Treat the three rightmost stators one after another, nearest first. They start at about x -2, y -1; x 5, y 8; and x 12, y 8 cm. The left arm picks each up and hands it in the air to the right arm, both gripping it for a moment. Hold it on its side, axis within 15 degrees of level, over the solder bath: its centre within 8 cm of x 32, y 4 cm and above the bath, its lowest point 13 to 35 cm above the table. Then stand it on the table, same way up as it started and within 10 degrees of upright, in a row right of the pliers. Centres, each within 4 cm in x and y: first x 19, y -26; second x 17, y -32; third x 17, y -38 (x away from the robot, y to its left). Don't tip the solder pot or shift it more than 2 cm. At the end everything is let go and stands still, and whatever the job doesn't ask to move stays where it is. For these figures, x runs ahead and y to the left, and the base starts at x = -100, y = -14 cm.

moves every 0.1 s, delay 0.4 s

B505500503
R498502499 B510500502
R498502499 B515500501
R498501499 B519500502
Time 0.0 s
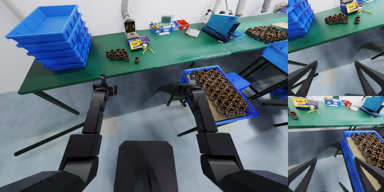C559 R574629350508553584599485500099e580606233 L435631348489554583599516502099e432607230

B520500502
B521500502
B521500501
B521500501
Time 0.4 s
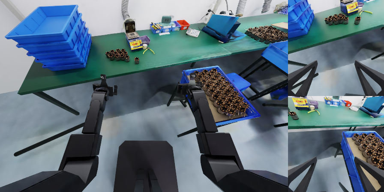C560 R574631350508553584599485500099e581608232 L436634348489554583599516503099e432609230

B520500502
B520500502
B520500502
B520500502
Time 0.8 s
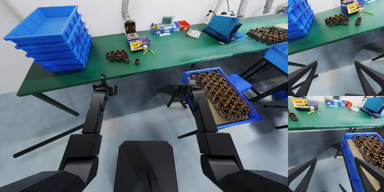C560 R577630354509553584599485499099e582608236 L438633353490554583599516501099e433608235

B521500501
B521500501
B521500501
B521500502
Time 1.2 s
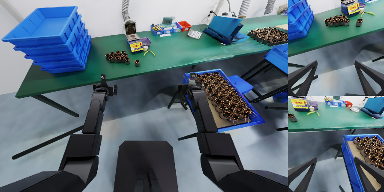C560 R576631351508553584599485500099e582608233 L438633349489554583599516502099e434609232

B520500502
B520500502
B520500502
B520500502
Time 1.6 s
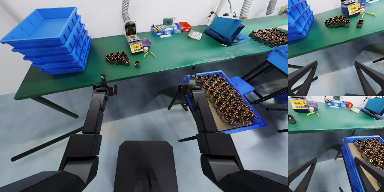C560 R576628348508553584599485500099e583605230 L437631345489554583599516503099e434606228

B520500502
B521500501
B521500501
B521500501
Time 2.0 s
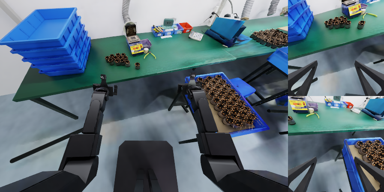C560 R577628347508553584599485500099e583605229 L439630345489554583599516502099e434606228

B521500502
B520500502
B520501502
B520501501
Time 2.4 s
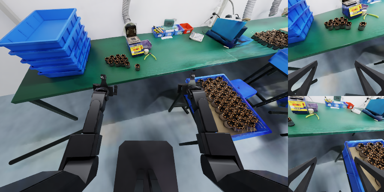C560 R576629353508553584599485500099e583606235 L438632350489554583599516503099e434607233

B520501501
B521501502
B521501502
B521501502
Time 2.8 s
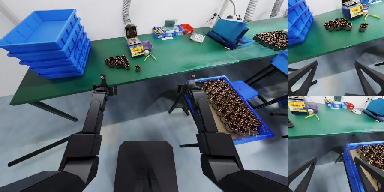C560 R575629351509553584599485499099e581606233 L437631350490554583599516502099e432606232

B521501502
B520501501
B520501501
B520501502
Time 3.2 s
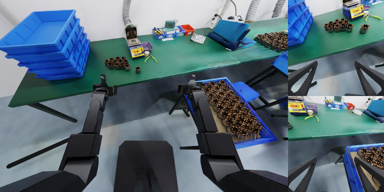C559 R573628352508553584599485499099e578605234 L434630351490554583599516502099e430606233

B520501502
B520501502
B521502502
B521502501
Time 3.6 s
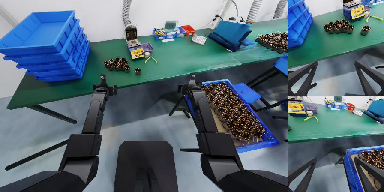C559 R575627354508553584599485500099e582604236 L437629351489554583599516502099e433605234

B521502501
B521501502
B520501502
B520501502
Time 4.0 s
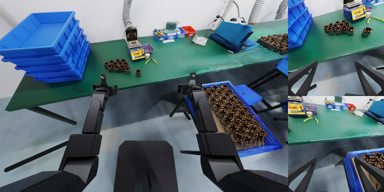C559 R580626348509553584599485498099e584603230 L441628348491554584599516501099e435604231

B520501502
B520501501
B521501501
B521501501
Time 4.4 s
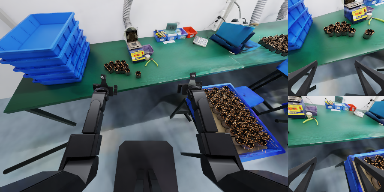C560 R576630349508553584599485500099e582607232 L438633348490554583599516502099e434608230

B521502502
B521502502
B520502502
B520501502
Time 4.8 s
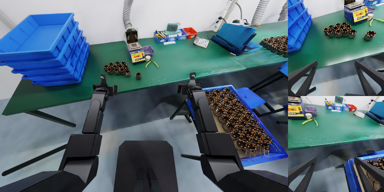C560 R576626350508553584599485500099e582604232 L437629348489554583599516502099e433604231

B520501502
B520501501
B521501501
B521501502
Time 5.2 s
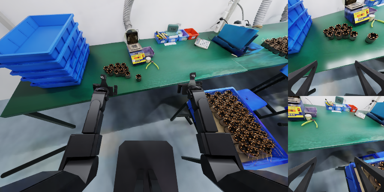C560 R575625347509553584599485499099e580602229 L437628346490554584599516501099e431603229

B521501502
B521501502
B520502502
B520502501
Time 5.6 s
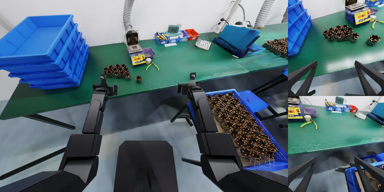C560 R580628346508553584599485500099e586605228 L442631344490554583599516502099e437606227

B520502501
B520501502
B521501502
B521501502
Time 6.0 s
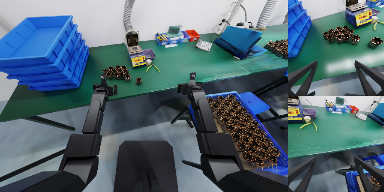C560 R574632351508553584599485500099e580609234 L436635350490554583599516502099e431610232

B521501502
B521501501
B521501501
B520501502
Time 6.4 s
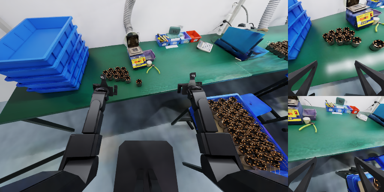C560 R576629350508553584599485499099e581606233 L437632349490554583599516502099e432607232

B520502502
B520502502
B520502502
B521501501
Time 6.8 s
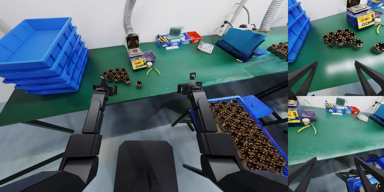C560 R576630350508553584599485500099e582608233 L437633348489554583599516502099e433608231

B521501501
B521501502
B521501502
B520501502
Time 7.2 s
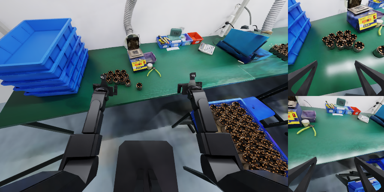C559 R573631352508553584599485500099e579608235 L435634351490554583599516502099e430609233

B520501502
B520501501
B520502501
B521502502
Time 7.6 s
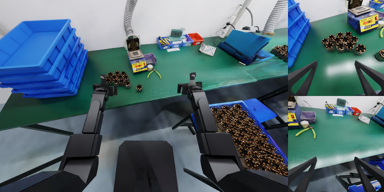C560 R573629351509553584599485499099e579606233 L435631350490554583599516501099e430607233

B521502502
B521501502
B521501502
B520501501
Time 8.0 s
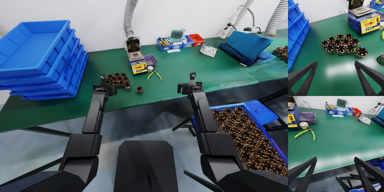C560 R574627350508553584599485499099e580604233 L436629349490554583599516502099e431605231

B520501501
B520501502
B521501502
B521501502
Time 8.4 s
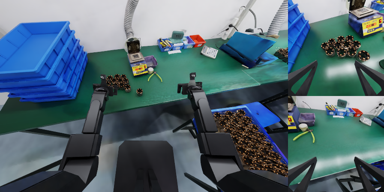C560 R572633347509553584599485499099e578610229 L434636346490554583599516501099e429611229

B521502502
B521502501
B520502501
B520501502
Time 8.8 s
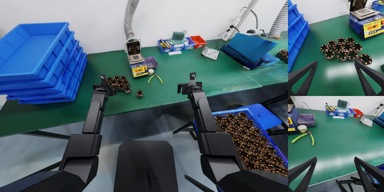C560 R575629350508553584599485500099e581607233 L436632349490554583599516502099e432607231

B520501502
B520501502
B521501502
B521501502
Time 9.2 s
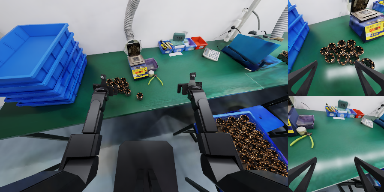C560 R574635352509553584599485499099e578612235 L435637352490554584599516501099e429613235

B521501501
B521501501
B521502502
B520502502
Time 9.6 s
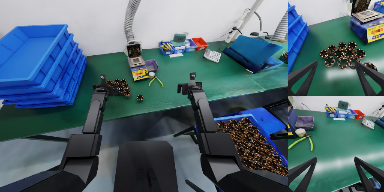C560 R575629349508553584599485500099e581607232 L436632348490554583599516502099e432607230

B520502502
B520501501
B520501501
B521501502
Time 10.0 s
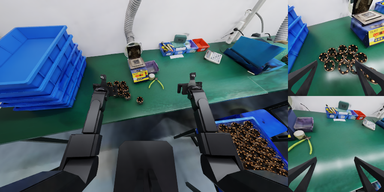C560 R574629347508553584599485500099e580606229 L436632345490554583599516502099e432607227

B521501502
B521501502
B521501502
B521501502
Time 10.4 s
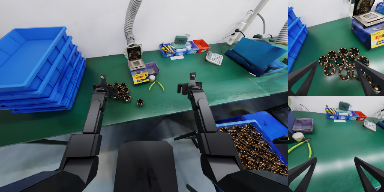C559 R575628353507553584599485501099e582606236 L437631350489554583599516503099e434606233

B520501501
B520502501
B520502502
B515502501
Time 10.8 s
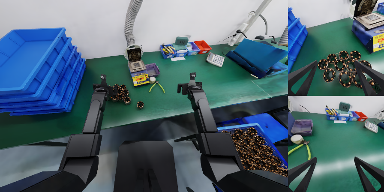C560 R573629351508553584599485500099e580607234 L435632349489554583599516502099e431607232

B511501501
B506501501
hold
hold
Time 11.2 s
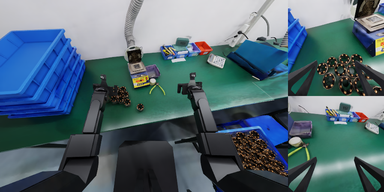C559 R573631352508553584599485500099e579608233 L434633349489554583599516502099e430609232

hold
hold
L503499502e500500502
L512495507501501497500e499499507
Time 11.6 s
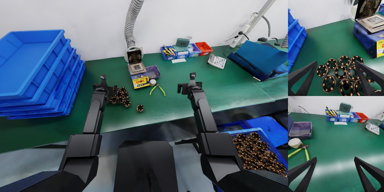C560 R571628354508553584599485500099e578605236 L433631351489554583599516502099e429606234

L526490513501503493500e499498515
L538483521501504491500e498496525
L548477526501506490500e497494533
L558475526500508489500e496491539
L563477522498508488500e496489542
L569479516495510488500e496485545
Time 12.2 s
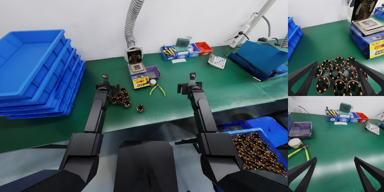C560 R571628354508553584599485500099e578605236 L440630354495555583600508501099e429606237

L573483509491512489500e497482548
L572487501488514491500e497478549
L569493492486514494500e498474550
L561501482483513498500e499471549
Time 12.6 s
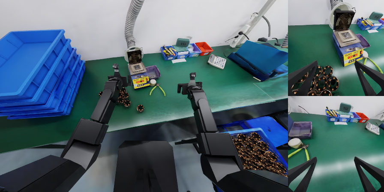C560 R571628354508553584599485500099e578605236 L465621362514557581599486492099e429602253

L552508473480514502500e500468547
L539514467478513505500e501466544
L524518463477510509500e501464542
L508522461478508513500e501463538
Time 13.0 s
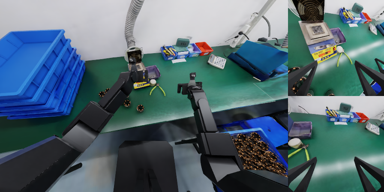C560 R571628354508553584599485500099e578605236 L496617360538568563592467480099e428593272

L494523461478507516500e501463534
L480522463478504518500e501463530
L471519468481501519500e501465526
L464515473483500519500e501467522
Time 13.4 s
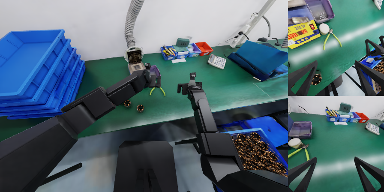C560 R571628354508553584599485500099e578605236 L513623343542587527590463478099e430580289

L462511476484499518500e500471518
L462507484488498517500e500475514
L467504488491497514500e500479511
L475502493494497510500e499484508
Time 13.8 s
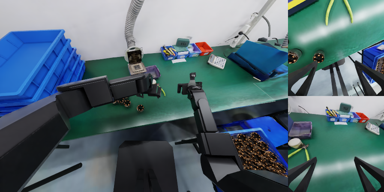C560 R571628354508553584599485500099e578605236 L507632325521598493596478483099e431566301

L483501497497498506500e499490505
L490500501499499503500e498495502
L494500502
L496500504
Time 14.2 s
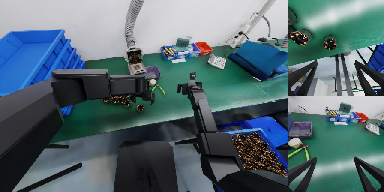C560 R571628354508553584599485500099e578605236 L495634316501597475599496488099e432558306

L496500504
L496500504
L496500504
L497500503
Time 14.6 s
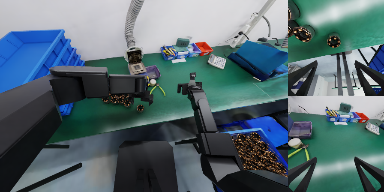C560 R571628354508553584599485500099e578605236 L492634315498596472599499489099e432556307

hold
hold
hold
L500503500500500500479
L500505501500500500479
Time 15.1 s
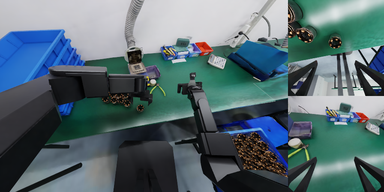C560 R571628354508553584599485500099e578605236 L491635316498596473599500490099e432555307

L500513501500500500490
L500519501
L500525499
L503530496
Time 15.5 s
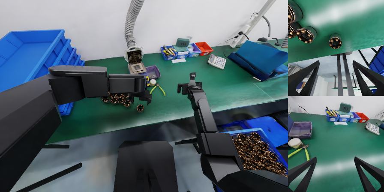C560 R571628354508553584599485500099e578605236 L491635317498596473599500490082e432555307

L505529494
L505524495
L504516495
L505514495
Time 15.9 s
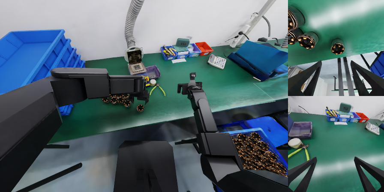C560 R571628354508553584599485500099e578605236 L489641320497597475600500490076e432557306

L506514494
L507513493
L506512492
L506510494
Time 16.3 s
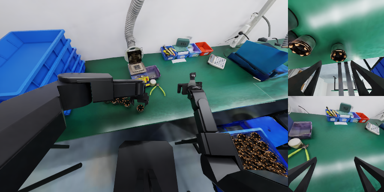C560 R571628354508553584599485500099e578605236 L489648320497597474600500491076e435562305

L507510493
L507511493
L507511492
L506508492
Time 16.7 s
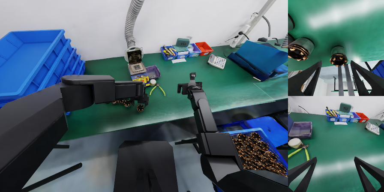C560 R571628354508553584599485500099e578605236 L489652320497597474600501491076e436563304

L506505493
L507504494
L507503493
L507503493
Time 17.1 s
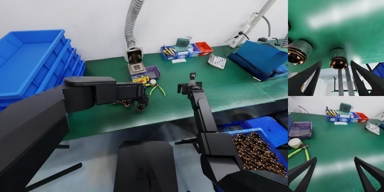C560 R571628354508553584599485500099e578605236 L489654320497597474600501491076e437565304

L507503493
L506502494
L503501496
hold
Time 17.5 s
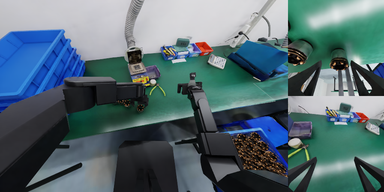C560 R571628354508553584599485500099e578605236 L489655320497596474600501491076e438565303

hold
R501500500500500500471 L501500500500500500462
R501500500500500500471 L501500499500500500462
R500500500500500500484 L501500499500500500476
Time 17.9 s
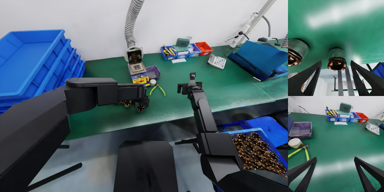C560 R571628354508553584599485500099e578605236 L490655319497596473600500490076e438566303

L499501500500500500491
L500501500500500500491
L499501500500500500491
hold
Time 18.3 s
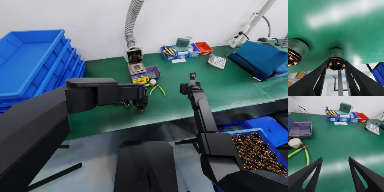C560 R571628354508553584599485500068e578605236 L491655319497596473600500490048e438566303

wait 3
L499498500
L499495501
R495499497502499499500 L499487502
R491498495503498498500 L499480504
R481497488505496496500 L499471506
R472496484507494495500 L498461513
R464495480508492496500 L501457516503499497490
R463493480509492495500 L504459515504498495490
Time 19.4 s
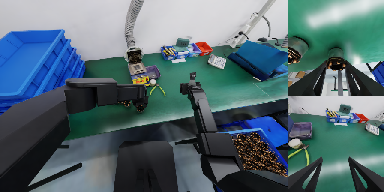C560 R571627354508551585599484500068e578606235 L491654317497596472599500490048e438565303

R464492480510492495500 L508464517505495492490
R463492480510492495500 L511468521507493489490
R464493479509493495500 L513470527509491487490
R463493480509492496500 L512474528509490485490
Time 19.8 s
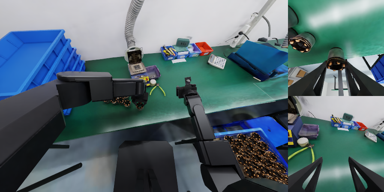C560 R564626349505543590597477505068e576606229 L490645319497596473600501490048e434560306

R463493480509492495500 L513477527509489485490
R465493479509493495500 L512480523509489485490
R463493479509492495500 L516478522509490485490
R463494479509492495500 L517475522508490486490
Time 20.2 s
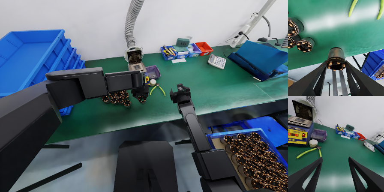C560 R550622341498527596593466511068e574607221 L495633328514598485599486499048e428559304

R466494482508493496500 L522474519507492488490
R468495484507494496500 L526473515506494489490
R475497492505495497500 L533474508504497490490
R483501498502497499500 L532475504503499492490
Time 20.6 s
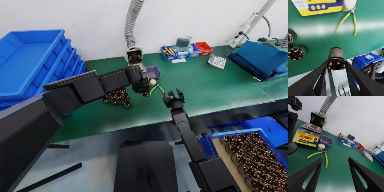C560 R537618334490513599588455515068e572607215 L500627337533594502594467511048e424564300

R489502502502498499500 L526479503503499494490
R491503501 L517483504502499496490
R492502504 L514485503502499496490
R494501506 L514486503502499497490
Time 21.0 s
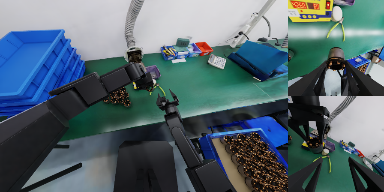C560 R527615329484503599584449516068e570607213 L508621341543590511588456516048e426569298

R494501506 L515485502501500496490
R494501505 L515485502502501496490
R494502504 L512486503502500497490
R495501505 L511486503501500497490
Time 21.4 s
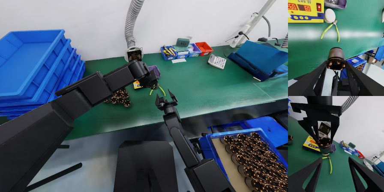C560 R526616330483502598584448516068e569607214 L512618343545588515586453518048e429570298

R495501505 L513485503502500496490
R495502504 L511487503501500497490
R495502502 L508489502
R495502501 L506490502
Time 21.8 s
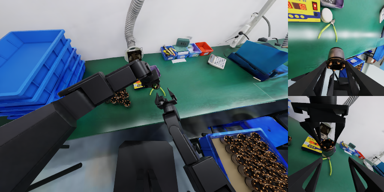C560 R525616332483502598584448516068e568608216 L515617342547587516585451518048e431570298

R496501501 L505492502
R496501501 L505492502
R496501501 L504492502
R496501501 L503493502
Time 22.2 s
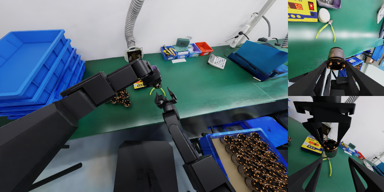C560 R525616333483502598584448516068e568608217 L517615343548586517585450518048e432571298

R498501500 L501494502
L501495502
L501497502
hold
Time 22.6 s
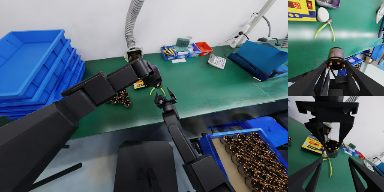C560 R524616333482502598584448516068e568608217 L518615343548586517584449518048e433571298

hold
hold
R499501503
R499503506
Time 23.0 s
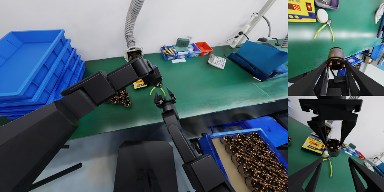C560 R524616333482502598584448516068e567608217 L519613343549586517584449517048e433570299

R498503512
R497504515
R497504518
R498504517
R500503513
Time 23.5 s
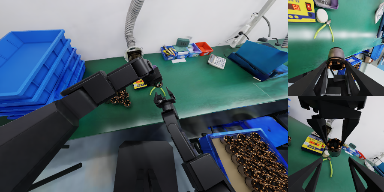C560 R524617334482503598584448516068e567608219 L519613343549585517584448517048e433570299

R501502510
R501501509
R501500510e503499511
R502499508e504499510
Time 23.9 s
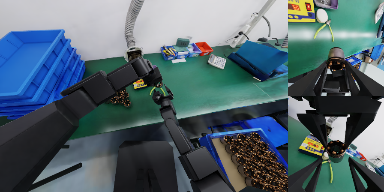C560 R522618340482502598583447517068e565609225 L519613343549585517584448517048e433570299

R500501507
R503503506
R504502505
R504500504
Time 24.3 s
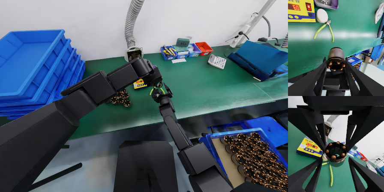C560 R521618344482502598584448516068e565609228 L519613343549585517584448517048e433570299

R503501504
R503501503
R504501502
R504500501500500500469
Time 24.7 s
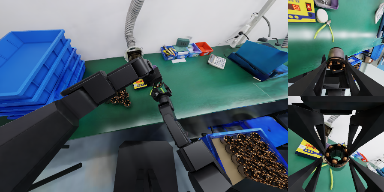C560 R520618346482502598584448517068e565609231 L519613343549585517584448517048e433570299

R504500501500500500469
R504500501500500500481
R502501500499500500490
R503500500500500500490
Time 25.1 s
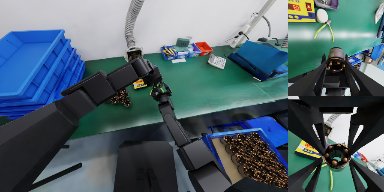C560 R520619346482502598583447517062e565609231 L519613343549586517584448517048e433570299

R503499500500500500490
R503500500
R502500500
R502501500
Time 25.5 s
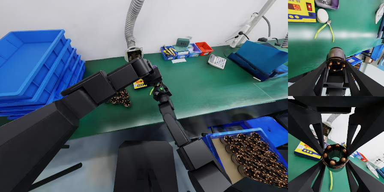C560 R521618346482502598584448516048e565609231 L518614343549586517584449518048e433570299

R502500500
R502500500
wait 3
L500499499501500500530
L500499499501500500530
L498502500500500500521
R497495500 L496505501
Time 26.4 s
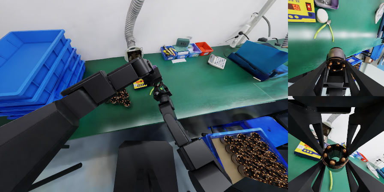C560 R521618346482502598584448516048e565609231 L519614343549586517584449518048e433570299

R497495500 L495506501
R498496500 L496505500
R498496500 L496505500
R498496500 L497502500
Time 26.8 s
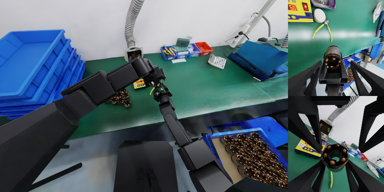C560 R522620346482504598583447518048e566608231 L520612343551585517583447515076e433570299

R498497500 L497500500
R498498500 L494495499
R498499500 L491490498
L484486497499499500500
L481483496499499501500
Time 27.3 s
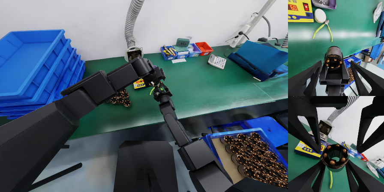C560 R522620346482504598583447517048e566608231 L520612343550585517584447516076e433570299

L476488496499499502500
L473495493498500502500
R500499501 L468504491496499503500
R499499503e505499506 L465509490496498503500
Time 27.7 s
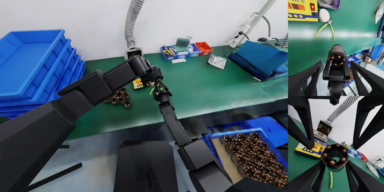C560 R521619346482503598583447517048e565609231 L515610342548586516584449519076e429569298

R497497509500500498490e504498513 L466512489495498503500
R494496516500498495490 L467514486494498504500
R496494527501498493490 L467517485493498505500
R495495532501498492490 L468517484492498506500
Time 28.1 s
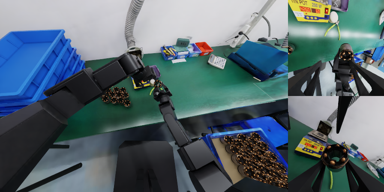C560 R521619346482503598584448517048e565608232 L504609340545588514585453523076e421567297

R493495535500498491490 L468519485490496508500
R491495536500498490490 L469520486488496508500
R488494535500497490490 L469521489487495509500
R485495535500497490490 L465522491487493511500
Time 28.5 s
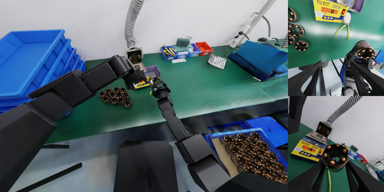C560 R519616353481503598581444517048e565608239 L490613337539592509587460530076e413565294

R484494534501497489490 L466519495488494511500
R484496534500497488490 L468519494488494511500
R483495533500497486490 L472520495490495509500
R484495533500497485490 L478521496492496507500
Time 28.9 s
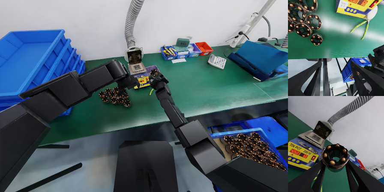C560 R516613366479504598573434519048e564605253 L479622331528596494588477541076e410563293

R482494531500496484490e498477542 L484520498495497505500
R481495530500496482490e498474542 L492518500497498502500
R482494529501495479490 L497514498
R485496529501497479490 L501512497
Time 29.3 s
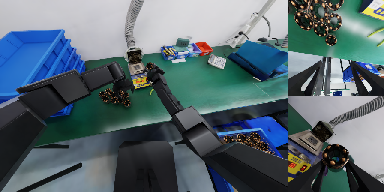C560 R509609379476507597560423520048e562599267 L469630328517597480587495549076e410560295

R482495527501497479490 L503510495e504500502
R478495526501496480490 L503507494e503499503
R479493523501496482490 L500503498
R485496520500497483490
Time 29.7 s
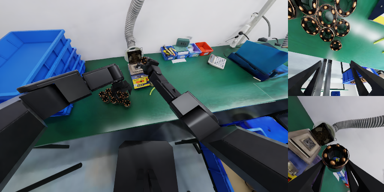C560 R501606390472512595537410522048e560590282 L464634329515597479585498552076e410561295

R490498516501498486490
R498501511500500492490
R499501509500501493490
R499501510500500492490e495482513
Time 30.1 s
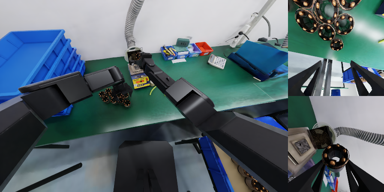C560 R491602398469518594512403522048e554580294 L465637327515596476586499552076e411561296

R496497510501499492490e493480515
R497493511502500492490
R498496509501500494490
R500499506500500495490
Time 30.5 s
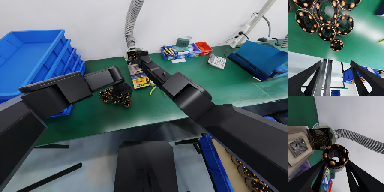C560 R488603401470521593501403522048e550574298 L465637327515596476586499552076e411561296

R502500507501501495490
R502498509501501494490
R500497509500500494490
R501495507501500497490
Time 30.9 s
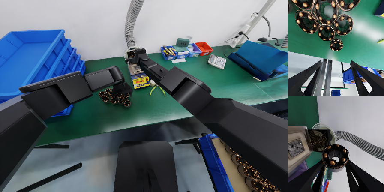C560 R484601403469522593493403521048e548569302 L465637327515596476586499551076e411561296

R505497505 Le500496503
R507500504 Le500496503
R507500504 L499498500
R507500504
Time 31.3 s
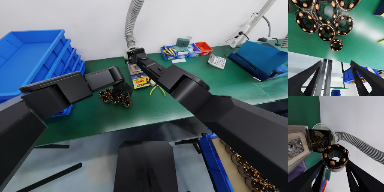C560 R483601405470524592489403521048e545567303 L465637327515596476586499551076e411561296

R506499504
R505498503
R504498502
R502499501
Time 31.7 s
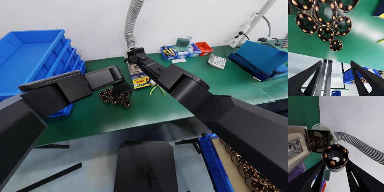C560 R483601405470524592488403521048e545567304 L465637328514596477586499551076e411560296

R502499501
R502499501
R505501499500501501490
R508502496499501503490
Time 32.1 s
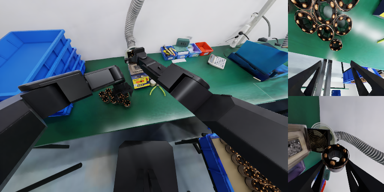C560 R483601405470524592488403521048e545566304 L466637327515596477586499551076e411560296

R514507490496502507490
R519512485494503511490
R525515481493503514490
R529514480493504515490
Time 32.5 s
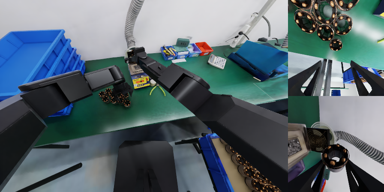C560 R484600406470523593488403521048e546567303 L466637327515596477586499551076e411560296

R530511479493504516490
R528508480493504517490
R526508480493504517490
R527510480493504517490e525518476
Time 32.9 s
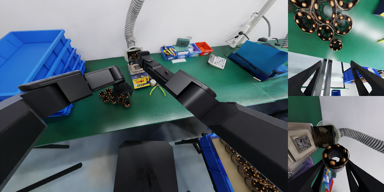C560 R492605400470527591501404529048e555574298 L466637327515596476586499551076e411560296

R528513480493504517490e524518475
R531514481493505516490
R530515480492505517490
R527514480492504517490
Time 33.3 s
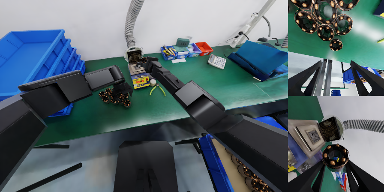C560 R503611392469531590523411539048e566583289 L466637327515596477586499551076e411560296

R529514481492504516490
R530515482493505515490
R531517481494505514490
R529519480493504514490
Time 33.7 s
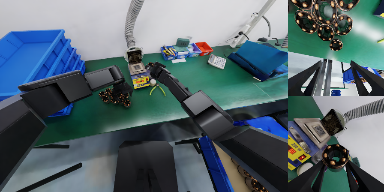C560 R514617384467534588544423547048e574590279 L466637327515596477586499551076e411560296

R529519480493504514490
R531518482494505514490
R531518482494505513490 L500503500
R530519481493504513490 L500505501
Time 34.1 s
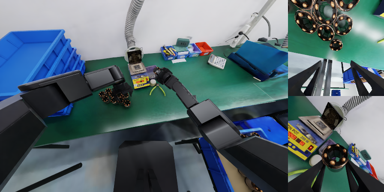C560 R523623378465536586559437550048e579594271 L466637327515596477586499551076e411560296

R530520481493504512490 L500512500
R532522482494504511490 L499518500500500501500
R533524481494504512490 L499524499
R535528479492505511490 L503529495
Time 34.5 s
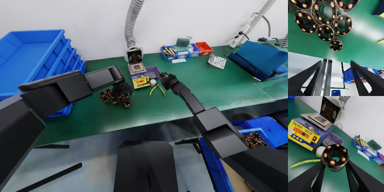C560 R534631370461537584573457553048e584597261 L466637328515596477586499551076e411560296

R535527479492505511490 L504530493498501501500
R533527480493505511490 L503527494
R528529483493505509490 L502522496
R523530485494504508490 L503520496
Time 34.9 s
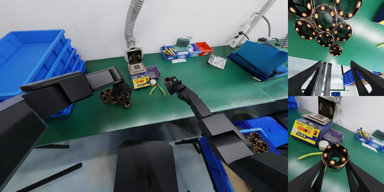C560 R543637364457537583580474553048e588597255 L464642330515597479586498551076e412561296

R514528490495503507490 L503518495
R510528493495503505490 L504515494
R506518498497503504490 L504511494
R500512500499502504490 L504509495
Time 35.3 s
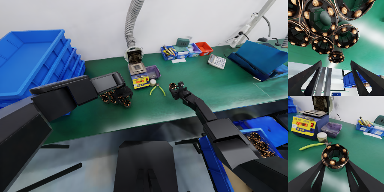C560 R552646358456538582585488551048e591597250 L464649330514597478586499551076e415564296

R494511500500501504490 L505508496
R492513499498501503490 L505508495
R493511498 L505508494
R493510497 L505507494
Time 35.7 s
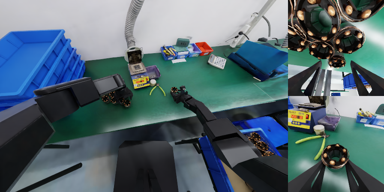C560 R557655356456539581587495549048e591597252 L464653330514596478586499551076e417566296

R494510498 L505507494
R494509498 L505506495
R493508498 L505506495
R493507498 L504505495
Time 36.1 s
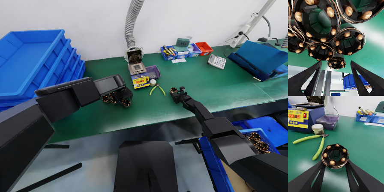C560 R557658356457538582588497548048e590597254 L464654330514597478586499552076e417566296

R493506498 L502502498
R493503498
R493502498
R493502498
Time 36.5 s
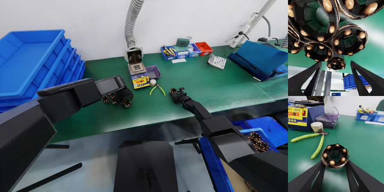C560 R557661356457538582588497548048e589597256 L465655329514596477586499551076e418567295

R494502498
R493502498
R494502498
R496501498
R498502498
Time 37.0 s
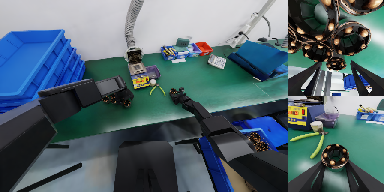C560 R556661356457538582588497548048e589597256 L465656328514596477586500551076e419568295

R500502498
R500501498
R500501498
R500502498
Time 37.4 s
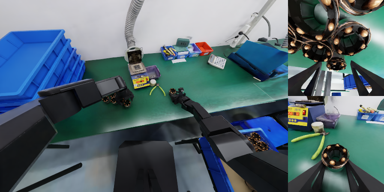C560 R555661356456538582588498548048e588597256 L465656328514596477586500551076e419568295

hold
R500503499
R500504499
R500506499
R500507499
R500500500500500500490
R500500500
R501500499
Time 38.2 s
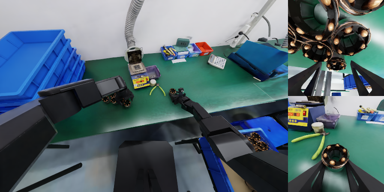C560 R555661356456537582588498548048e588597257 L465656328514596477586500551076e419568295

hold
R501500500500500500518
R502499501501500500518
R502500500500500499514
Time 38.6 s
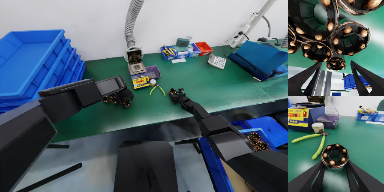C560 R555661356456536582588499548048e588597257 L465656328514596477586500551076e419568295

R502501499
hold
R502499501
R502499501
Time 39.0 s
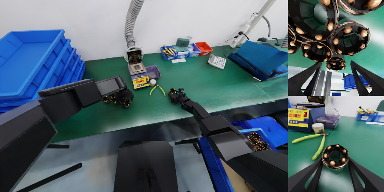C560 R555661356455536582588499548063e588597257 L465656328514596477586500551076e419568295

R503500499 L500500500500500500462
R503500498 L500500500500500500462
R505496497 L500500500500500500476
R509495493 L500500500500500500490
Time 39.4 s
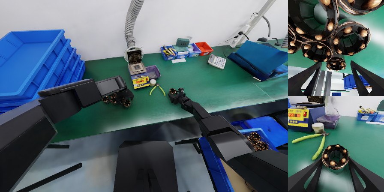C560 R555661357455536582588499548064e588597257 L465656328514596477586500551076e419568295

R515490488 L500500500500500500490
R521486486 L500500500500500500490
R521477486 L500498501
R518472486 L500495502
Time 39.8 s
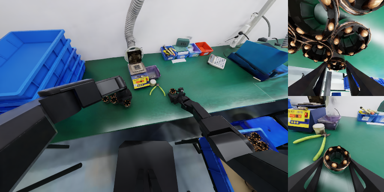C560 R554660356455536582587499549064e588597255 L465656328514596477586500551049e419568295

R510468487504501499505 L501489504
R505468487505502498505 L501482507
R494470487506502498500 L502472510
R490473488508502496500 L503464512
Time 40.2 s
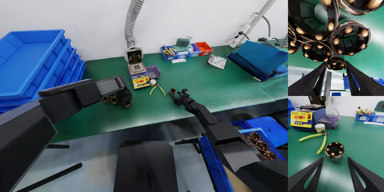C560 R559655350455538581588499548064e593598246 L465656328514596477586500551049e419567295

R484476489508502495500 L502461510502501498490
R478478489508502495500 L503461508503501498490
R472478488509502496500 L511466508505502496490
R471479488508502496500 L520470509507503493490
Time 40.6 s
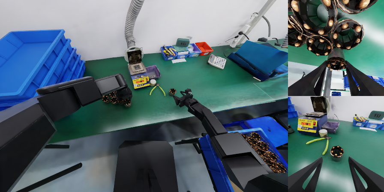C560 R559645345459534584589493546068e595599235 L466650329512596476586502551048e418565297

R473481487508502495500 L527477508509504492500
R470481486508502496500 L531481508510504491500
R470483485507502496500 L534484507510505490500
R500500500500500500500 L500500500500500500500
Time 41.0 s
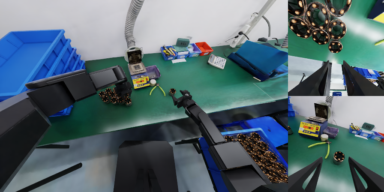C560 R553637341466528590589480540068e591601227 L469638332515597480587497549036e415560298

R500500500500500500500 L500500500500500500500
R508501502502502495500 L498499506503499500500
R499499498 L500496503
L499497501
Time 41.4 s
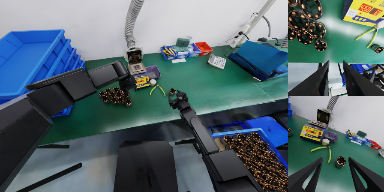C560 R544631336471521593589471535068e586603221 L478631336523597491588483544036e415561298

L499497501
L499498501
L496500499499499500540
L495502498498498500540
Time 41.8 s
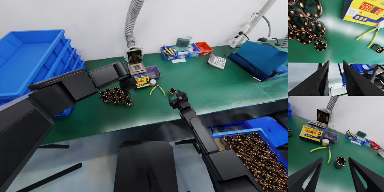C560 R546631337473520594589468533068e586603221 L478631336523597492588483544036e415561298

L489508497497495502527
L484513495495492503508
L481520491492489503500
L478523489490487504500
L480523491491488504500
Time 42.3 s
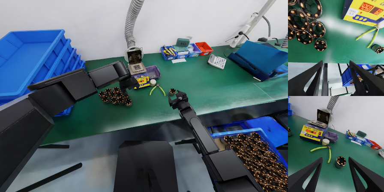C560 R546631337472521594589468533068e586603221 L478631337523597492588483545072e415561298

L483522492492490503500
L489522493494493501500
L494524494496495501500
L498516495497497501500
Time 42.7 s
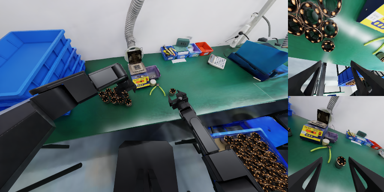C560 R546631337472521594589468533068e586603221 L471637334519597485581493558076e415564296

L501514496
L502514499
L501513497
L500513496
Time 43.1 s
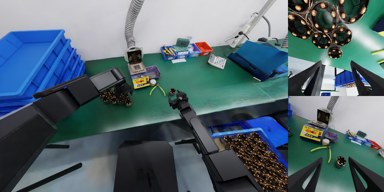C560 R546631337472521594589468533068e586603221 L466645332518597481576499565076e416567294

L499512498
L499512497
L500512495
L500512495
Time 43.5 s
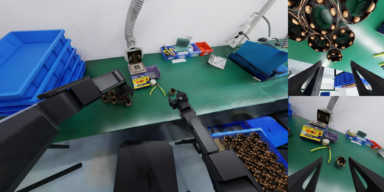C560 R546631337472521594589468533068e586603221 L467649332519596481576498565076e418569294

L500510496
L500508497
L500508497
L501506497
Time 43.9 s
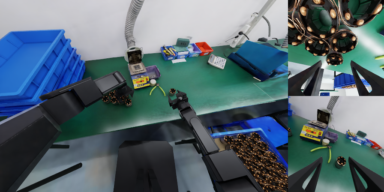C560 R546631337472521594589468533068e586603221 L467652333519596481575498566076e419570294

L501505496
L500504496
L500504496
L500504496
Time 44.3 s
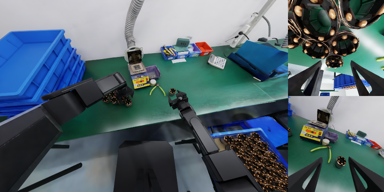C560 R546631337472521594589468533068e586603221 L467653333519596481575498566076e419570294

L501503497
L501502499
hold
hold
hold
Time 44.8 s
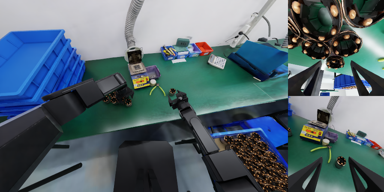C560 R546631337472521594589468533068e586603221 L467654332519596480575499566076e420571293

hold
L499500500500500500462
L499500500500500500462
L499500500500500500476
L500500501500500499490
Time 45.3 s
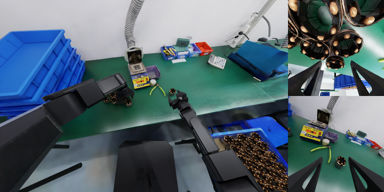C560 R546631337472521594589468533068e586603221 L467655332518596480575499566076e420571294

L500500501500500499490
L500500501500500500490
hold
hold
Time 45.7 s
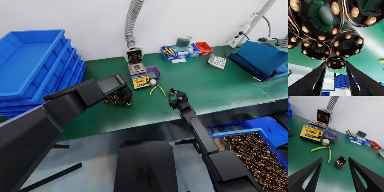C560 R546631337472521594589468533068e586603221 L467655331518596480575500566049e420571293

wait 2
L500497502
L500495503
L501489506
L501484508
L501473513
L502465516
L506459514503501497490
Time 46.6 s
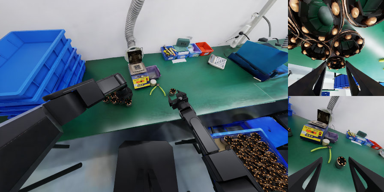C560 R546631337472521594589468533068e586603221 L467655331518596479576500566049e420570294

L504459511504501498490
L511463508506503496490
L519465509508505494490
R499499500 L529469509510507492490
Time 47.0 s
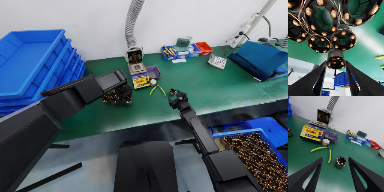C560 R546631337472521594589468533068e586603221 L467649333517596478575502566049e420568296

L533473511513509491490
R494495497502501498500 L537476509513510490490
R489492495503502497500 L538480506513510490490
R478488490505501497500 L541481505513510490490
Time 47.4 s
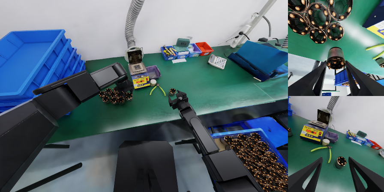C560 R546631337472520594589468533068e586603221 L471637335519597484578495562049e417565296

R467484488507501497500 L542481502512510490490
R462481486507501497500 L541479504512510491490
R462479486507501496500 L540478504512510491490
R465478487508502496500 L539477505511508492490
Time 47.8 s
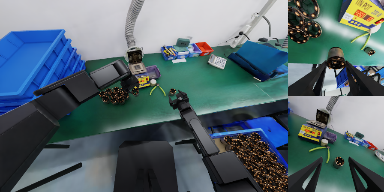C560 R546629336475518595588463530068e585603219 L483630339529596498583476550049e417566296

R467480488508502497500 L538477503509507493490
R472486494505501499500 L537476504508507494490
R479491500503500500500 L532477504506505495490
R486492504503500499500 L525477506506504496490
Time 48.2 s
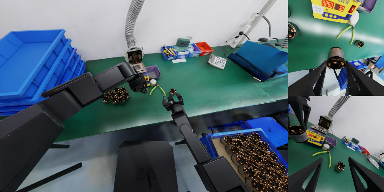C560 R535621331480510597585452522068e578605215 L497626341539592509585461534049e421568296

R489496503 L515481506505503497490
R490497505 L512482506504502498490
R492497508 L513483505504502498490
R492498509 L516481505504503497490
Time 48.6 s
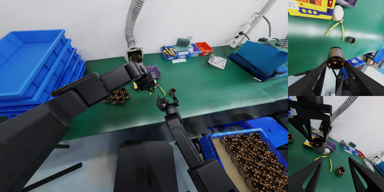C560 R527617328482504598584448518068e572607213 L509621341545589512585454525049e426569297

R492500508 L515482505504503497490
R492501506 L512484506504502498490
R493501505 L509486505503501498490
R493500505 L509486504503501498490
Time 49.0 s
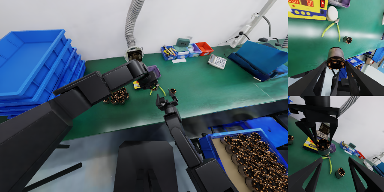C560 R526616329482503598584448517068e571607214 L512619341546588514585452523049e428569298

R492501506 L509485505503501498490
R492500507 L510484505503502498490
R493500506 L509485506503501498490
R494500504 L506487506503501499490
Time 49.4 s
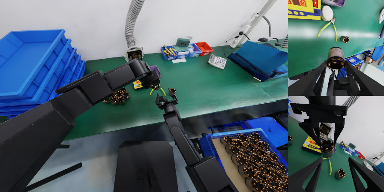C560 R526615331482502598584448516068e570607216 L516617342548587515584450520049e430568299

R494501502 L504489505
R494501502 L503489505
R494501502 L503489505
R495500502 L503489504
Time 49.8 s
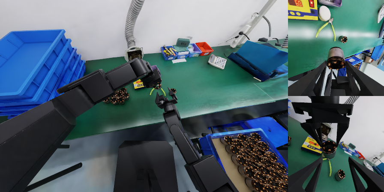C560 R526615332482502598584448516068e570607217 L518616342548586515584449519049e431568300

R497500501 L503491503
L503494501
L503496500
L501497501
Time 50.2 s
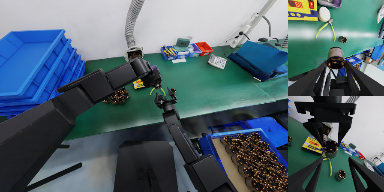C560 R525615332482502598584448516068e569608217 L518615343548586516584449519049e431568300

L501498501
hold
hold
hold
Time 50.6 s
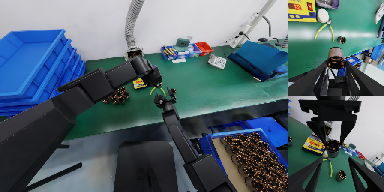C560 R524616333482502598584448517068e569608218 L518613343549586517584449518049e431567301

R499501503
R499503506
R498505511
R498506515
R498506517500501500500
R498505517
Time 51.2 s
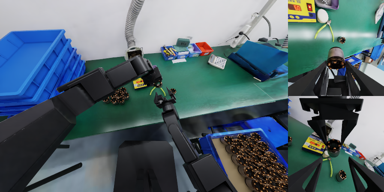C560 R524616333482503598584448517068e569608219 L518613343549586517584449517049e431567301

R499505512
R502504510
R503502509
R502500510
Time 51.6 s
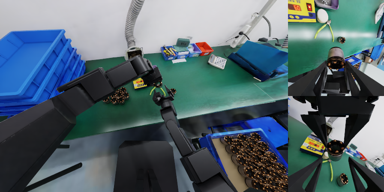C560 R522618339482503598583447517068e567608224 L518613343549586517584448517049e432567301

R501499508
R502500507
R502502507
R503501506
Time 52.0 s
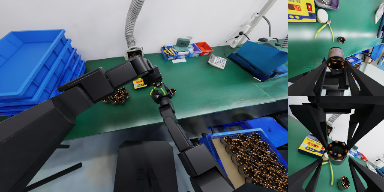C560 R521619343482503598583447517068e565609228 L518613343549586517584448517049e432567301

R502500505e505499507
R503500503e506499506
R501500502
R506502501
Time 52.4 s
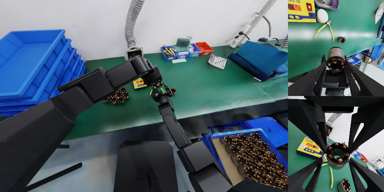C560 R520619345482503598583447517068e565609230 L518613343549586517584448517049e432567301

R507503500
R507503500
R507503500499501499469
R505502500499500499469
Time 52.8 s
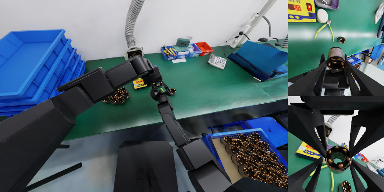C560 R519618346482502598584448516068e565609232 L518613343549586517584448517049e432567301

R502500500500500500482
R501500500500500500489
R501500500500500500489
R501500500500500500489
hold
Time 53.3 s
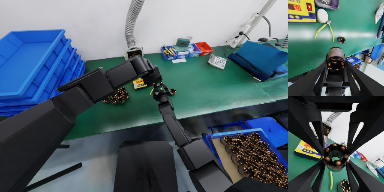C560 R521619346483502599584448516049e566608232 L518613343549586517584449518049e432567301

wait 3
L499500500500500500520
L499500500500500500520
L499501499500500500515
R499495500 L498504498
R498495500 L498505497
R498496500 L498504498
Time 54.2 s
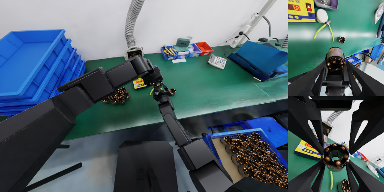C560 R521620346482504598583447517050e566608232 L519612344549585517584448517060e432567301

R498496500 L499503498
R499496500 L498501499
R499497500 L498500499
R499498500 L495494498
L491490498
L485487499500502501500
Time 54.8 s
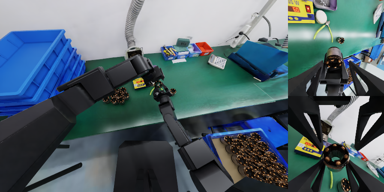C560 R522620346483504598583447517050e566608232 L519612344550585517584448517068e431566301

L480486500500504502500
L474490503502509504500
L473499502502513505500
R499499501 L468509503501515508500
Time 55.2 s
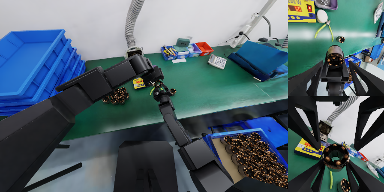C560 R522619346483503598583447517050e566608232 L517610342549585516584448516068e430565301

R499499502500499499490 L466513504501516509500
R500495508500498496490 L463515508502515510500
R501491515501497494490 L462516508501515510500
R503481525504495490490 L465516507501515510500
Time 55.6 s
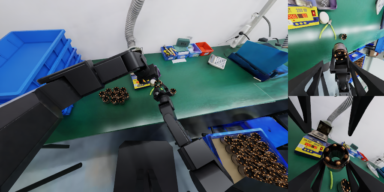C560 R521619346483503598583447517050e566608232 L511607342549587511587450504068e423558303

R505479531504493486490 L468514508502515510500
R508480534503493484490e528487541 L473513506501515509500
R507481534503493484490 L476512507501515509500
R505482534503492483490 L479512507502515509500
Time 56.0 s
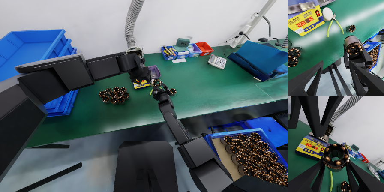C560 R520618349479505598581444520050e567608235 L499612342540592499589461475068e417548305

R507485534502493484490 L482511507502515509500
R506486534502494484490 L485510505501515509500
R505486535502494483490 L488509505501516508500
R501487535502494484490 L490509505501517508500
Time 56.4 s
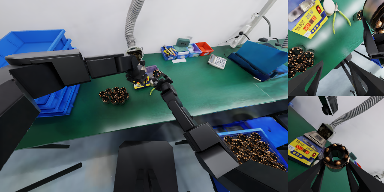C560 R519609361469505595566429525050e575603250 L491617342528596492583472451068e417543307

R500487536502494484490 L488509506502516509500
R498489535502494484490 L488509506502516508500
R498490535502494484490 L489508505501517508500
R495493534501495484490 L488509506502516509500
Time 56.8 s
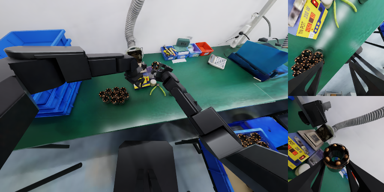C560 R517602373460510591547417530050e580596265 L485621342514598488569482430068e419540309

R493494533502495484490 L490508506502516508500
R485495531502494485490 L490508505501517508500
R478496529501494485490 L489508506502517508500
R474498526501494485490 L489507506502516508500
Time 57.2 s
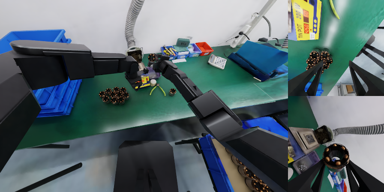C560 R512596385452516587526409531050e579587280 L481625343500599489550490414068e424538311

R475499524502494485490 L489507505502516508500e516493506
R476503521501495485490 L490508506502516507500e515495505
R478506519500496486490 L490507506502514507500
R487504513500498491490 L494505505501507504500
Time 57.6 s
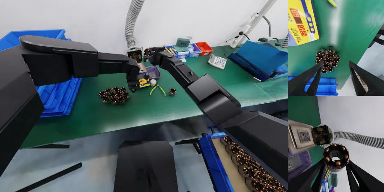C560 R504593395448523582503404529050e575576294 L476629343486599492526496403068e429536313

R491503512501499492490 L495506503501505503500
R494505511501498491490 L495507504501504503500
R492504512500499491490 L495507502500503502500
R494499510501499494490 L496506503500503502500e499509498
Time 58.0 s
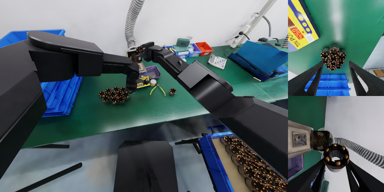C560 R491593401445531577484405527050e565566303 L472632344476597498504499400068e433535314

R496499509501499495490 L496507501e497511497
R501501509501500495490 L499511498
R502501509501501495490 L495511499
R501500508501501495490 L494509501
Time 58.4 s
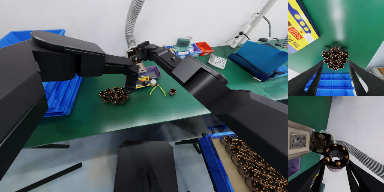C560 R486595403444536575474407525050e558562307 L470634346473596501497501400068e435536314

R501498507501501497490 L495509501
R502497506 L496510499
R505498506 L497510498
R506498506 L498507498
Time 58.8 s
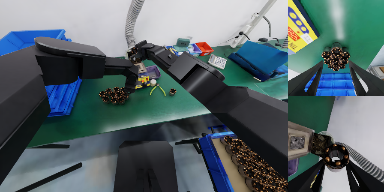C560 R483596404444538574469408524050e554559308 L469636346473596501496500400068e434539314

R506498506 L500504498
R505497506 L500503499
R505496506 L500503499
R505496506 L500503499
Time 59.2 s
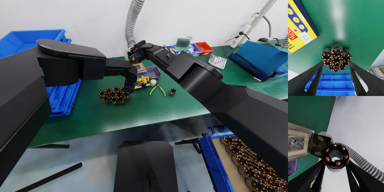C560 R482596405444539574468408524050e553558309 L468639346473596501497500400068e434540313

R504497504 L500503499
R503500502 L500503498
R502501501e501496502 L500502499
R502501501
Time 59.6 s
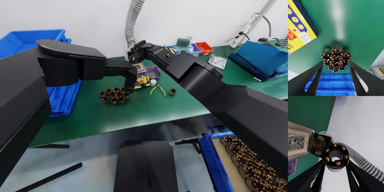C560 R482596405445539574468408524050e552558309 L468639346473596501497500400068e435540313

R503500501
R504499502
R503500501
R502500501
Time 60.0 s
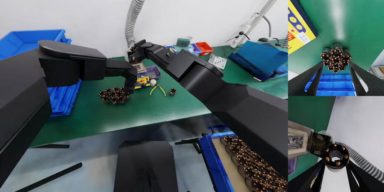C560 R482596406445539574467409523050e552557309 L468639346473596501497500400068e435541313

R506501499499501501490
R509502497498501503490
R516504491497503506490
R520510485495504509490
R524512480493504512490
R527513479492506512490
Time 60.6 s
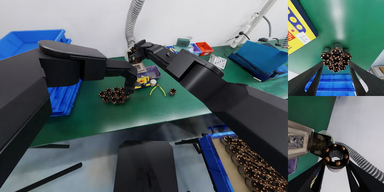C560 R483595406446539574467409524050e554557309 L468640346473596501497500400068e435541313

R527508479493506513490
R526505479494506514490
R525505479494506514490
R526508478493506514490
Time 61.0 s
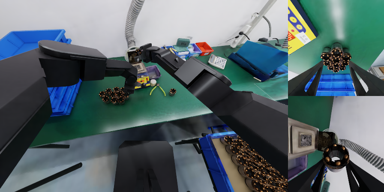C560 R492600401447539575479408534050e563564305 L468640346473596501497500400068e435541313

R528510479493507514490 Le496503498
R529510479492507514490 Le496503498
R529511479492507514490 L502501498
R529510480493507514490
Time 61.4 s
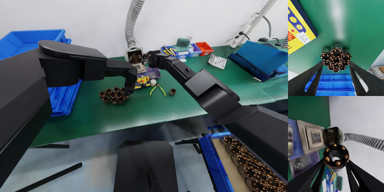C560 R503604393447538576499410544050e574574295 L468640346473596501497500400068e435541313

R529511480492507515490
R529512480492508514490
R530513480493508513490
R528513479493507513490
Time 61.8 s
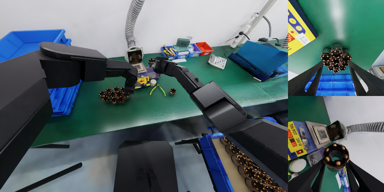C560 R515609385448537577521418554050e582582284 L468640346473596501496500400068e435542313

R529514480493506512490
R530514481494506512490
R530515481494506511490
R530516480493507511490
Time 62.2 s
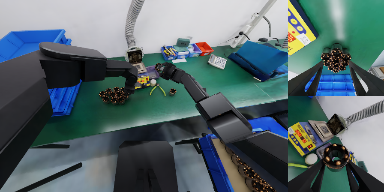C560 R526615378450537578542431559050e587588273 L469640346473596501497500400068e435542313

R529516479493506511490
R529516480494506511490
R530516481494506511490
R531517480493506511490
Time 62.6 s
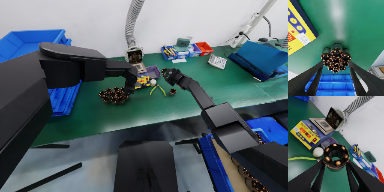C560 R537621371451536579557445561050e591592263 L468640346473596501497500400068e435542313

R532520480493506510490 L500502500
R534522480493507509490 L499504500
R533524479493507509490 L498509499501501500500
R532523478493506509490 L497513499
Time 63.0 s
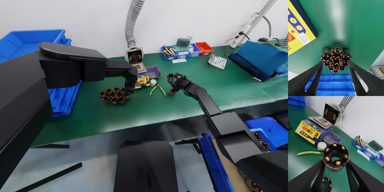C560 R546627364451535580570461560050e594594254 L468640346473596501497500400068e434542313

R532523479493506509490 L494518498
R533523480493506509490 L492521500
R528524482494505508490 L492520500
R524526484494505506490 L496517501
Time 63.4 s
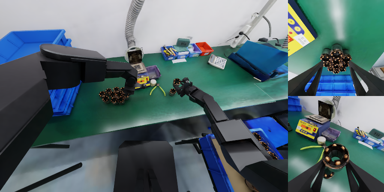C560 R557634358453535581579477556050e597595247 L468642345474596501496500400068e435543312

R515530488495504505490 L498514502
R508531492496503505490 L498512502
R501532495496502503490 L498510502
R494527498498501503490 L499508501
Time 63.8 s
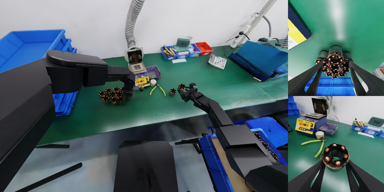C560 R567642352454536581585490552050e599595243 L464649344474596501497500400068e435547311

R488520498498500503490 L501506502
R490519497498499502490 L502504501
R494515498 L502503501e502505498
R495514498498500501490 L502503501e501505498
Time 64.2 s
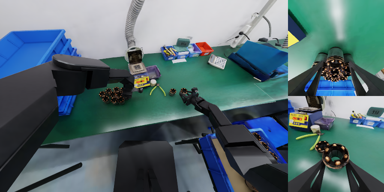C560 R572652350456537582587496549050e599595244 L463654345473596501497500400068e437550311

R493510498 L504503500
R491510497 L501500502
R492509498 L502499504
R493509498 L503499503
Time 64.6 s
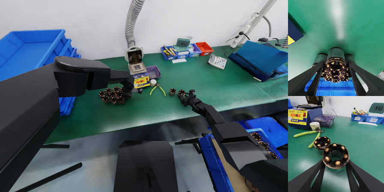C560 R571657350456537582587497548050e597595248 L462656345473596502496501400068e438551310

R493509497 L503499503
R493508497 L504499502
R492506497 L503499502
R492504498 L502499502
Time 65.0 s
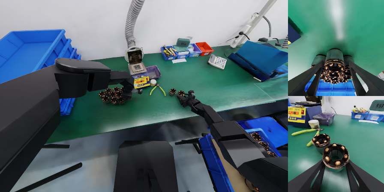C560 R571660350456537582588498548049e596595250 L462656344473596501497500400068e438552310

R492503498
R492503497
R492504497
R492504497
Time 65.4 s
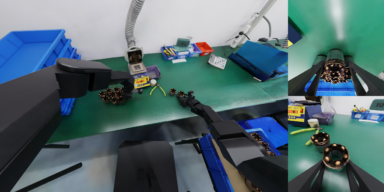C560 R571661350456537582588498548049e596595251 L462656345473596501496500400068e438552310

R494503497
R494503498
R495503497
R496503497
R496503497
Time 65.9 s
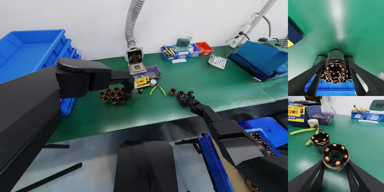C560 R571662350456537582588498548049e595595251 L462656345473596502496501400068e438552310

R497503497
R497502497499499501517
R498501498499500501517
R502500499500501500512 L499500500501500501470
R509496501 L500500500501500501470
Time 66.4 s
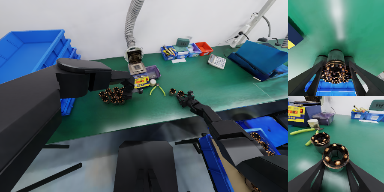C560 R570662350456537582588498548049e595595251 L462656345473596502496501400068e438552310

R513493497 L500500498500500500483
R516489494 L500500499500500500490
R521484489 L500500499500500500490
R528479488 L500500499500500500490
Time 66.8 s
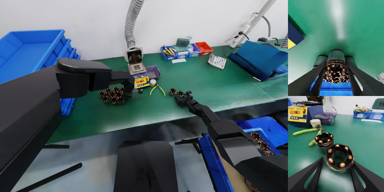C560 R567662350454537581587499549064e594596251 L462656345472596502496501400052e438552310

R532471488502502498500 L501498500
R530465489503502498500 L502495501
R524462492505502498505 L504489503
R518463493505502498505 L507484505
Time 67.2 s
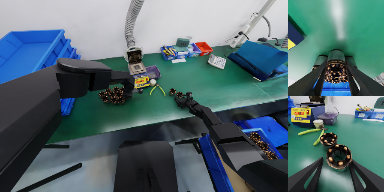C560 R567660346453538580586501550064e596596246 L463656345472596502496501400049e438552310

R509468494505502497500 L510473510
R505472495506503496500 L511466513
R500475497507503495500 L513464511502499498490
R495478498508503495500 L513465507501498498490
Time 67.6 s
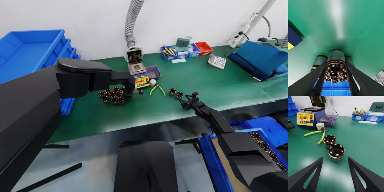C560 R571652340454538580587501550067e600596236 L464655343472596501496500400049e438551310

R488480498507502497500 L514471503500494496490
R487481497506502497500 L514475504501491495490
R490482497507503496500 L512481504501487494490
R489482496507503496500 L512485503500484493490
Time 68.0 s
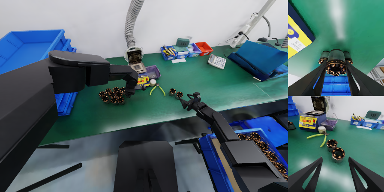C560 R569645338458536583588493547068e600596228 L469645345472596501497500400049e436546312

R487483495506502497500 L512487502500483492490
R488482495506502497500 L512491500500482492490
R488483496506502496500 L512493497499482492490
R485484495506502496500 L512494495498482492490e492500498
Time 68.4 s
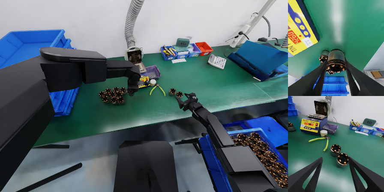C560 R562640336462531587589485544068e595599223 L475637345479598496513499401049e433544312

R484485494506502496500 L513493495498483491490e492499498
R485485494505502497500 L511492499500484493490
R486485494505502497500 L511490500499482492490
R487484495506502496500 L513491498499482491490
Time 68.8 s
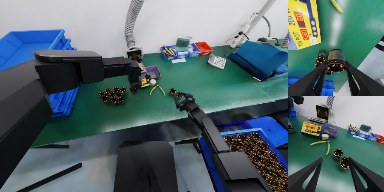C560 R555635335467526591589477540068e590601219 L480633345491599491540496408049e429544311

R486485495506501496500 L514493496499483491490
R486486494505502497500 L514493494498483491490
R487486494505502497500 L514492497499483492490
R485486494505502497500 L514490498499483492490
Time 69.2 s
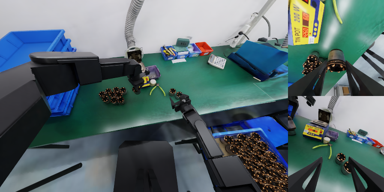C560 R548631333470521593589470535068e584603216 L485630345504599490562490422049e427546310

R486486495506502496500 L515490497499483491490
R487486494506502496500 L515490498499483491490
R487487494505502497500 L514490497499482491490
R487487494505502497500 L514490498500482491490
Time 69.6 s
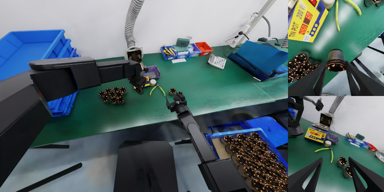C560 R540627331473516595588463531068e579605213 L491629343517598491579481441049e423550307

R487486494505502497500 L516490496499483491490
R487487494505502497500 L518489497499483491490
R488489495505502497500 L525484500499484491490
R489490497504502497500 L531481500499484490490e511513497
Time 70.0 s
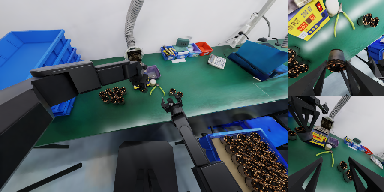C560 R533622329477511597586456526068e573606211 L496625343530595497589471465049e422554304

R494493502503502497500 L537479501500487490490
R498495504 L533479501501490492490
R501497506 L526484501500491493490
R503498506 L518488500500495495490
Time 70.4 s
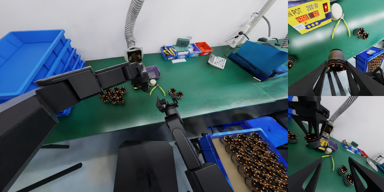C560 R526618327479505598585451520068e567607210 L501623343538592504592462492049e421561301

R504499507 L515492499500496496490
R505501507 L514491500500495496490
R506501507e508500509 L515490500499496496490
R506500507e509500510 L516490499500498496490
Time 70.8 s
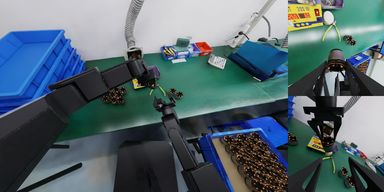C560 R522616328480504598584450519068e564607211 L510617344545589512589454506049e427565301

R506502506 L514491500500497496490
R510504506 L512491500500497496490
R511504506 L513491500500497496490
R510502505 L511493499500498497490
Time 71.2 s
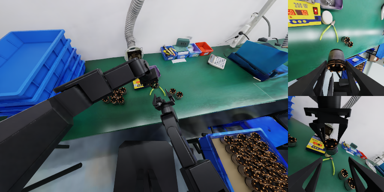C560 R521615330481503598585450518068e564608213 L514616344546588514587452513049e429567300

R511502504 L509494498
R510502502 L507495499
R511502502 L505495499
R510502502 L505495499
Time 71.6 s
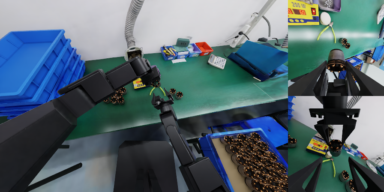C560 R520616331480503598584450519068e564608215 L516614345547587517585450517049e431569299

R510502502 L506495499
R509502502 L505497499
R507501502 L504498499
R504501501
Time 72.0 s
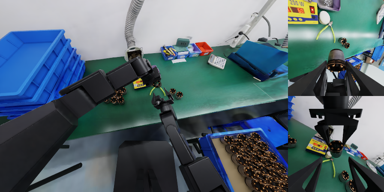C560 R520616331480503598584450519068e564608215 L517614344548586517585450518049e432569299

R502500501
hold
hold
hold
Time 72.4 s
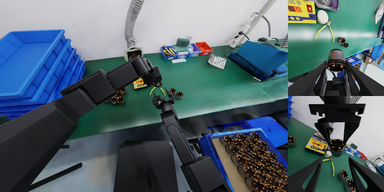C560 R522616332480503598584449519068e565608216 L518613344549586517584449517049e433570299

R502501503
R502501506501501499500
R503502512
R501503516
R501503519
R499503518501501500500
R499503513
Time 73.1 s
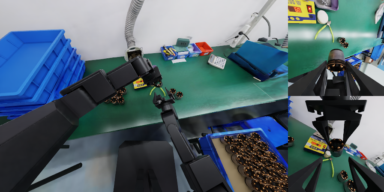C560 R522616333481503598584448518068e565608217 L518613344549586517584449517049e433570299

R496503510e499500513
R494501509e499500512
R491499509
R493501504
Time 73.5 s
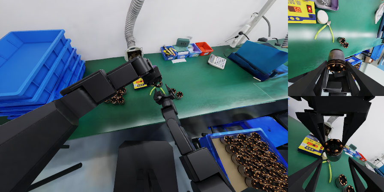C560 R524617340481502598583446517068e565609224 L518613344549586517584449517049e433570299

R493502503
R493501505
R492500505
R493499504
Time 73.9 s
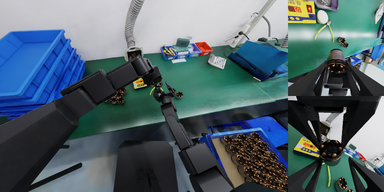C560 R524617344483501599583447515068e565609228 L518613344549586517584449517049e433570299

R493500502
R492499501e501500506
R493499501e502500505
R492499500
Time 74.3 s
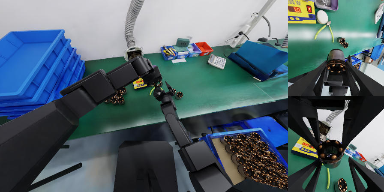C560 R524618346483502599583447515068e565609230 L518613344549586517584449517049e433570299

R497501499
R497501498500499500469
R496500498500499500469
R498500499500500500482
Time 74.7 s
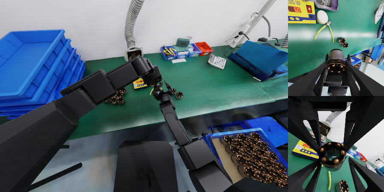C560 R523618347483502599584448516068e565609231 L518613344549586517584449517049e433570299

R500499499500500500489 L498501501
R499499499500500500489 L498501501
R499499499500500500489 L498502501
L498502500
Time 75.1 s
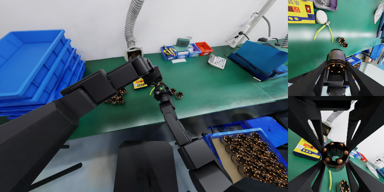C560 R522618347482502598584448516049e566608232 L519612344549585517584448517049e433570299

L498502501
L498501501
L498501501
L498501500
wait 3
L499500500500500500524
L499500500500500500524
L499501500500500500517
hold
hold
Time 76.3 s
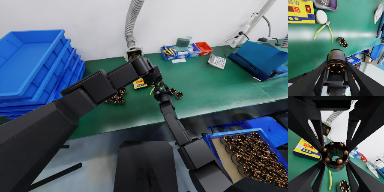C560 R522618347482503598584448516049e566608232 L519612344549585517584448517052e433570299

hold
hold
L499499500
L499498500
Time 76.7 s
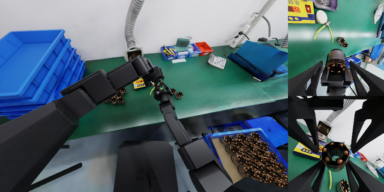C560 R522618347482503598584448516049e566608232 L518613344549585517584448517071e432570299

L496493499
L493488498
L487483497
L484480497
L478486493502503499500
L476492489501504499500
R500500501 L471501486501504500500
R500500503 L472506483501505500500
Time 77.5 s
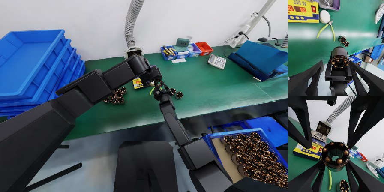C560 R522618347482503598584448516049e566608232 L514610343548586516584449518071e428568299

R498499509500498496490e507498513 L471512479499506501500
R496497515500497492490e510497521 L470514477499507500500
R494493527501495487490 L470511480500508500500
R495492533501495486490 L469511479499509501500
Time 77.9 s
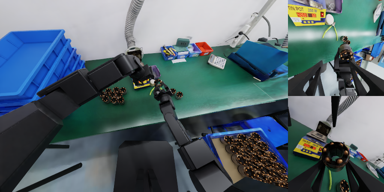C560 R522618347482503598584448516049e566608232 L505606341550585517584448514071e418566296

R493493536501494484490 L473511482499509501500
R493494536501494483490 L477510484500508501500
R493494537501494483490 L483508488500506501500
R493494537500494483490 L489506490500504501500
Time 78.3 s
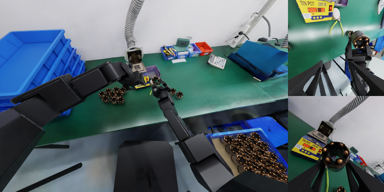C560 R519616353477505597576438521049e568607240 L491611333552585511585448504071e404564289

R491494536500495483490 L496504495
R491493536501495483490 L500503496
R489493535501494484490 L501502496
R488493535501495483490 L501502497
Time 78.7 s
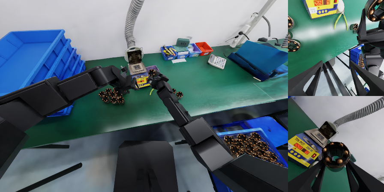C560 R514612366469510595558423527049e571603256 L482614328552585505585448496071e396561284

R486493534501495483490 L502502497
R483492533500495484490 L501502497
R478491531500495484490 L501501498
R474489530501494485490
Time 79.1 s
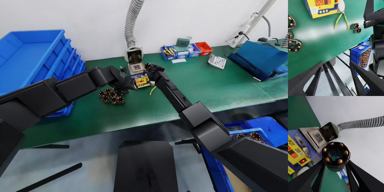C560 R508609377463515592538413530049e571596270 L481614328552585505586448495071e395560283

R473489529501494485490
R476491528500495485490
R485495518500497491490
R488496515500498492490
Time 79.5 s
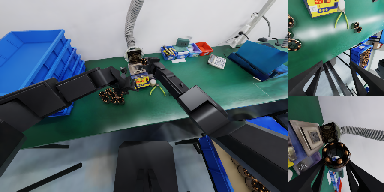C560 R501606390460525588510406531049e567585287 L481614327552586505586449495071e395561283

R489500514500498490490
R486496516500498491490
R486491513501498494490
R489493510501499495490
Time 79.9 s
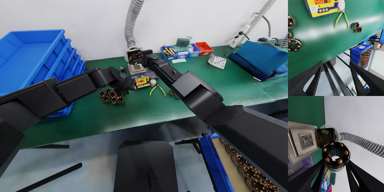C560 R492603398458531585492405530049e560575298 L481614327551586505586449495071e395561283

R493497508500499495490
R495497508500499495490
R495495509501500496490
R493493509501500496490
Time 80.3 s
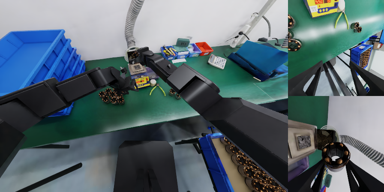C560 R487602402458535584481406529049e555569303 L481614327551586505586449495071e395561283

R491494508500499496490e488481510
R492494507500499497490e490482509
R498494506
R500496504
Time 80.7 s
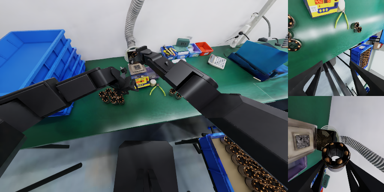C560 R486602404459538583475408529049e552565305 L481614327551586505586449495071e395561283

R501498503
R500498503
R500498503
R500498503
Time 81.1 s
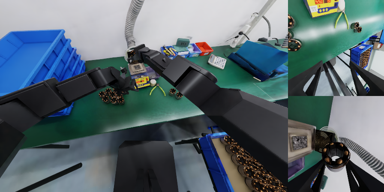C560 R483601405458539582471409529049e549561307 L481614327551586505586449495071e395561283

R499496503
R498495502
R498497501
hold
hold
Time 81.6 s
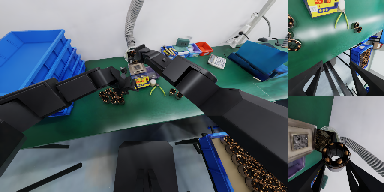C560 R484602406459540582471409529049e549561307 L481614327551586505586449495071e395561283

hold
hold
R504501498500501501490
R507502496499501503490
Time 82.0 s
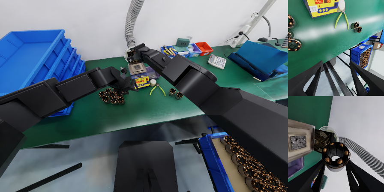C560 R483600406459539582471409529049e549560307 L481614327551586505586449495071e395561283

R515505491498502506490
R528508489497504507490
R539511487495506509490
R542509485495507511490
R538505483496506512490
R535502483497506513490
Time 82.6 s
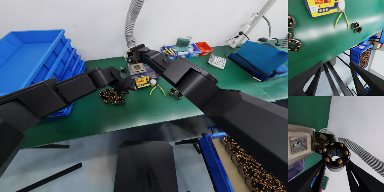C560 R483600403457538582476408531049e552563306 L481614327551586505586449495071e395561283

R535501483497506512490
R537504483496506512490
R539506483495506512490
R540507484495507512490
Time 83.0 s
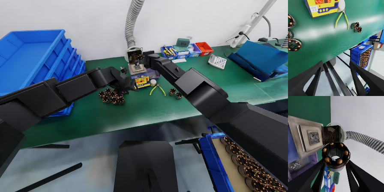C560 R497606397459540582493409540049e565573298 L481614327551586505586449495071e395561283

R540507484496507512490
R539508483496507512490
R540509483495508512490
R540508483495508512490
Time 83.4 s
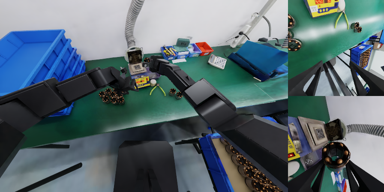C560 R509609389458539582512413548049e575581288 L481614327551586505586449495071e395561283

R540508484495507511490
R540508483495507511490e523508473
R541509483496507511490
R541510483496507510490
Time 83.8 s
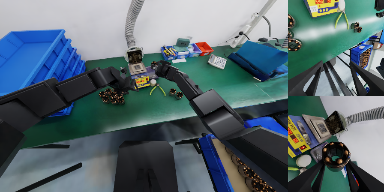C560 R520614383458538583533421553049e582588278 L481614327551586505586449495071e395561283

R541511483496507510490
R539512482496506509490
R540512482496506509490
R540512483496506509490
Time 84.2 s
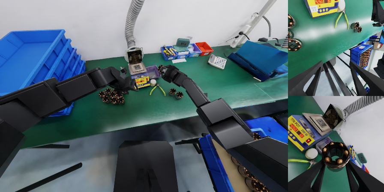C560 R533618376459538583550434555049e588591268 L481614327551586505586449495071e395561283

R540512482496506509490
R541512482496506508490
R542514482495506508490
R542515482495506508490
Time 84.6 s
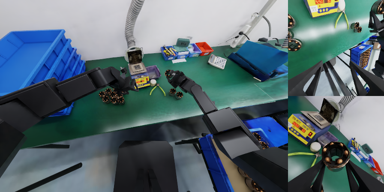C560 R544624370459537583564447555049e593594259 L481614327551586505586449495071e395561283

R543517482495506507490
R543519480495506507490
R543519480495506507490
R543519480494506507490
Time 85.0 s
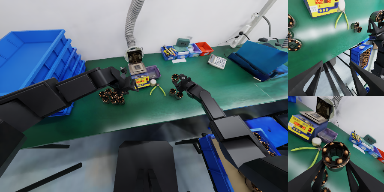C560 R555628363459536584575461553049e597595250 L481614327551586505586449495071e395561283

R544519480494506507490
R544517481495506507490
R542518482495506506490
R541519482495505506490
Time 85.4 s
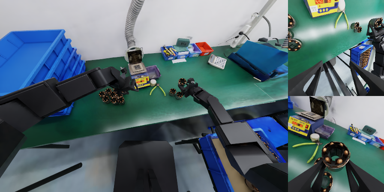C560 R567634357460536584583475550049e600594244 L481614327551586505586449495071e395561283

R533523484496504505490
R529526487496505503490
R519529492496504502490
R510526497498503502490
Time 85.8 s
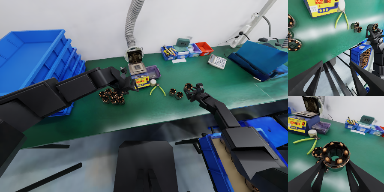C560 R578640351460536584588489546049e603593240 L481614327551586505586449495071e395561283

R504517500
R497517499498499501490
R498518497
R502517498498500500490
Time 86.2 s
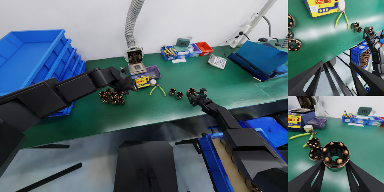C560 R586650347463537585591496541049e604593241 L481614327551586505586449495071e395561283

R501515497
R501512498
R500510498
R501508498
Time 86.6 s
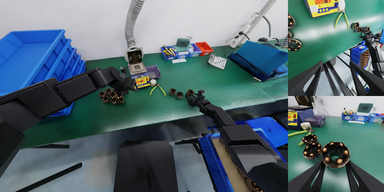C560 R586656348463537585591498541049e602593245 L481614327551586505586449495071e395561283

R501508498
R501509498
R502508498
R502506498
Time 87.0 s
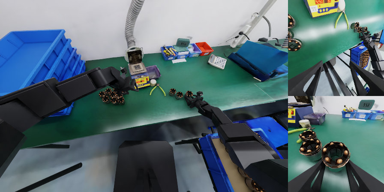C560 R585660348463537585591499541049e601593248 L481614327551586505586449495071e395561283

R502503497
R501501498
hold
R501500498
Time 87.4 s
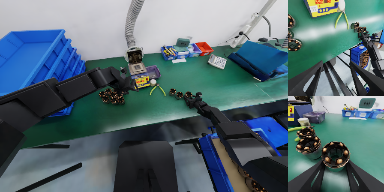C560 R585662348463537585591499541049e600593250 L481614327551586505586449495071e395561283

R501500498
hold
hold
hold
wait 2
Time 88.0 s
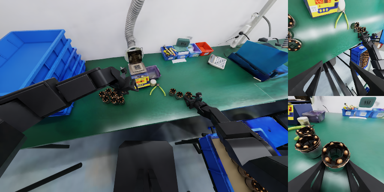C560 R585663348463538585591499541049e600592251 L481614327551586505586449495071e395561283

R500502499
R500504499
R500506499
R502507499
R501507501
R501508501
R500510500
R500500500500500500490
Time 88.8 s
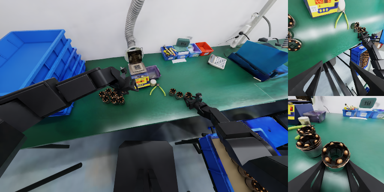C560 R585663348462537585591498542049e600592251 L481614327551586505586449495071e395561283

hold
R501500499
hold
hold
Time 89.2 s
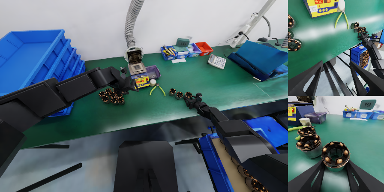C560 R585663348460535585590499543049e600592253 L481614327551586505586449495071e395561283

hold
hold
R500500500500500501517
R500500500500500501517
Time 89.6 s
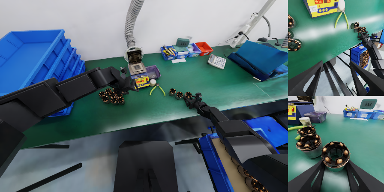C560 R585663348460536585590498543049e600592253 L481614327551586505586449495071e395561283

R502502499500500500513
R502503498
R501503498
R501503499
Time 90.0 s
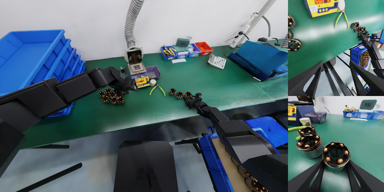C560 R585663348460535585590498543057e600592253 L481614327551586505586449495071e395561283

R501502499
R501501499
R501500499
R503496496
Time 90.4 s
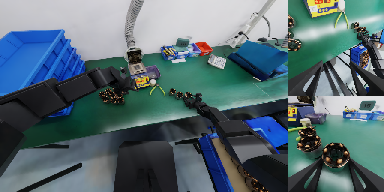C560 R585663348460534585590499543064e600592253 L481614327551586505586449495071e395561283

R507493494
R511485490
R517482486
R517474484
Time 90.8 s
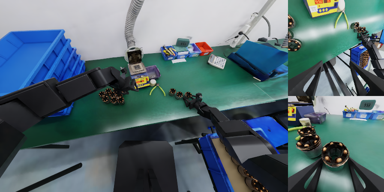C560 R585663348461535585590499543064e600592252 L481614327551586505586449495071e395561283

R515469485
R511463486
R509460487
R508457489503500499500
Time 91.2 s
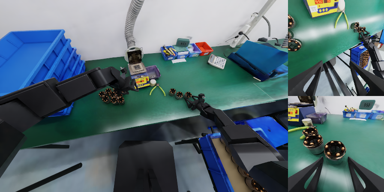C560 R588659343460537584590499543064e603592245 L481614327551586505586449495071e395561283

R507456490503500499500
R506456491503499500500
R507457491503499499500
R506471495503500499500
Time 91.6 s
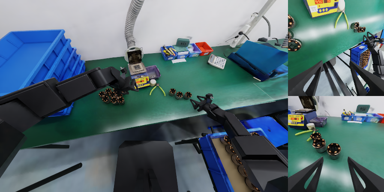C560 R592648337461537584591500542064e608590232 L481614327551586505586449495071e395561283

R502485498
R500495499
R500497499
R500497499
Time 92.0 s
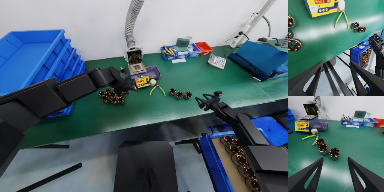C560 R594635333461536584591499543064e612588223 L481614327551586505586449495071e395561283

R501498499
R501498499
hold
hold
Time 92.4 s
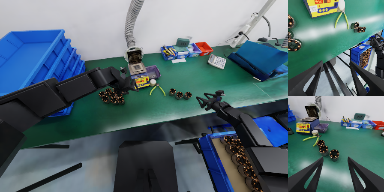C560 R594633333460535585590499543064e612587222 L481614327551586505586449495071e395561283

hold
hold
hold
hold
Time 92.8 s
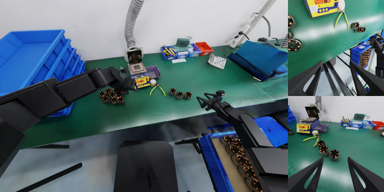C560 R594632333460535585590499543064e612587221 L481614327551586505586449495071e395561283

hold
hold
hold
hold
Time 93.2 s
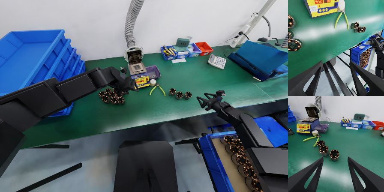C560 R594632333460535585590499543064e612587221 L481614327551586505586449495071e395561283

hold
hold
hold
hold
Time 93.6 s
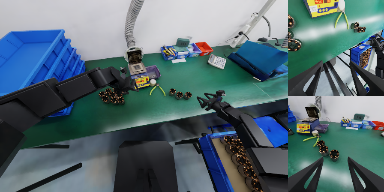C560 R594632333460535585590499543064e612587221 L481614327551586505586449495071e395561283

done
